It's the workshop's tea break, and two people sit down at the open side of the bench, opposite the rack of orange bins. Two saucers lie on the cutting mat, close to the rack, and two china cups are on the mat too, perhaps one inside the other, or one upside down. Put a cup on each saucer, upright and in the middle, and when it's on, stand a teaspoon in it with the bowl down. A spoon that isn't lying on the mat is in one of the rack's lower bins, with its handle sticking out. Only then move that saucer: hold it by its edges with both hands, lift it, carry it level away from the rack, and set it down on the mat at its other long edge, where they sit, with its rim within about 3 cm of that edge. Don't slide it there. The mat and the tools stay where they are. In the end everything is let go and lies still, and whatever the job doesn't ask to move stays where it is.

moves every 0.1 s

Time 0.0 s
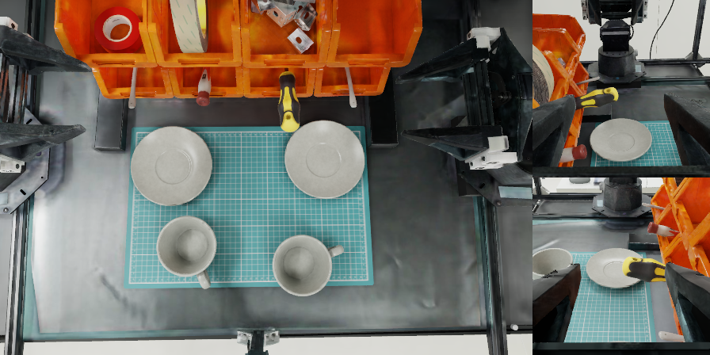C581 R541598283401512498498498600060 L457590284600498498498500400061

R498505495497499496500 L501503493503502504493
R497509490494497492500 L501506485505505507493
R494514483491496488500 L502510475508509511485
R492514480489495486500 L503509470509512511488
R491514478488496484495 L504512471511512513489
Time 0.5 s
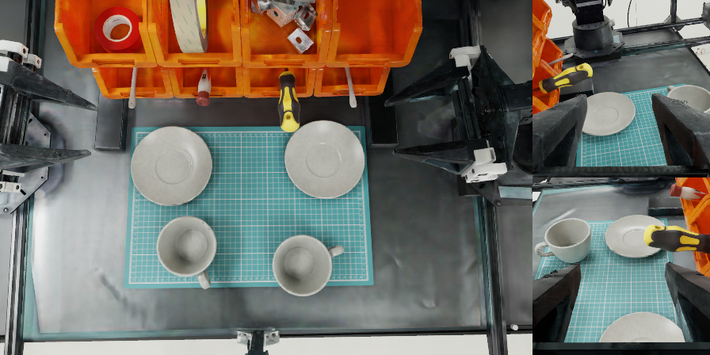C581 R540605278404528492494509599059 L457596275598513486485509402043

R490514477489497483495 L504515474512512514494
R490514476490498482495 L504514480513510514500
R490514476492499482500 L504513483514509515500
R490515475494500481500 L504513484513509515500
R490515476496500481500 L503516483513509515500
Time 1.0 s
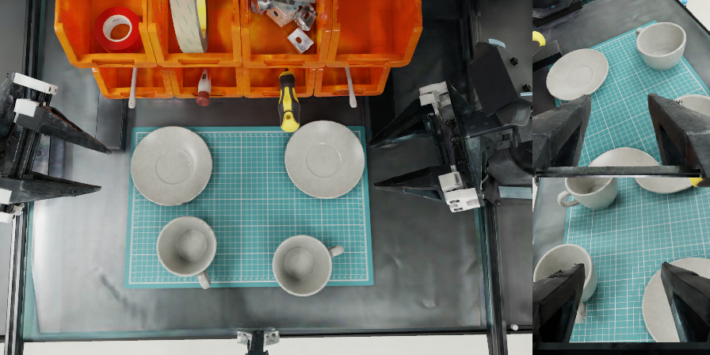C581 R537614270415551485498526597054 L457604267590537477468521408039

R490515476497501481495 L503516483513510514500
R489515476497503482495 L503516483513510514500
R490515475498504482494 L503516484512510515500
R490515475499505482500 L503516484513510515500
R489516474501507483495 L504515484512510514500
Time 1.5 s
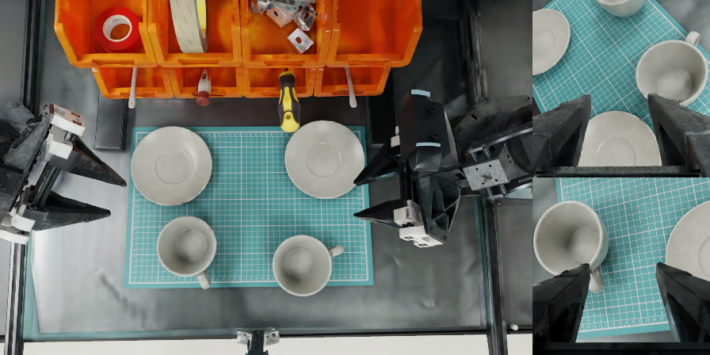C581 R534626260435575486513528595047 L457614260574562475448529420039

R489516473502508483500 L504515484512510514500
R489517473504509484495 L503514484512510514500
R488517473505510485500 L503513485512511514500
R489516476507511487495 L503513485512511513500
R489513478508512489500 L504513485512511513500
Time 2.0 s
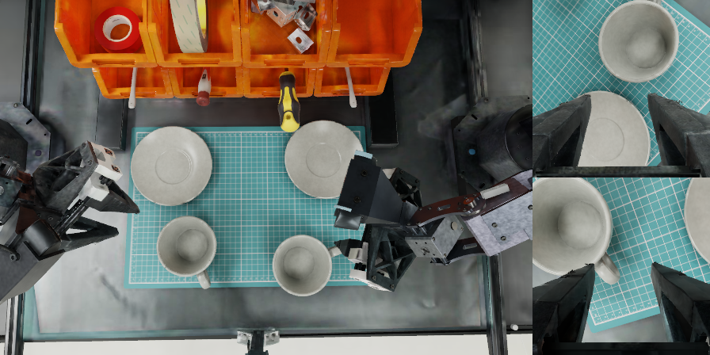C581 R530638249460591502537514592040 L457625252551584480427529438039

R488517484506508494500 L503513484512511513500
R486521488503503499500 L503513485512511513500
R488511493 L503513484512511513500
R491500495499499503500 L503512485512511513500
R494493497499500503500 L503513485512511513500
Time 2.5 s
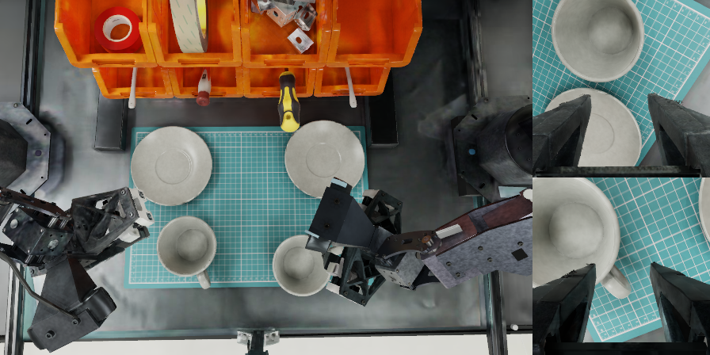C581 R527647246465593508541508591039 L456634246527596491412521457039

R495491498499500503500 L503512485511511514500
R495491498 L503509488511512513500
R495490498499500503500 L502506490511512513500
R496492498 L503506493507507508500
R498493499 L503506495502503503500
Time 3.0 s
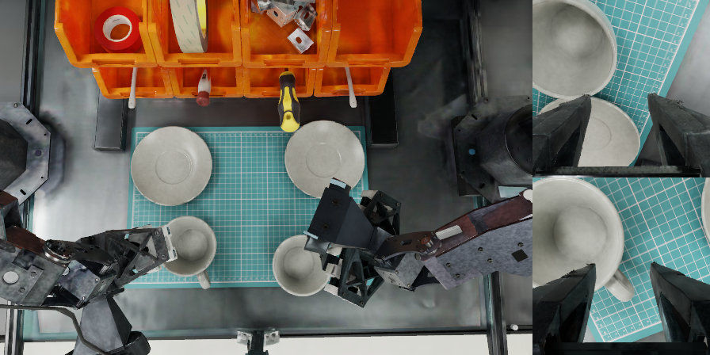C581 R526646245463593508541509591039 L455642242507600505404508473039

R499494499 L504504497
R500496499 L504502497
L503502498
L502503498
L501504498
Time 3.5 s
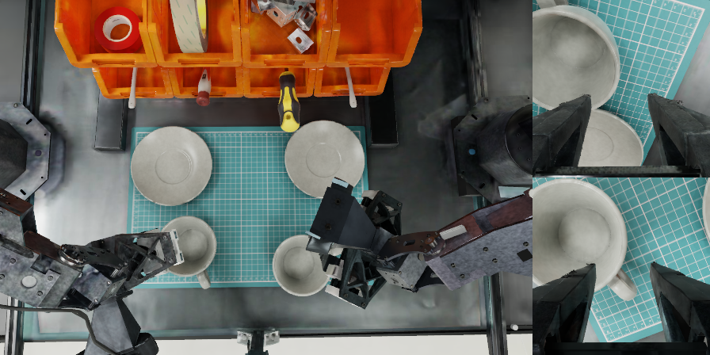C581 R526645245462592507541510591039 L457645241508600504404508474039

L500504498
hold
L499498500
L500496501
L500496501
L500495501
L500495501
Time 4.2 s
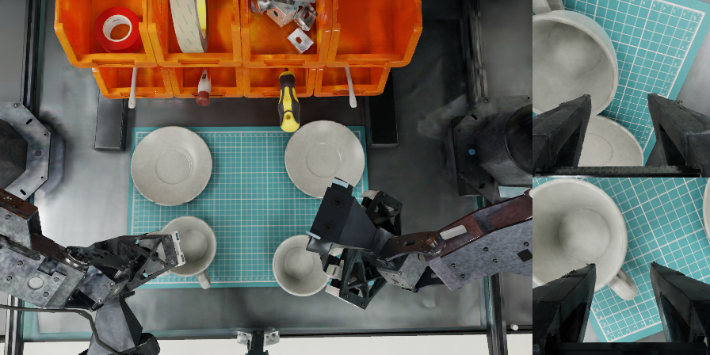C581 R526645245462592507541510591039 L457647241508600504404508474039

L500496500
L500497500
hold
hold
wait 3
R496510501 L502509501
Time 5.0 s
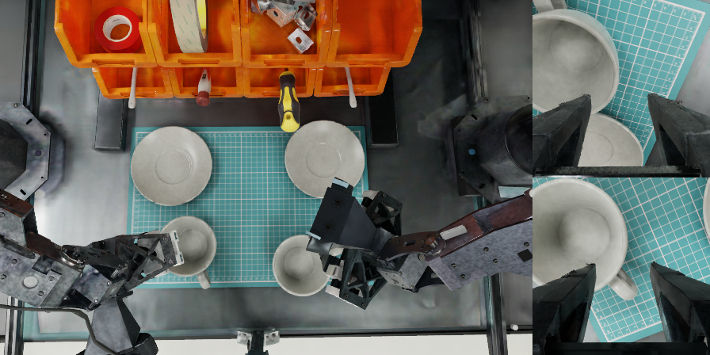C581 R526644245462592507541510591039 L457646241509600503404509474039

R493519502 L503519501
R491528504 L504528501
R491533506 L504533502
R492535508 L504534503
R493535509501502498500 L504534503
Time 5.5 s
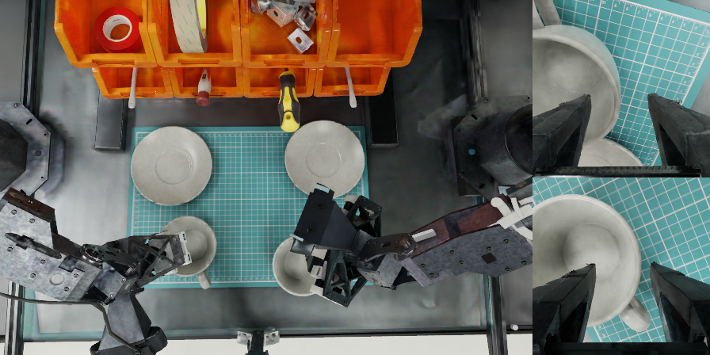C581 R521653244460592505540512591039 L458656240510600503404510475039

R498526508501501498500 L502524503
R502517508502501497500 L501515503
R504511507502501497500 L500508503
R504510506501501497500 L500506503
R504508506 L499506504
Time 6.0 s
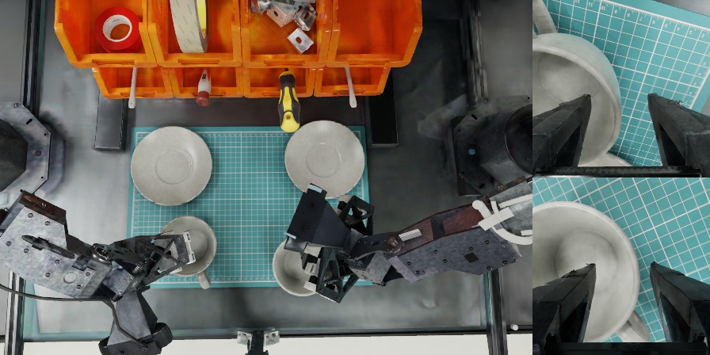C581 R520657245461592506541512591039 L458659241510600503404510475039

R503508506 L500505503
R503507505 L500505503
R503505503 L500503501
R502503501501500499462 L500501500501500500462
R501501501501500500462 L500501500501500500462
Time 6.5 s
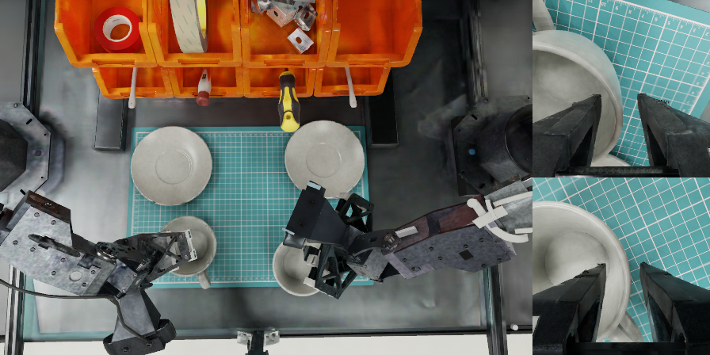C581 R520658246463592507541510590015 L459660241509600504404509474015

R501500500500500500476 L500500500500500500476
L499500499500500500495
L499500499500500500495
L499500499500500500495
R501485500 L499486500
R501470502 L499472501
R502467505499505500496 L496467513
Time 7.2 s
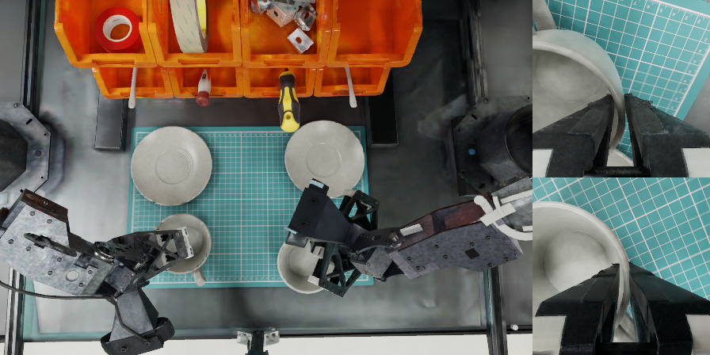C581 R523656248466594509542507590006 L456658243506600506404507473007

R500469506498510502496 L498466523498501497495
R497477505497509503496 L499475523498500497495
R496481505497511502496 L496485529
R497485506497513502496 L493490533
R497486507497515502496 L491492539
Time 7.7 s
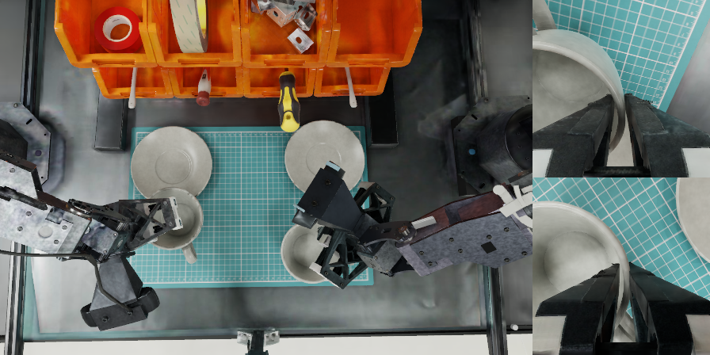C581 R525652251469594513555507583006 L454651253507600504404507474007

R497486508497516502496 L492492541
R498487509497516502496 L491493541
R498486509498516502496 L491493540
R500487510498517502496 L491501539
R501488512498518502496 L492509538
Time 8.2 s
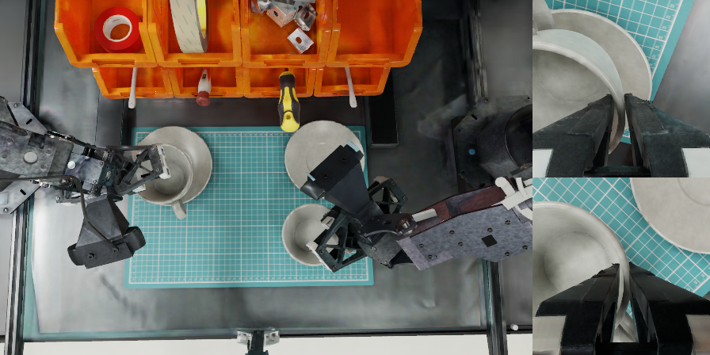C581 R529651257476595519575506565006 L450651272507600504404508474007

R499488510498515503496 L494511529
R501489512499517502496 L497505516
R504490515499520502496 L500500505
R506491518500522502496 L502498500
R506491519500523502496 L502498500
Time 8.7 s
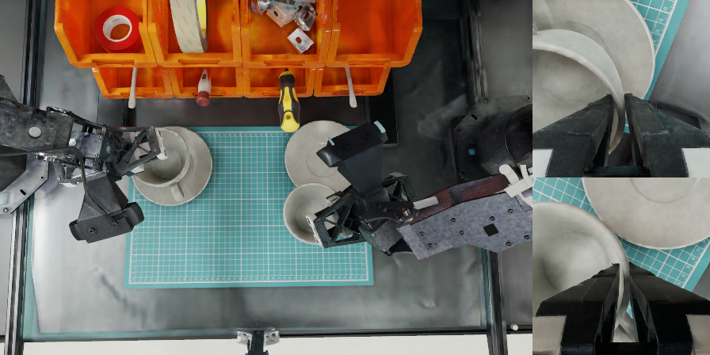C581 R531649263481595525591507540006 L448653278507600503404508473007

R508493519501523501496 L502498500
R508493519501523501496 L502497499
R509493520502523501496 L502498500
R509493520502523501496
R509493520502523502496
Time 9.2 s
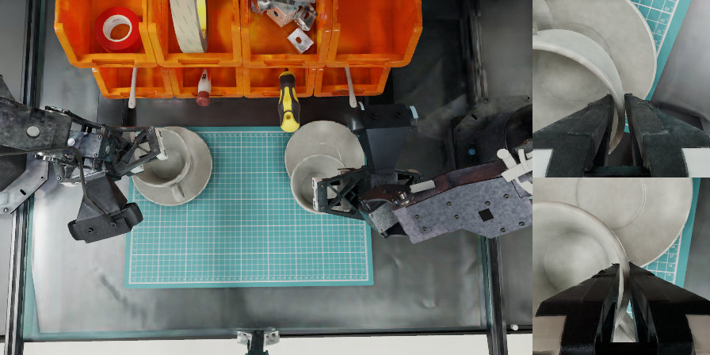C581 R536648272492594532600507506006 L449653278508600503404508473007

R509494520502524502496
R509494518503524502496
R508495516503522501496
R505496511502515501496
R502500508502509501496
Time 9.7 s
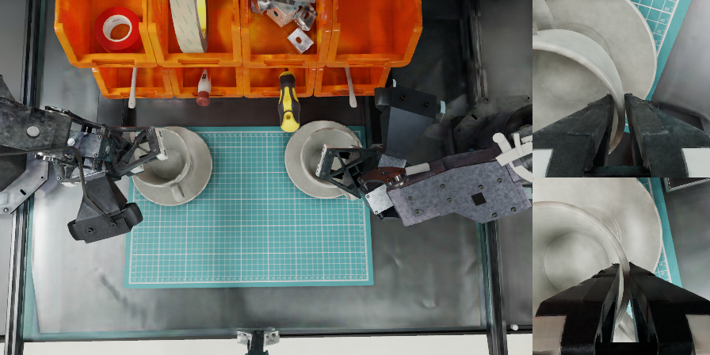C581 R540647278501593536597508477006 L449653278508600503404509473007

R501503506501506501496
R502505506502505500496
R502506506502504500496
R502507506502504500496
R501507506501504500496
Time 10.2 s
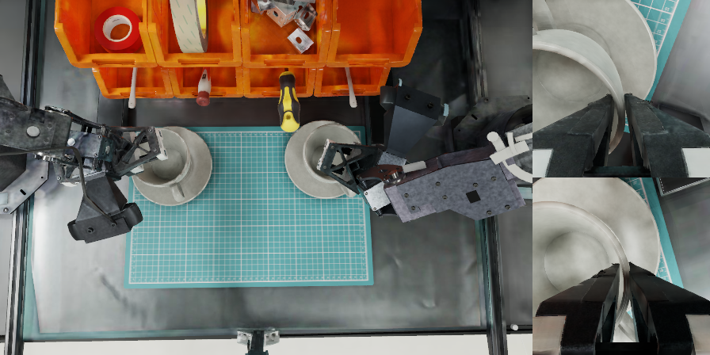C581 R542650279502593537595510469006 L449653278508600503404509474007

R501505506501504500496
R500503504
R500501503
R500501502
R499500502
R500500502
hold
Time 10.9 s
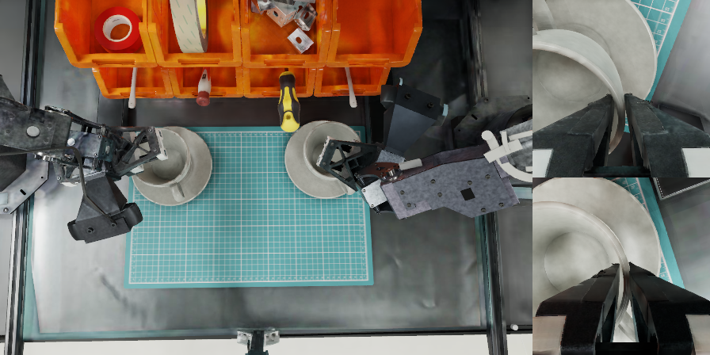C581 R542651280503593537594510467006 L449653278508600503404509474007

hold
hold
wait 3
R500510500 L501511500
R500521499 L502522500
R501518500 L500521501
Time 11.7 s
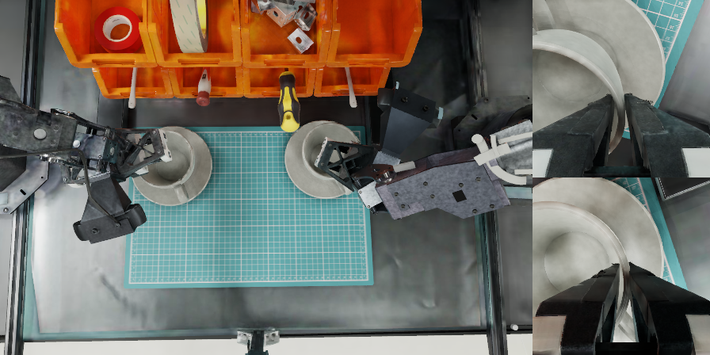C581 R542654281504593538594510466006 L450656277510599503404511474007

R501510500 L496514501
R501503500 L494508501
R502501500 L495506501
R501501500 L495505501
R502501500 L495506501
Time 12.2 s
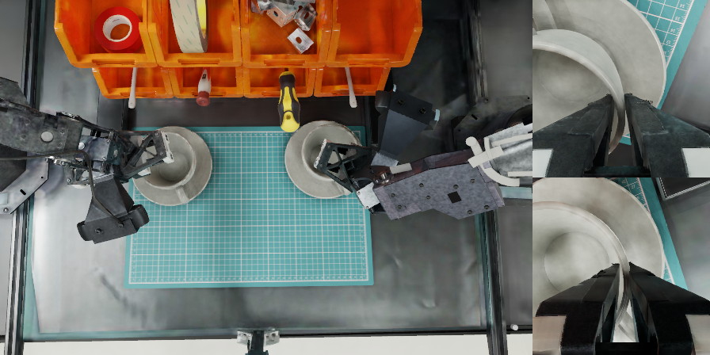C581 R542656281504593538594510467006 L450657277510599503404510474007

L496504502
L497502501
R500502500 L498503501
R500504499 L499505501
R500503499 L500503500
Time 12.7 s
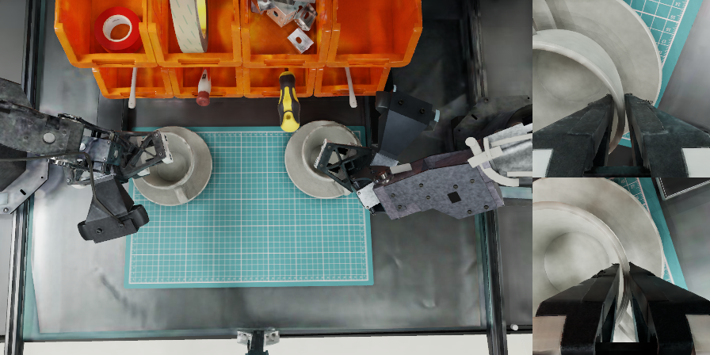C581 R542656281503593537594510466006 L449658278509600503404509474007

R501502500 L500502500
R501502500500500499528 L499502500500500501527
R501502500500499499528 L499502500500500500527
R501502500500499499520 L499502500500500500520
L499502500
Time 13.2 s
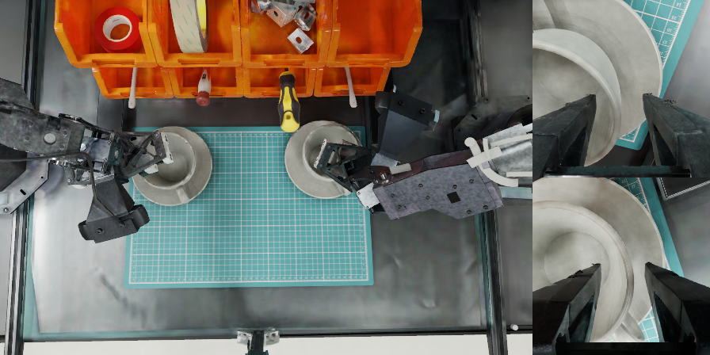C581 R542656281503593538594510466032 L449659278509600503404509474032

hold
hold
hold
R500488494 L498487500
R499476489 L497474499
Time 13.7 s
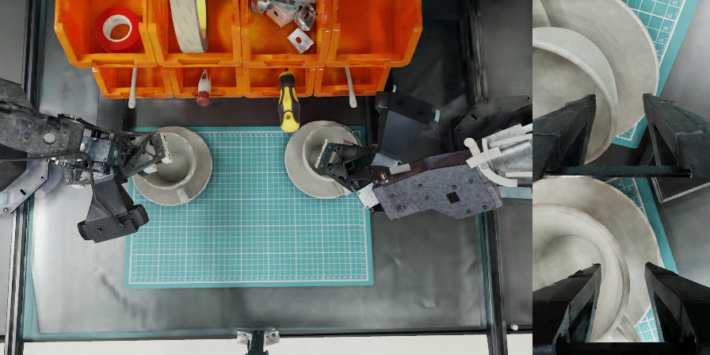C581 R542657281505592538594509467032 L449659278508600503404508474032

R496465488501498501500 L500462498501502499500
R493461487501496502500 L504456496502504498500
R491460495506491500500 L507455493506510498500
R489459500510487499500 L510454491509515498500
R488457505513485498500 L513449495512517499500
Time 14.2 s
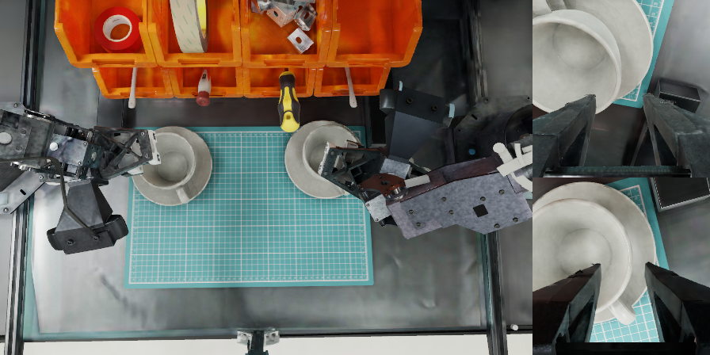C581 R541642280504588547597507478032 L449642277507599511402508485032

R487455506514485499500 L514444501514515500500
R487453507515487498500 L513445514516509503500
R487452507516488498500 L511447524517503505500
R488452507516490497500 L509453531517498507500
R488453507517491496500 L508457534516495508500
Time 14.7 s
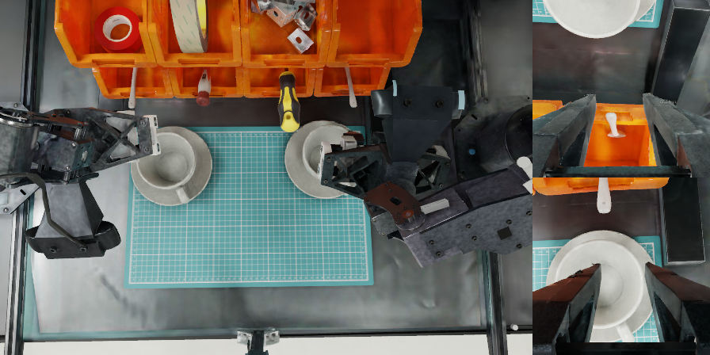C581 R538624284501574567600500498032 L453621284501594533400503494032

R490468507512495498500 L506473528511495506500
R493483506507498500500 L505488519506497503500
R494493506503499501500 L504497512503499500500
R495495506502499501500 L504499509
R494496507502499502500 L504500509502500500500
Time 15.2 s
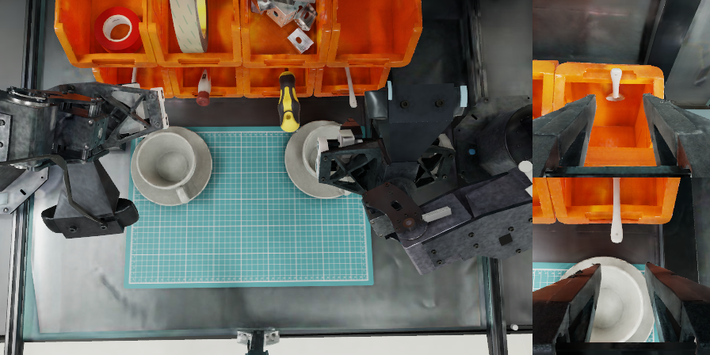C581 R536619287500568573600498502032 L454618291495591540401499490032

R495497508 L502502509
R497498506502500501500 L501501507
R498498504 L501499505
R499498502 L501498503
R499498502 L501498502
R499498502 L501498502
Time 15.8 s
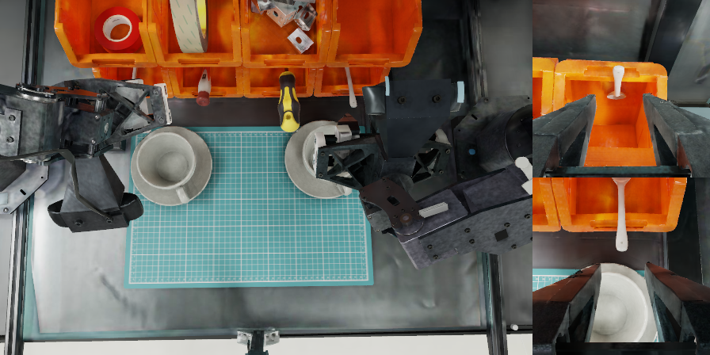C581 R535619288499567574600498503032 L454619292495591541401499490032

R499498501 L501498502
L500498502
L500498501
hold
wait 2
R499508510 L500512506
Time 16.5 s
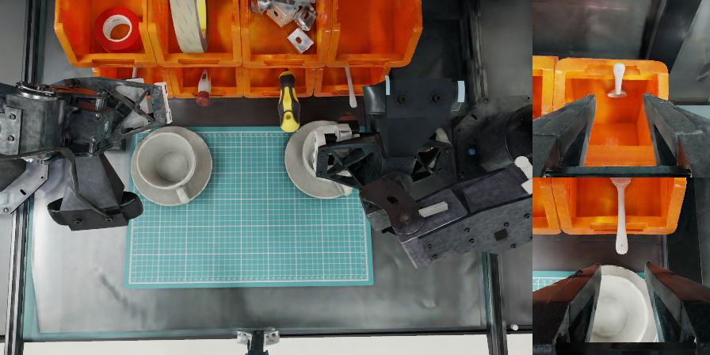C581 R535619289499567574600498503032 L454619293495591542400499490032

R499518520 L499524512500501499500
R500525528 L498533516500502500500
R501527530 L497536516
R501518519 L497525510
R501510508 L498514504
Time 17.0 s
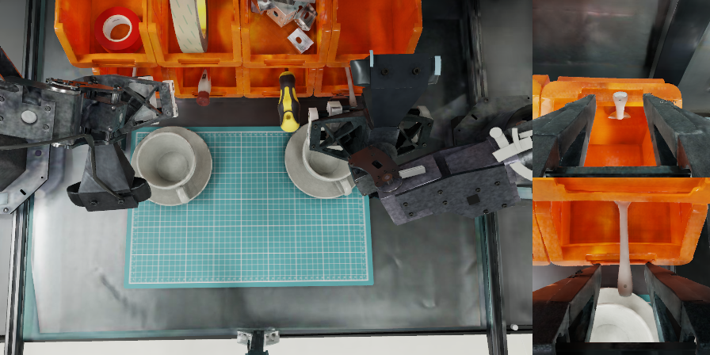C581 R535627298499567574600499502032 L454629299496591542400500492032

R501504501 L498506501
R501503499 L499504500
R502503499 L499503500
R502503499 L499503500
R501502499 L498503500
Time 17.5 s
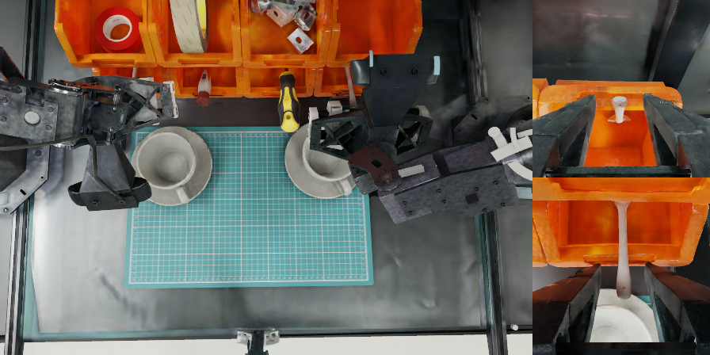C581 R535628299499567574600499502032 L454630299496591542400499492032

L499502500
R500500499500500500469 L500500499500501500468
R500500499500500500469 L500500499500501500468
R501500500500500500482 L500500500500500500482
R501500500500500500494 L500500500500500500494
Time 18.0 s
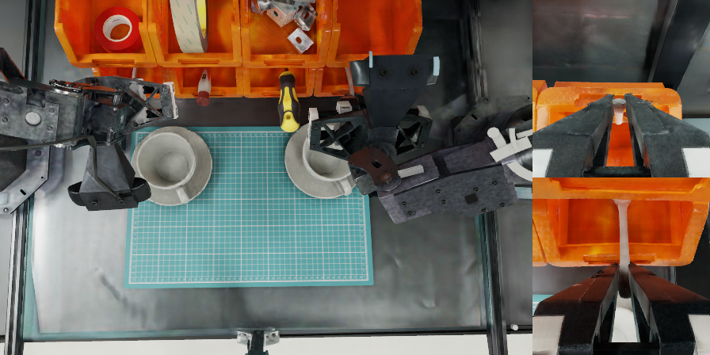C581 R535628299499567575600499502007 L454631299496591542400499492007

R500500499500500500494 L500500500500500500495
R500500499500500500494 L500500500500500500495
R500492492 L501492492
R500484485 L501483484
R499478477 L503476475
R498475474 L505473469
R498474470 L506473465
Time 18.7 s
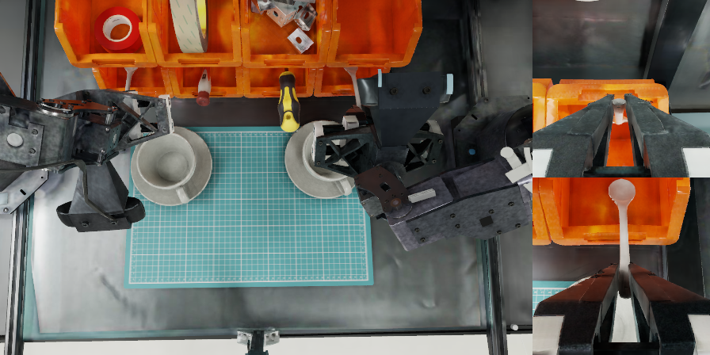C581 R536622292500566575600497502007 L453624291494590542400497493007

R498474467 L506473463
R498478470 L505478467
R498480470 L505479466
R498479468 L505478464
R498480471 L504480467499500498495
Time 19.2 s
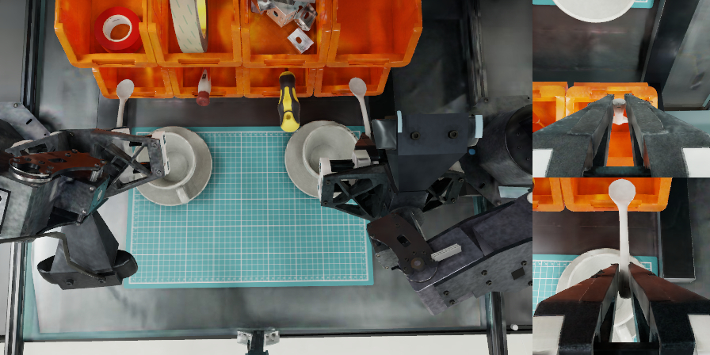C581 R536614278500566575600497502007 L455616277495590543400498493007

R500491477496495500494 L505491465493505497495
R501501482492490498494 L506502463487510495495
R502510488490486497494 L509515463482510495495
R504514493488484497494 L508523465480509496495
R503510497491489498494 L505517477485505498495
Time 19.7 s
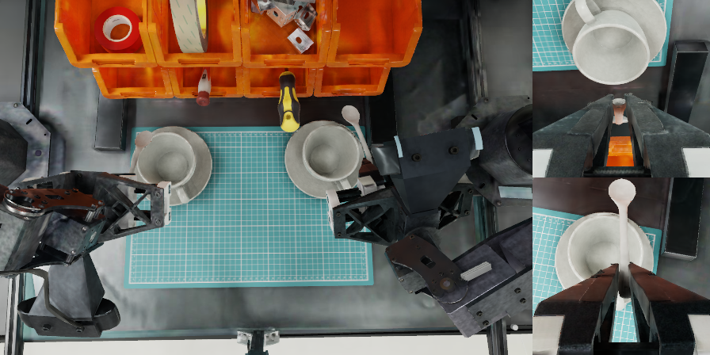C581 R536617272491574567598494519007 L457621262502597524400501505007

R503509497492490499494 L505522490488500500495
R503510498493490499494 L507527500488496501495
R503510498492490499494 L508532503488494502495
R502508498494492499494 L506525503491495502495
R503511497492491499494 L503513500495497501495
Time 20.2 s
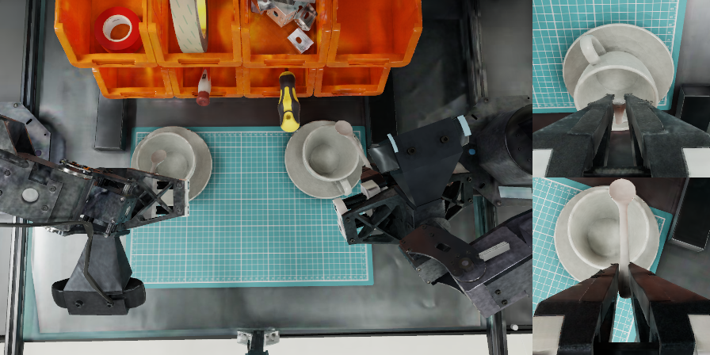C581 R537622270485580558594494533007 L459632262499600510400499500007

R503513497491490499494 L501504498
R503513498491490499494 L500501498
R503511498493492499494
R502509499494494500494
R501508500495495500494
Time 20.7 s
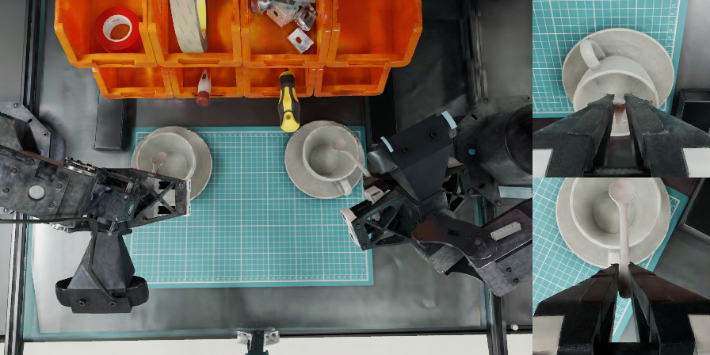C581 R539628268479585548589496545007 L459633262499600508400499500007

R501506500495495500494
R500506501495495500494
R500506501495495500494
R500504501496497500494
R500501501497499500494
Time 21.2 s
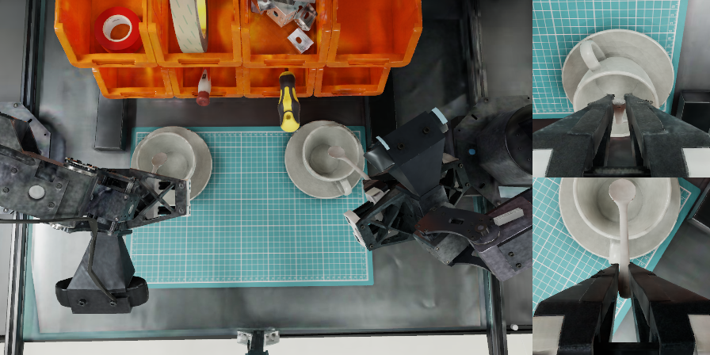C581 R540631267477588541585498552007 L459633261499600508400499500007

hold
R499499502
R498498502
R498498502
R499498502
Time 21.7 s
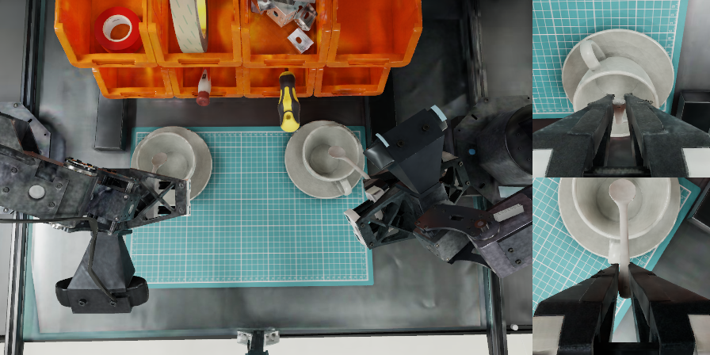C581 R540631268477589540585499552007 L459633262499600508400499499007

hold
hold
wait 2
R498511502 L501511503499500500495
R497522504 L502522505
R497531505501501500494 L502530506498500501495
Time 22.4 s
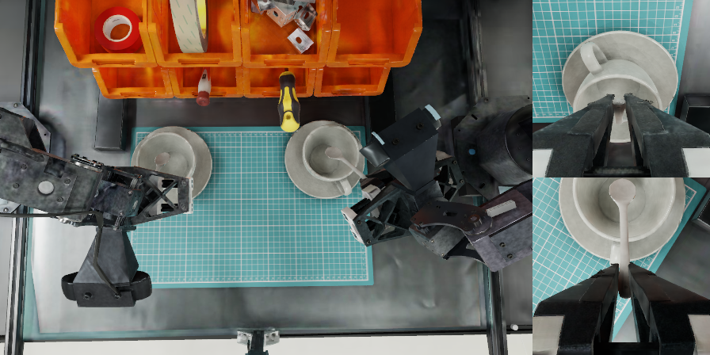C581 R539634268476589539585500553007 L460636262499600507400499500007

R497534505 L502534507
R497534505501502500494 L501535507498500501495
R496534506 L501535506497500501495
R498523505 L500523503
R500512503 L499512502
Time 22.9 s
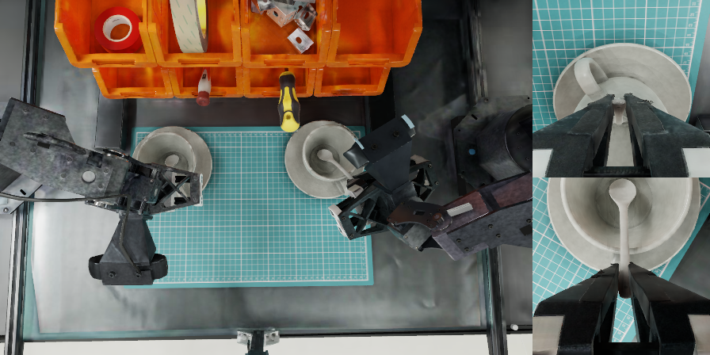C581 R538646270476589539586501551007 L460649265498600504400498500007

R501506502 L499504500
R501504501 L499503499
R501503501 L499503499
R501503501 L499503499
R501503501501501500518 L499502500500500500519
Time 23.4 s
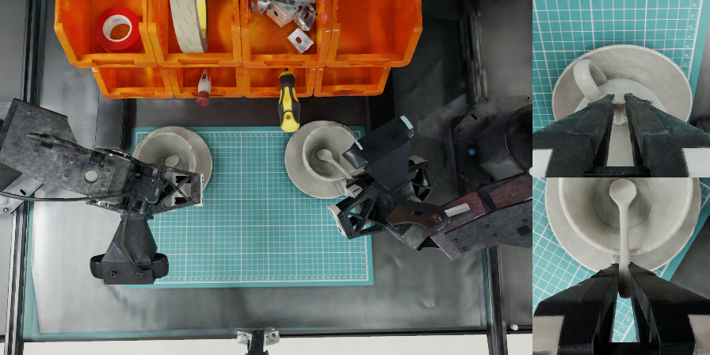C581 R538647270476589540586500551007 L460649265498600503400498500007

R501502501501500500518 L499502500500500500519
R500501500500500500514 L500501500500500500514
hold
hold
hold
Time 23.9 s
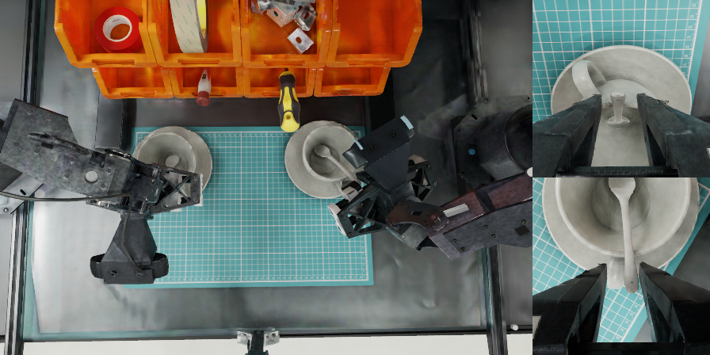C581 R538648271477588540586500550024 L460650265498600503400498500024

hold
R502485496 L500485500
R504470493 L500471500
R504468493502494500500 L508465498497500497500
R505474495504488500500 L515465498493500494500
R505485497506483499500 L525475499488500489500
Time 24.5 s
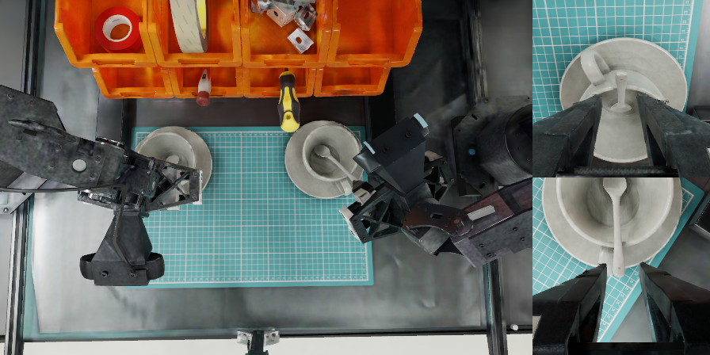C581 R540641270477588542584496555024 L461642265497600501400497500024

R504492500508480499500 L531483499485499485500
R506499503510478499500 L537488499485500481500
R506501503510478499500 L539490499485500480500
R506501503509478498500 L541494499487500480500
R506501503509479498500 L542499499488499481500
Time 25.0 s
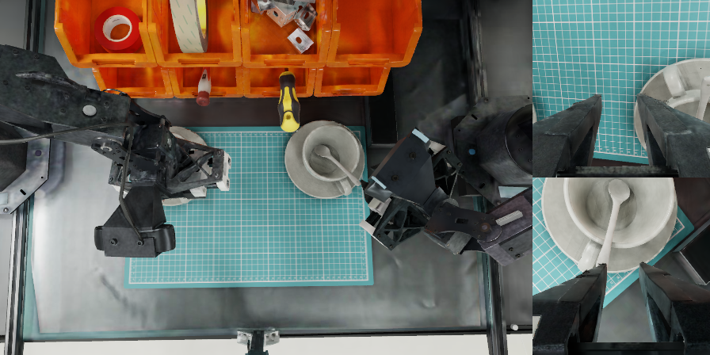C581 R543640271467583545563484576024 L476639264521595479402521501024

R504500502506485499500 L531503499492499487500
R504501502507485499500 L530507500493498486500
R505501503509482498500 L533511500493498483500
R505501503509481498500 L538515501495497482500
R505502502508482498500 L539518503498495483500
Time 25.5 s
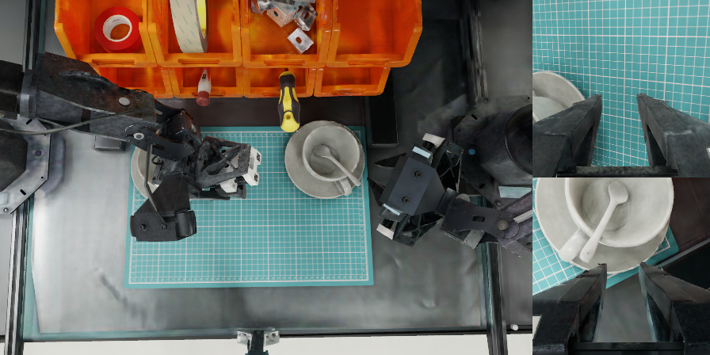C581 R545642272458579545538471588024 L493644263545583468412547497024

R505502502507485499500 L536518502500495485500
R504502502508484498500 L536518502503495485500
R505502502509482498500 L536518502506494485500
R504502501507486498500 L528514500506495488500
R504502501507485498500 L523510501509494488500
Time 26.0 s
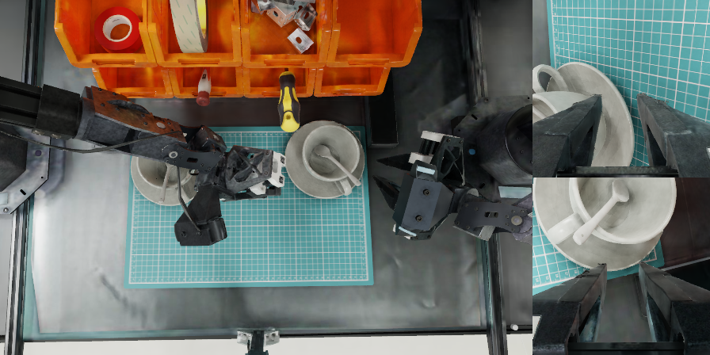C581 R547643273451576543517459590024 L507653265563574478423564496024

R504503501509482497500 L522508505512493488500
R505504502511479497505 L519510512513492487500
R503503500507486498505 L510507510510494492500
R501501499503493500500 L504502506507496499500
R502502500505491499500 L504505511508492500500
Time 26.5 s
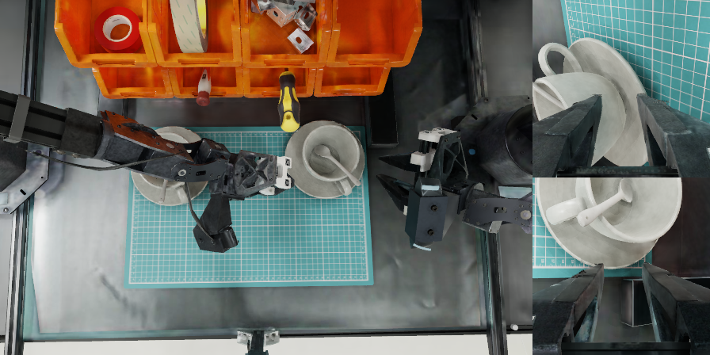C581 R549645274446573541498450587028 L513657269573568493432573504024

R504505501509484497500 L500509519511487501500
R505506502512481496500 L498510526514483501500
R505507501512480496500 L493508529515484501500
R505508502512480496500 L490505530517487501500
R505509501513480495500 L492501519511493501500
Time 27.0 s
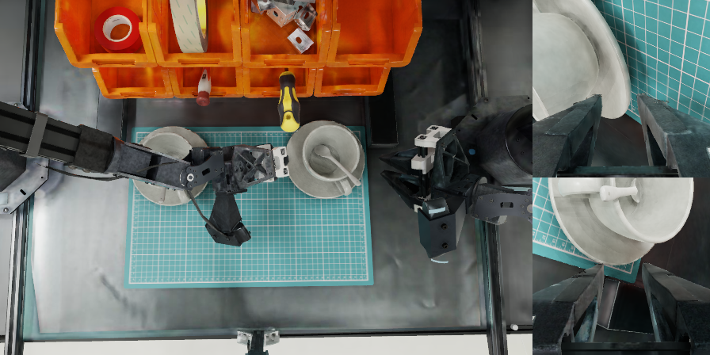C581 R551648275439570537471437572028 L511662283570567524429570509024

R505509501513480494500 L495500507505497500500
R504510501513481494500 L499498499
R504510501513481494500 L500497497
R504511501514481494500 L500498497
R504512501514481494500 L500497496
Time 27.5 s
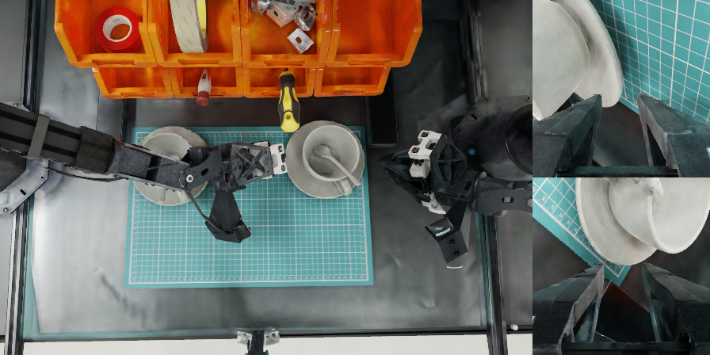C581 R553652276435569533448429546028 L510663284569567528429570510024

R504511502514482493500 L500497496
R504511501514482492500 L500497498
R503511503514482492500 L501497499
R502510503514482493500 L501497501
R500511504510489495500 L501497500
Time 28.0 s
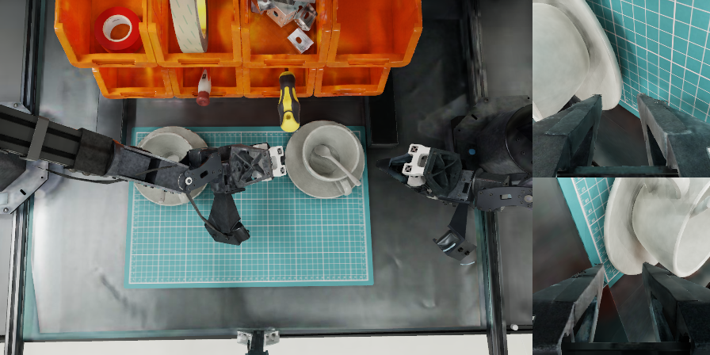C581 R554656276434569528431429514028 L510663284569567527429570510024

R499512505505495497500 L501497501
R498512505502498498500 L501497500
R498511505 L501497501
R499510505502499499500 L501497500
R499510504 L501498501
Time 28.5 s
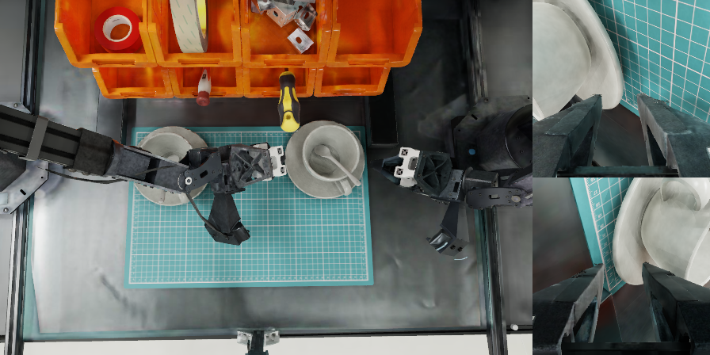C581 R552660277434569528430429509028 L510663284570567527429570510024

R499510504
R500507505501500499500
R501505504
R502503504
R503503503
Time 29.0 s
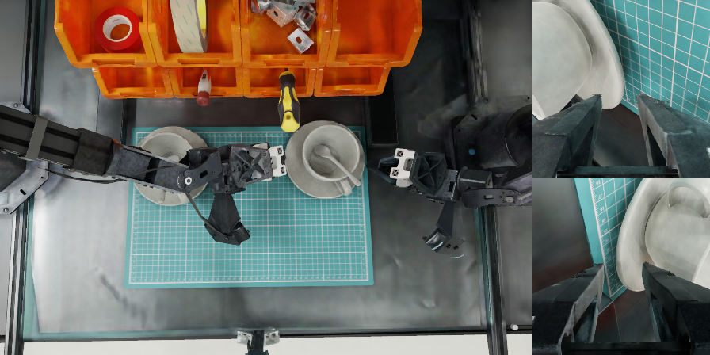C581 R552662277433569527429430507028 L510663284570566527429570510024

R503502504
R503502503
R502502503
R501501502
hold
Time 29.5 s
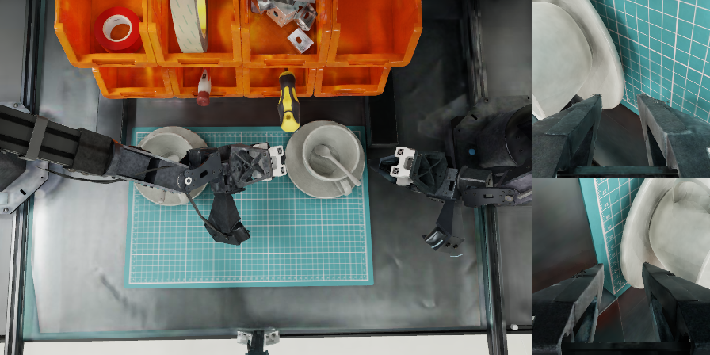C581 R552662278434570528429430507028 L510663284570566527429570510024

hold
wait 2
R496504502 L503505502
R490508503 L506510503
R488511504 L509513505
R486510502 L509517507
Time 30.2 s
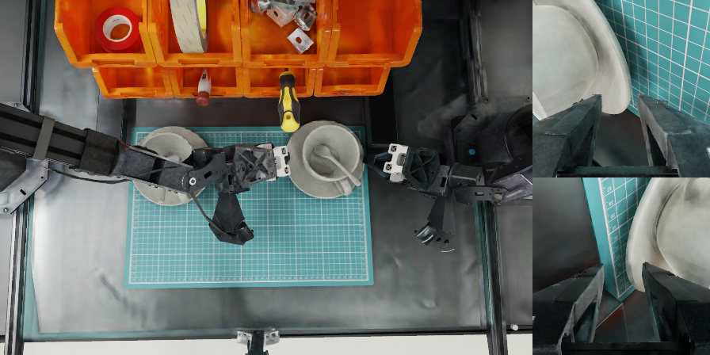C581 R551665280435570529428431508028 L513663284571565527431571510024

R485505499500499500495 L510514508
R485501498500499501495 L510510507
R489498498 L507507504
R493498497 L502508503
R495498496 L501507503
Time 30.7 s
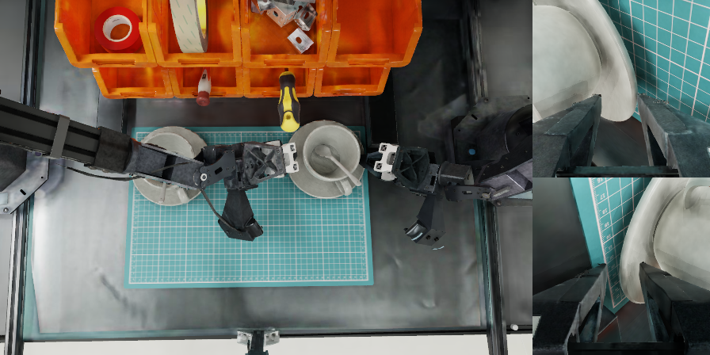C581 R548667281435570529428431507024 L515664285571566527430571509024

R494497496 L501507502
R495498496 L501507502
R495498496 L500508502
R496498497 L499506503
R498499498 L500503502
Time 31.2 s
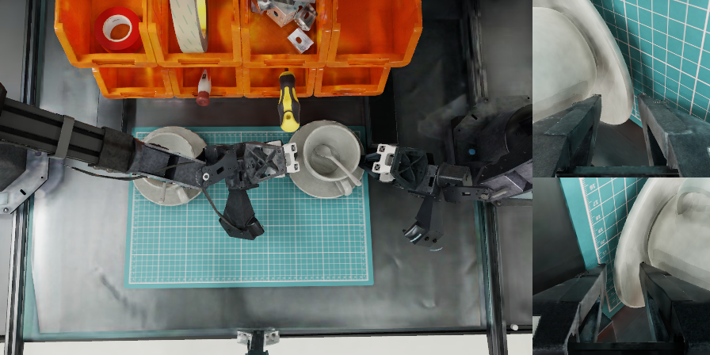C581 R547666280435570529429430507024 L516666285570566527430571510025

R499499499500500500477 L500502500500500501476
R499499500500500500477 L499501500500500501476
R499499500500499500489 L500499500500500500488
R498498499500499501494 L501497499500500499494
R498498499500499501494 L502497499500501499494
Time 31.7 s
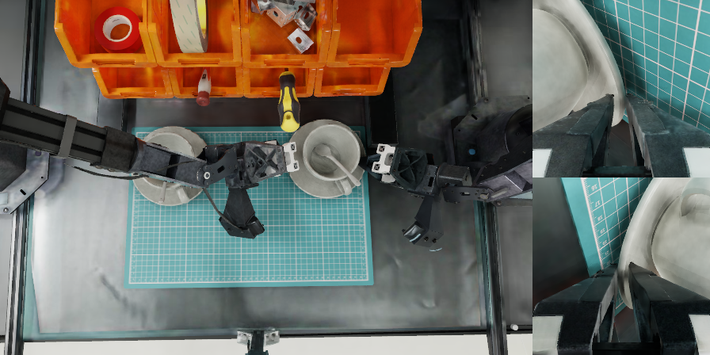C581 R547667280435571529428431508008 L515667286569567527429570509007

R498498499500499501494 L501497498500501499494
R499494499 L501492499
R499490499 L500486498
R499487499 L500482499
R499486499 L499482499
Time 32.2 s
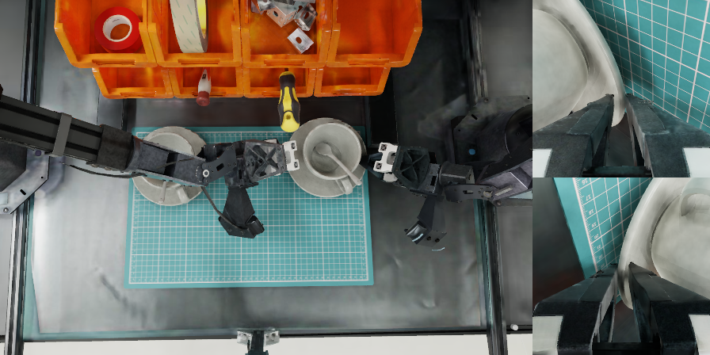C581 R547665280435570529428431508008 L515665286569567527429570509007

R499491499 L500486499
R500495499 L500490498
R500498499 L500492499
L500493499
L500493499
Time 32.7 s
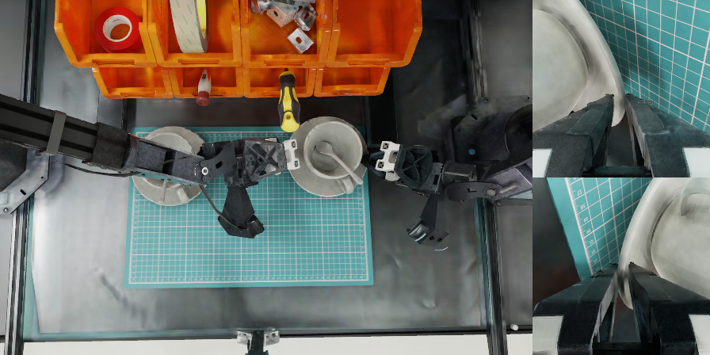C581 R547663280435570529429430507008 L515663286569567527429570509007

L500494499
L500494499
L500495499
L501495499
L501496499
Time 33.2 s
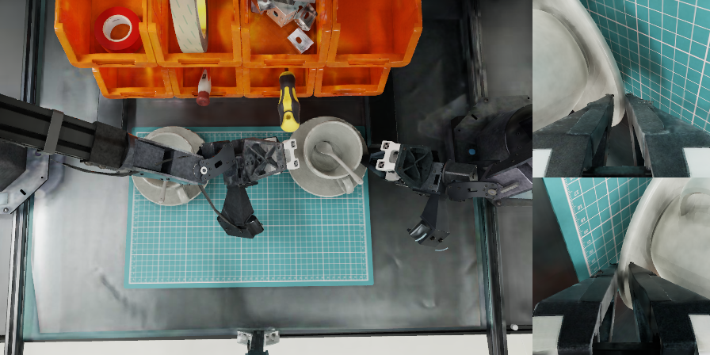C581 R547662280434570528429430508008 L515662286569567527429570509007

L501497500
L501497500
L501498500
L501498500
L500497500
L501497499
L501498500
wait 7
R500497490500503499494 L501496493500502500494
R500493480500505499494 L501494486500505500494
R499492467500508500494 L502493477500508500494
R499493460499510501494 L501494472500510501494
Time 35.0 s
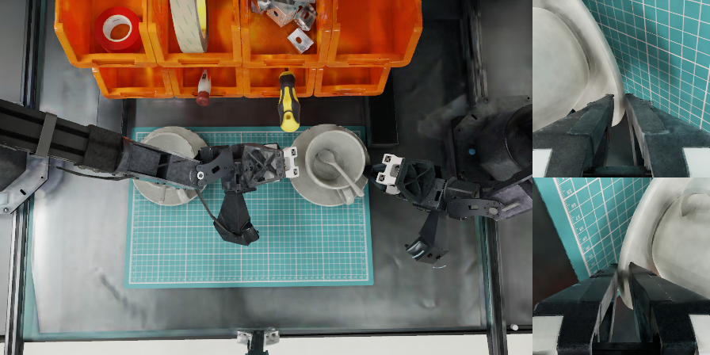C581 R547661273437570533429431512008 L515660281572566523431570514007

R498495457499511501494 L502497470499511501494
R497497456499511501494 L502499470499511501494
R497498467500508500494 L502500477500508502494
R497497467500508500494 L501501477500508502494
R497497464500510500494 L502501475500509502494
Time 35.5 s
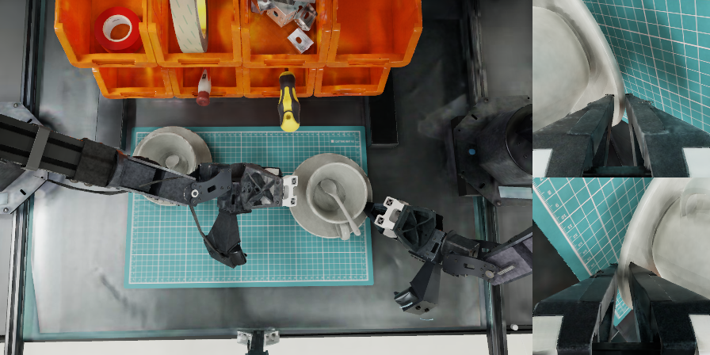C581 R546660257442570542432430522008 L516659270574566511434571525007

R497498469499508500494 L502501478499507502494
R497499468499508501494 L503503476499508502494
R497500464499509501494 L504506475500508502494
R498501463499509500494 L505506474500509502494
R498501466499508500493 L505508475500508502494
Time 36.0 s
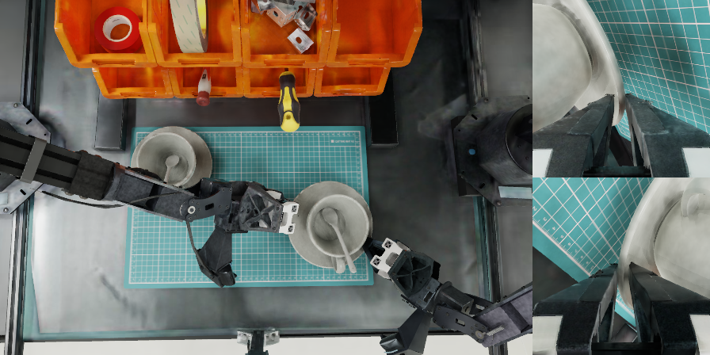C581 R545661244447569549435430530008 L516658260576565502438571533007

R498504479499506500493 L503516485500504503495
R498506491499503500493 L502520493499501503495
R498507497 L502523498
R498507498 L501524499
R498506499 L501523500
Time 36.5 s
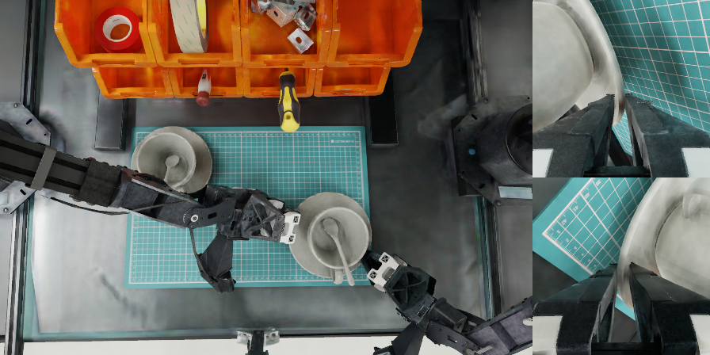C581 R545664239450569552436430532009 L517661257576565498439571536007

R497505499 L500522501
R497504499 L500520500
R497502499 L500519500
R498500499 L500517501
R498499500 L500516501
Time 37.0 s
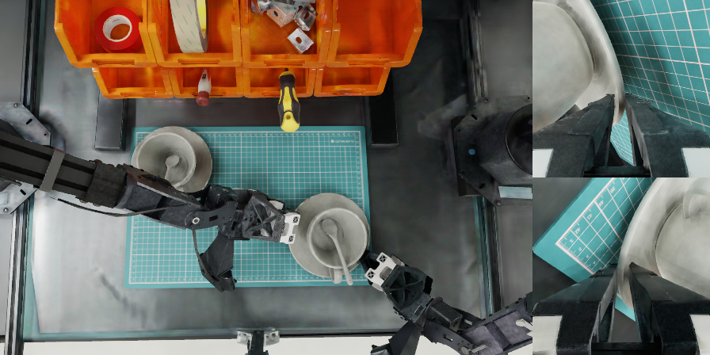C581 R545667239450569552436430532009 L517663256575566498439571536007

R497498499 L500515501
R497497500 L500515501
R497497499 L500514501
R496496500 L499512501
R496496500498500501517 L498511501500499502519
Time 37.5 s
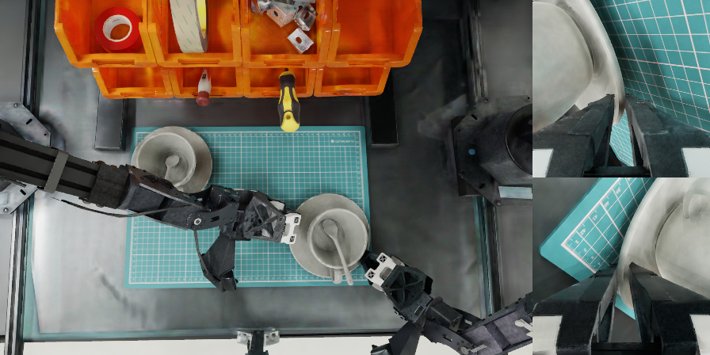C581 R545668239450570552436430532010 L518664256575566498439571535008

R496496500499500501517 L499510501500499502519
R497496501499501501513 L498511501500499502514
R499496500 L496510501
R500497498 L497507501
R501498499 L497505500
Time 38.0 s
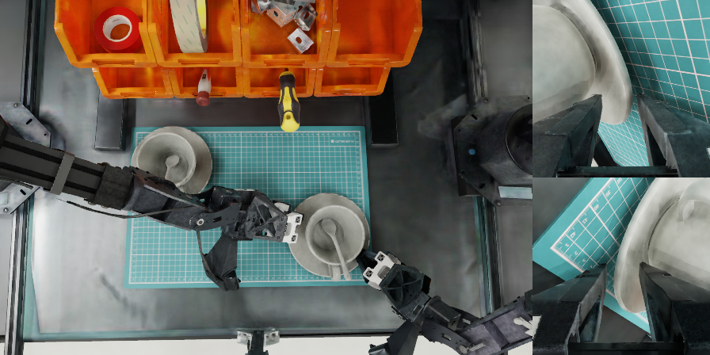C581 R544667239450570551436430533024 L518666257575566499438571535024

L497503500
R502495498500500500507 L495498499500500501506
R503491496500500500507 L493494498500500501506
R508483490 L484487496
R514478485 L477478495
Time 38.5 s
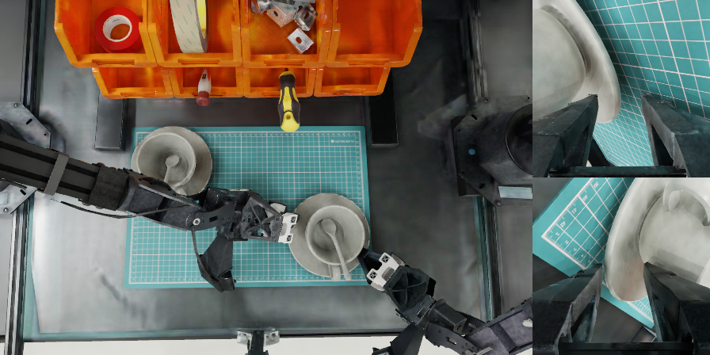C581 R545664239451570552437430534030 L516667257574568500436569534029

R514472485497495501500 L473478484499500498500
R512468488495491502500 L471486475498498499500
R510466492494489502500 L469492468497497499500
R509473497494488502500 L465493470497497500500
R507479498494487503500 L463493476497498500500
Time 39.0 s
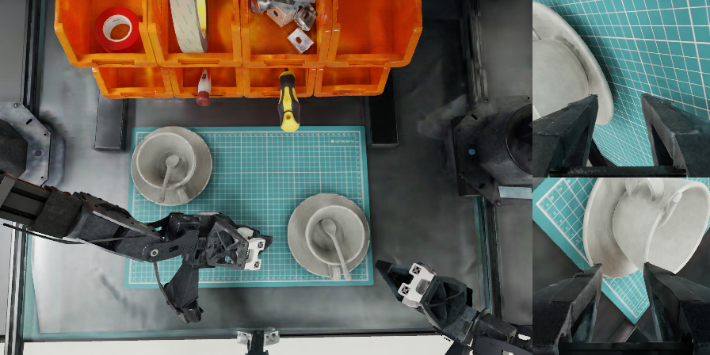C581 R549649234442572539436431533030 L501662246574567500436570531029

R505483498493486503500 L463494480497498500500
R501482501493487504500 L460494491498495500500
R496481503493489504500 L458495499498493500500
R493481504493490505500 L456496505499491501500
R495489504496493503500 L471497505499494501500
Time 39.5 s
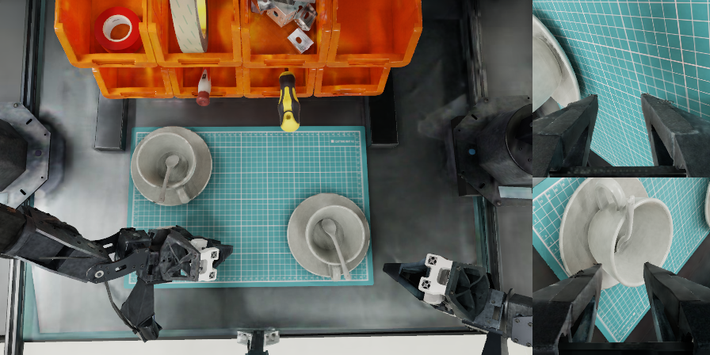C581 R548638233432571519436430532030 L485661243573568504433570523029

R485497510500495502500 L471497506500495501500
R475502516502495502500 L465498510500495501500
R466503521503496502500 L458498512500494501500
R477504515503497501500 L470499507500496501500
R477507514503499500500 L470499509501497501500
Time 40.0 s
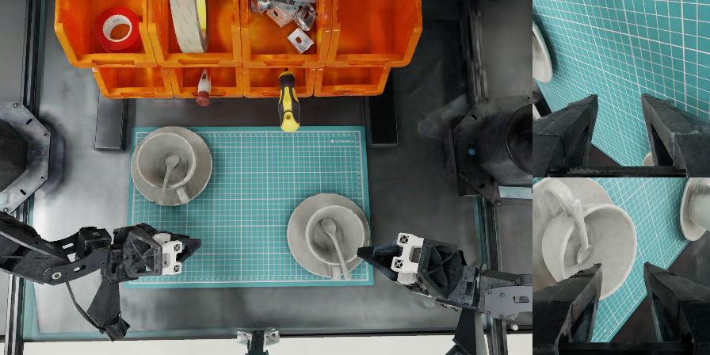C581 R538636239429568516437428529030 L472660247572569509430570517029

R473509515504500500500 L465500511501496501500
R465511520505501500500 L458500512501496500500
R474509514504501499500 L470500509501497500500
R473507511503500499500 L472501514502496500500
R470508511503498499500 L469501520502494501500
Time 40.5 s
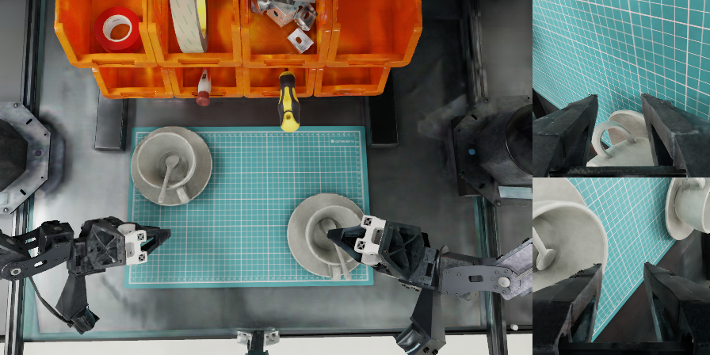C581 R527638246429567520438426526030 L459659251571569514430570513029

R462509516504499500500 L462501523503494501500
R473508513 L473501517503496501500
R473508511 L476502521503495500500
R469508510503498500500 L474503528503493500500
R462508516503498500500 L470503534504492500500
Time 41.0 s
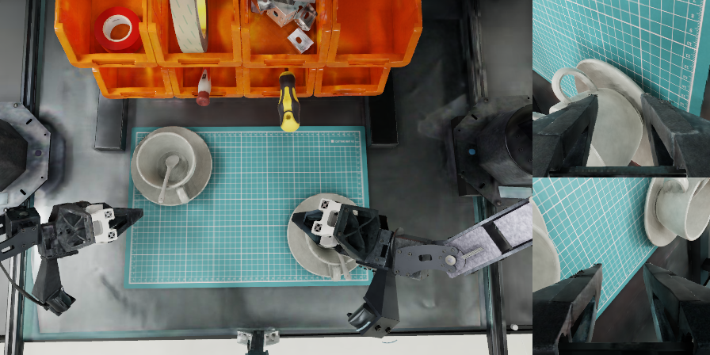C581 R514640253428566522438425523030 L448658260570568522429570508029

R473507513 L479503524503494501500
R473507512502499500500 L481503525503492501500
R469508511503497500500 L480503529503490501500
R462509515503497500500 L478502533504488500500
R472508513 L484503524504491501500
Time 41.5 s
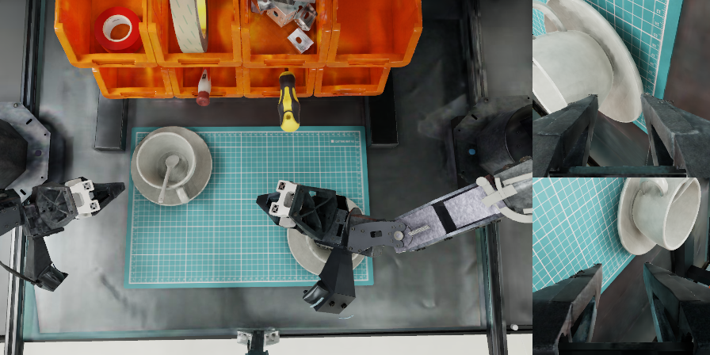C581 R502641259427564523439423519030 L441658270567567532429571500029

R473509513503496499500 L491509522504496501500
R470511512504492499500 L496514523504499501500
R465513517505491499500 L498517526504500501500
R467519522505493496500 L498513520504500502500
R471524522505495494500 L497509513504500502500
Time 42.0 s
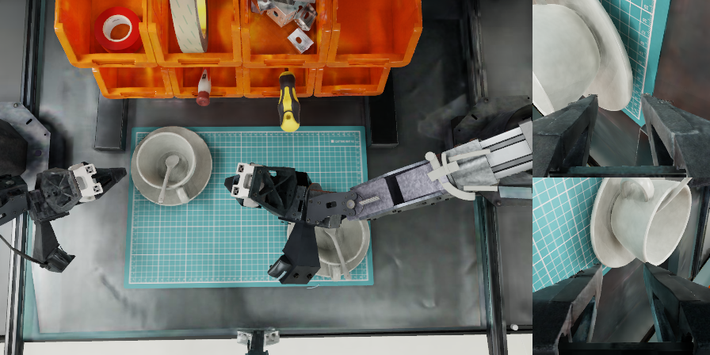C581 R490644267426564521437423508030 L440661277566566536430571498029

R475528521504497493500 L497505508503500502500
R483521514502498495500 L496505507503500502500
R489520510501498496500 L496504507503500502500
R493520508500497497500 L496504507503500502500
R494521507500496497500 L497503506
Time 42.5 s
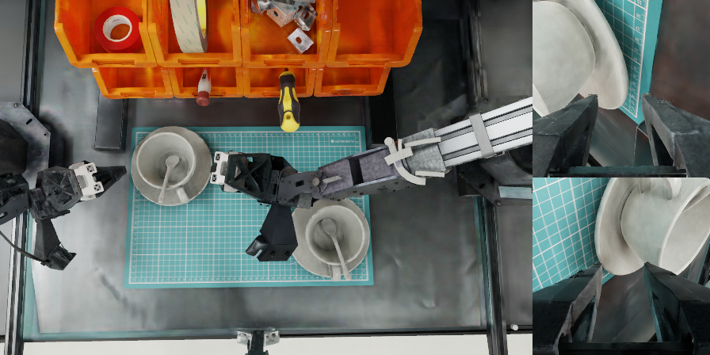C581 R483654274430568521431428501030 L439662278566566537429571499029

R495518508500497498500 L498502504
R496516507 L499501502
R496513504500498499500
R497513503
R497512504500499498500
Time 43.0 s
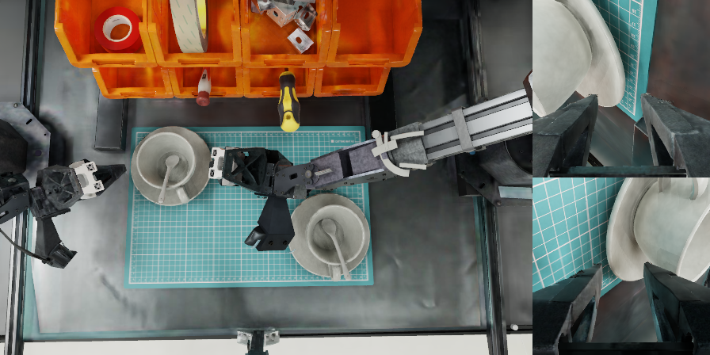C581 R482658277430569520430429498030 L439662279565566537429570500029

R497511504500499498500
R498512504
R498509502
R498507501
R498505499
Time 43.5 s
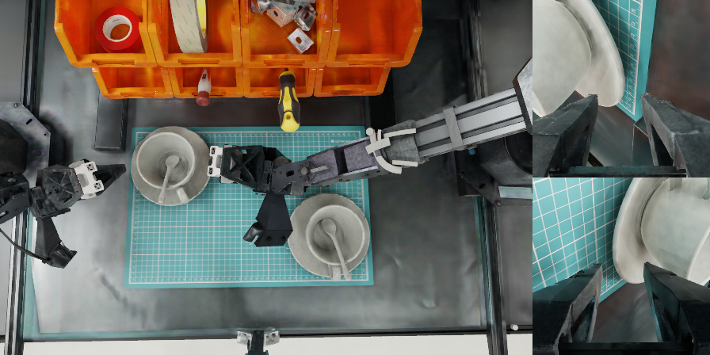C581 R482660279431569519429430497030 L439662279565566537429570500029

R499504500
R499504500
R499504500
R499503499
R500502500
hold
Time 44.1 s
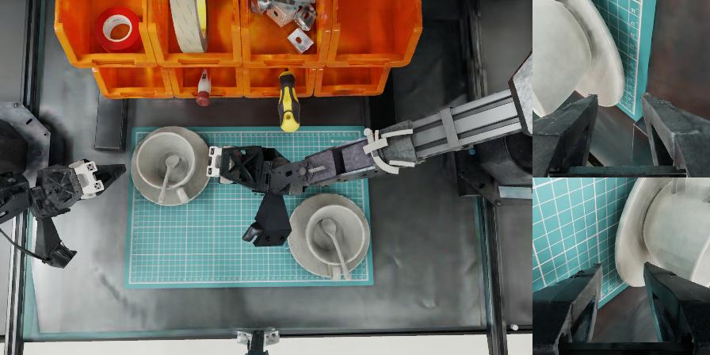C581 R481661278431570519429430498030 L439662279565566537429570500029

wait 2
R496506502 L505505503
R492512503 L509510506
R489513504 L511512507
R489512504 L511511506
R490506502501499500493 L510507504499501500494
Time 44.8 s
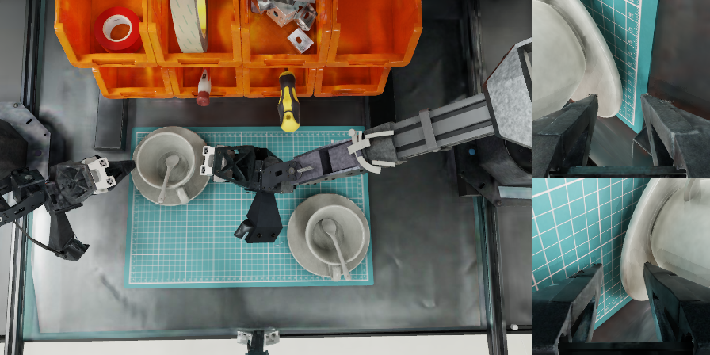C581 R478666280431570519428430498029 L442666282565566538428570501029

R490503502501499500493 L510503503499501499494
R493500501 L507501501
R497499500 L504500499
R499498500 L503499498
L503499497
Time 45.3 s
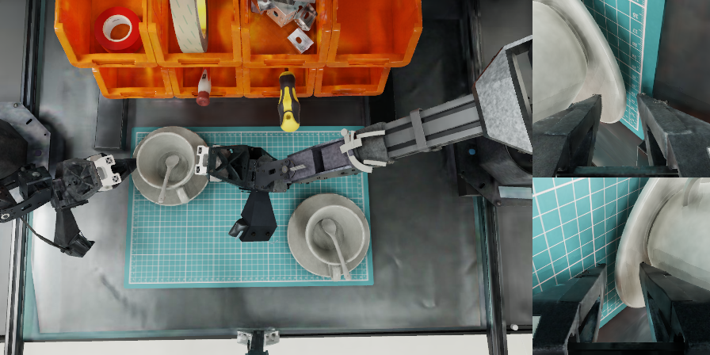C581 R476666280431570519428430497024 L444667283565566537428570502024

L503499498
L503499498
L502499498
L502499498
R500499500500500500477 L500500499500499500476
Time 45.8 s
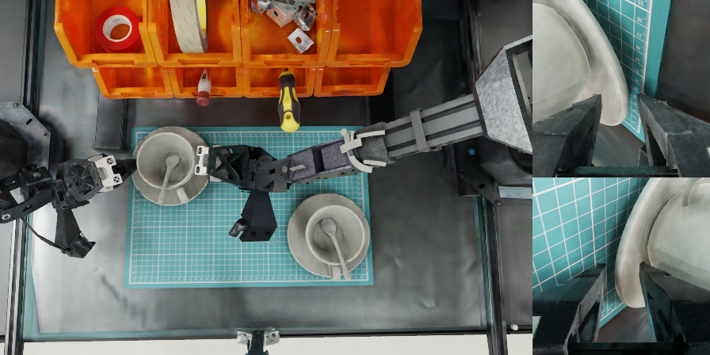C581 R476666280431570519428430497018 L444667282565566537429570500018

R500499500500500500477 L500500500500499500476
R499499499500500500490 L501500499500500500490
R499498500500500501494 L502499499500501500494
R499498500500500501494 L501499499500501500494
R499498500500499501494 L501499499500501500494
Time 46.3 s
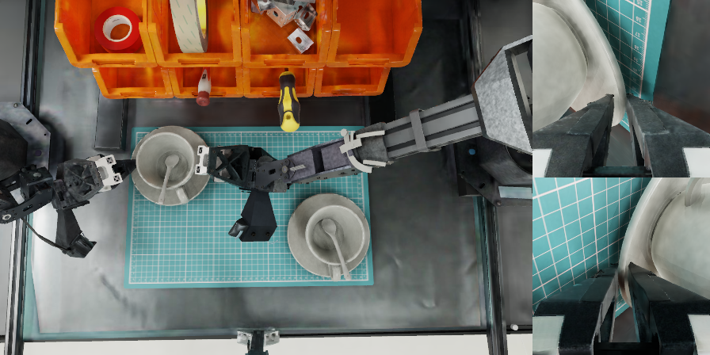C581 R476667280431570519428430498007 L444667282565566538428570499007

R500492500 L501495499
R501487500 L500491500
R500483500 L500488499
R500482500 L500488499
R500487499 L500492499
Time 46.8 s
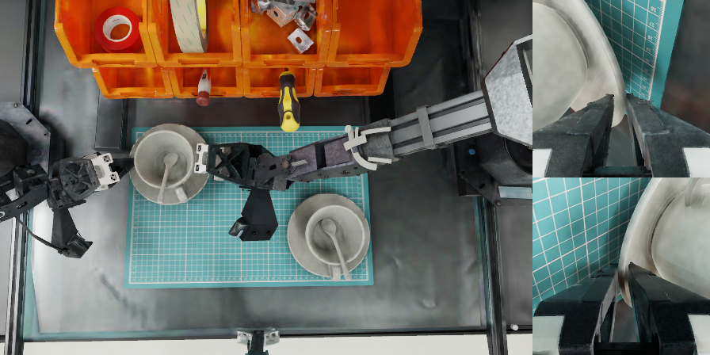C581 R476664280431570519428431497007 L444664282565566537429570500007

R500491499 L500496500
R500493499
R500493499
R500494500
R500494500
R500494499
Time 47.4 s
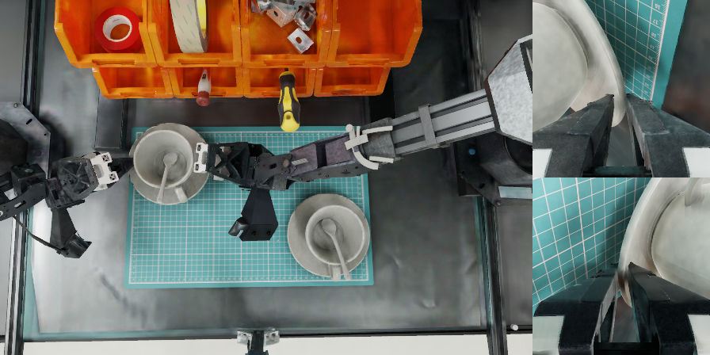C581 R476663280431570519428431497007 L444663282565566537429570500007

R500494500
R500495500
R499495500
R499496500
R499497500
R499497500
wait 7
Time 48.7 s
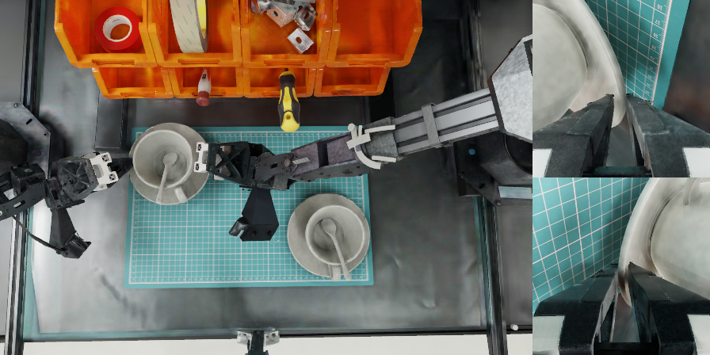C581 R477662280431570518428430497007 L444663282565566537429570499007

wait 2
R499496490500499500495 L500496489501498500494
R500492482500497500495 L500491478500497500494
R500492470499496500495 L500491465500495500494
R499496464499495500495 L499495459499494500494
R498499474499497500495 L499498470499496500494
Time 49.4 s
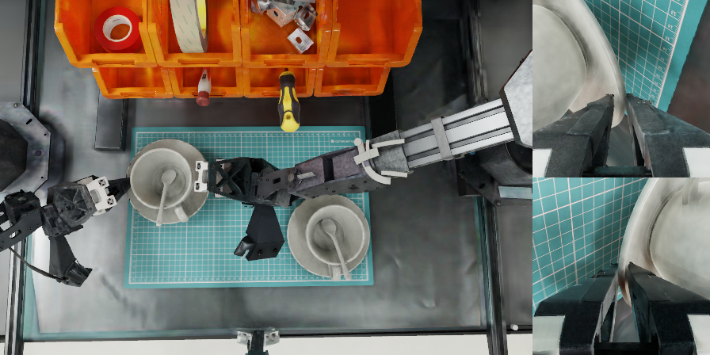C581 R477659271430570515429430493007 L444660272564566541429571497007

R499502474499497500495 L499499469500495500494
R498503471500496500495 L499500466500494500494
R498502472499496500495 L499500468500495500494
R498506470499496499495 L499501466499495500494
R498509469499495499495 L500503463499494501494
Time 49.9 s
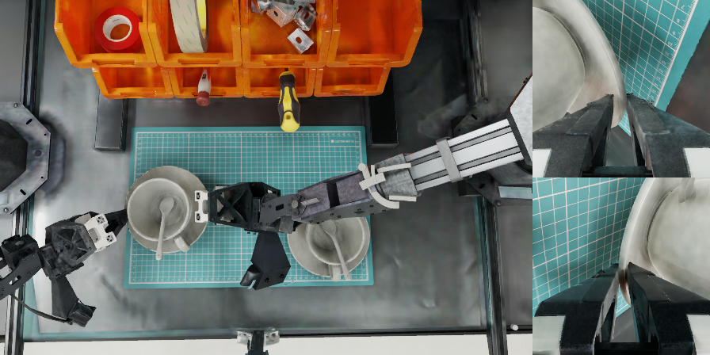C581 R477657261429569511430430488006 L445660260561565545430571493008

R498510475499497499495 L499503471499495501494
R498514477500497498495 L499502473499496500493
R498516478500497498496 L499503474500495500493
R498520484 L500505481499496500493
R499524491 L500507490
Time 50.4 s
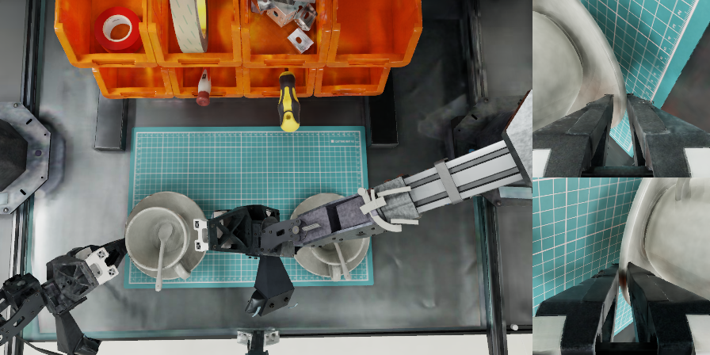C581 R476658251428569506431429484006 L444662248559565548430571490008

R499525497 L500509497
R499524499 L500509498
R499523499 L500508498
R500523499 L501507498
R500521499 L501505498
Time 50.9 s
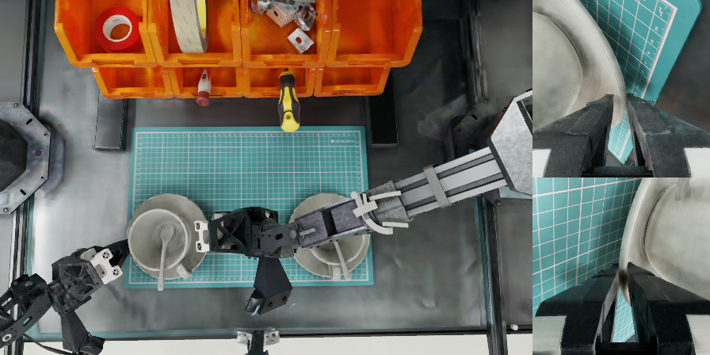C581 R476662251428569506431429484006 L444666247558565548430570490008

R500520499 L501504499
R500518500 L501502499
R500516500
R500515499
R500515500
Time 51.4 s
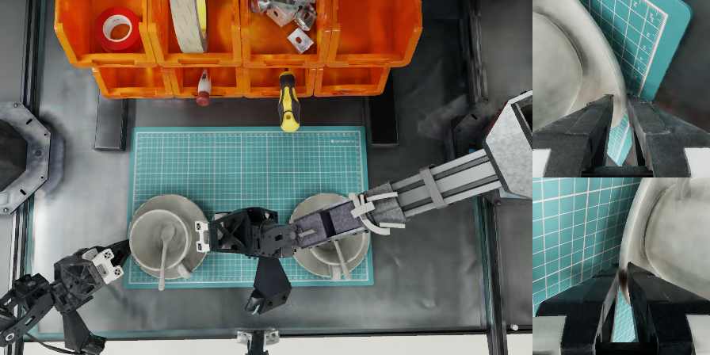C581 R476663251428569506431429484006 L444668247558566548429570490008

R500514500 L501498499
R501513499 L502498499
R501513500500501498520 L502498500499499499517
R501513500500501498520 L502498500499499499517
R502511500500501498514 L501498500499499499513
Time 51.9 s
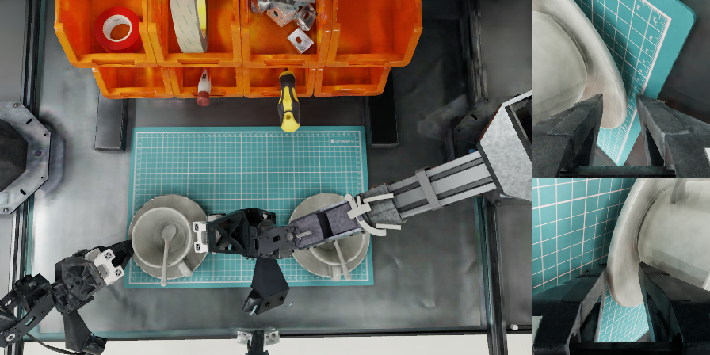C581 R475664251428569506431429484023 L444668247558565548430570489023

R504512501
R503508501
R502505501
R502504500
R504498500500500500506 L498495498500500500507
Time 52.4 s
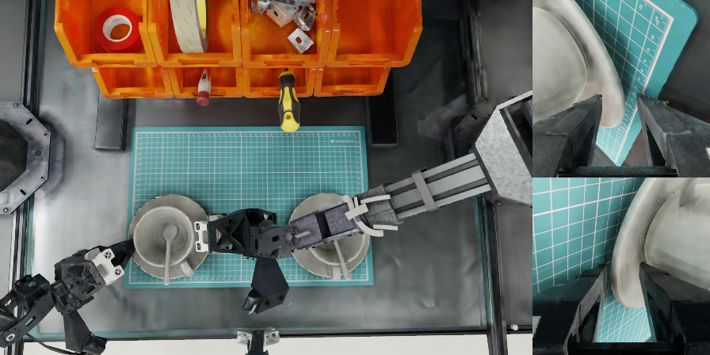C581 R476666251429570507430430485024 L444667247558566548430571488023

R505494500500500500506 L497491496500500500507
R513485502 L491485492
R521477504 L486481487
R517476517500503500500 L484477496
R511480529500506500500 L485474506
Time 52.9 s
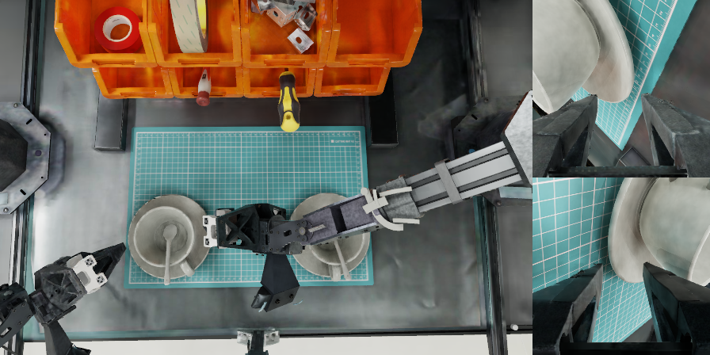C581 R480661253429570508430430487029 L440660245558566548431571487030

R506486537500508500500 L487475514
R504490534500507500500 L489484513
R503491528501505500500 L490487512
R504491522501504499500 L491489513503501501500
R504492520500504499500 L492488512
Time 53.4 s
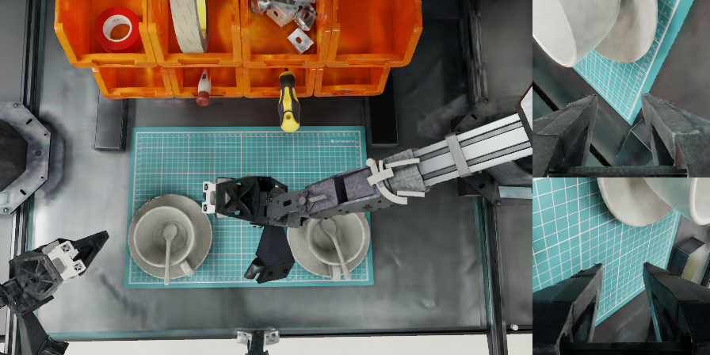C581 R480657265430570514429430493029 L437651250558566548431571486030

R504493519500504500500 L493491510502502501500
R504494516500503500500 L494493508
R504494513 L495495507
R504495511500502500500 L495496506502502501500
R504495511 L495497505502502501500
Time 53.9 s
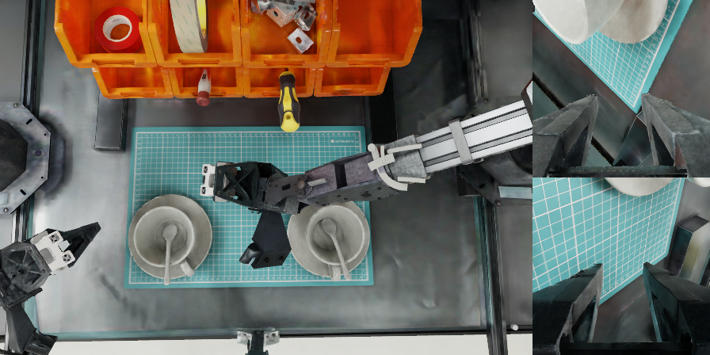C581 R480656271430570517429430496029 L435648253558566548431571485030

R505495510500502500500 L495497505503502501500
R505496511 L496497506503502501500
R504496507 L497499504503502502500
R504497505 L498501503502501502500
R504497502 L498502502
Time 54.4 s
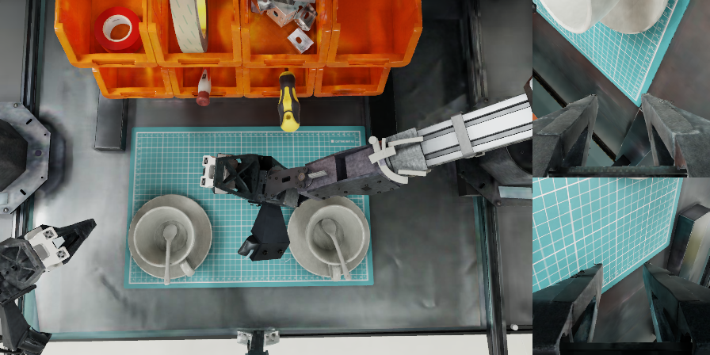C581 R480655274431570519429430497029 L434646254558566548431571486030

R504497501 L499502501
R504497501 L499502501
R504498501 L499502501502502501500
R503498501 L499502501
R502499501 L499502501
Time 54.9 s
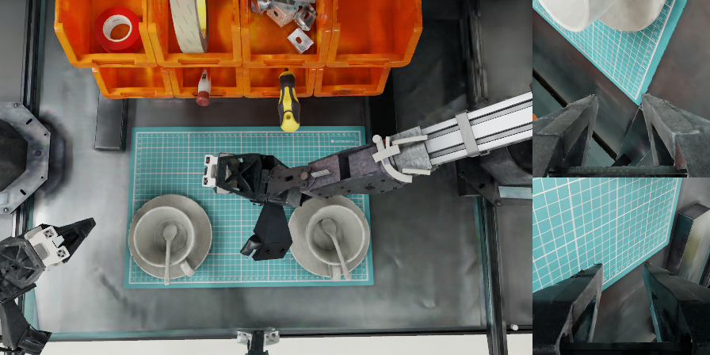C581 R481654274431570518429430497029 L434646255558566548430571487030

hold
hold
hold
hold
hold
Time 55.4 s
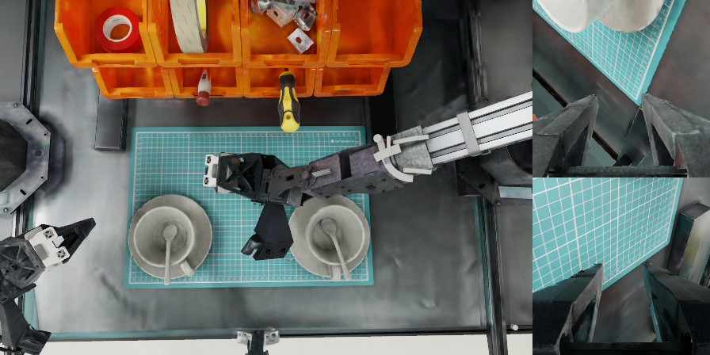C581 R481654274431570518429430497029 L434646255558566548430571488030

hold
hold
hold
hold
hold
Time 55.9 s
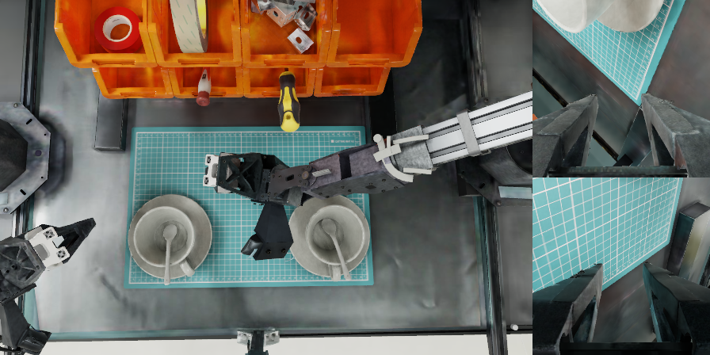C581 R481654274431570518429430497029 L434647255558566548430571488030

hold
hold
hold
hold
hold
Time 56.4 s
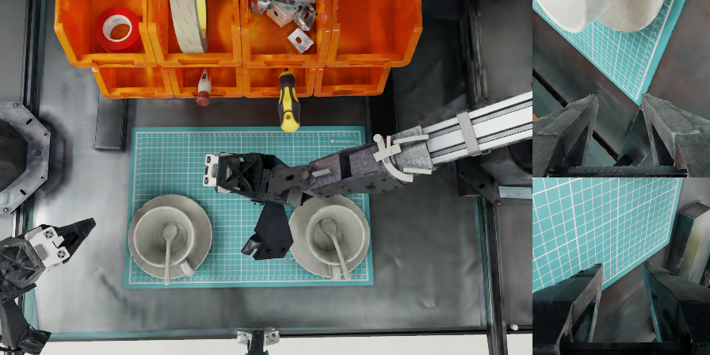C581 R481654274431570518429430497029 L434647255558566548430571488030

done
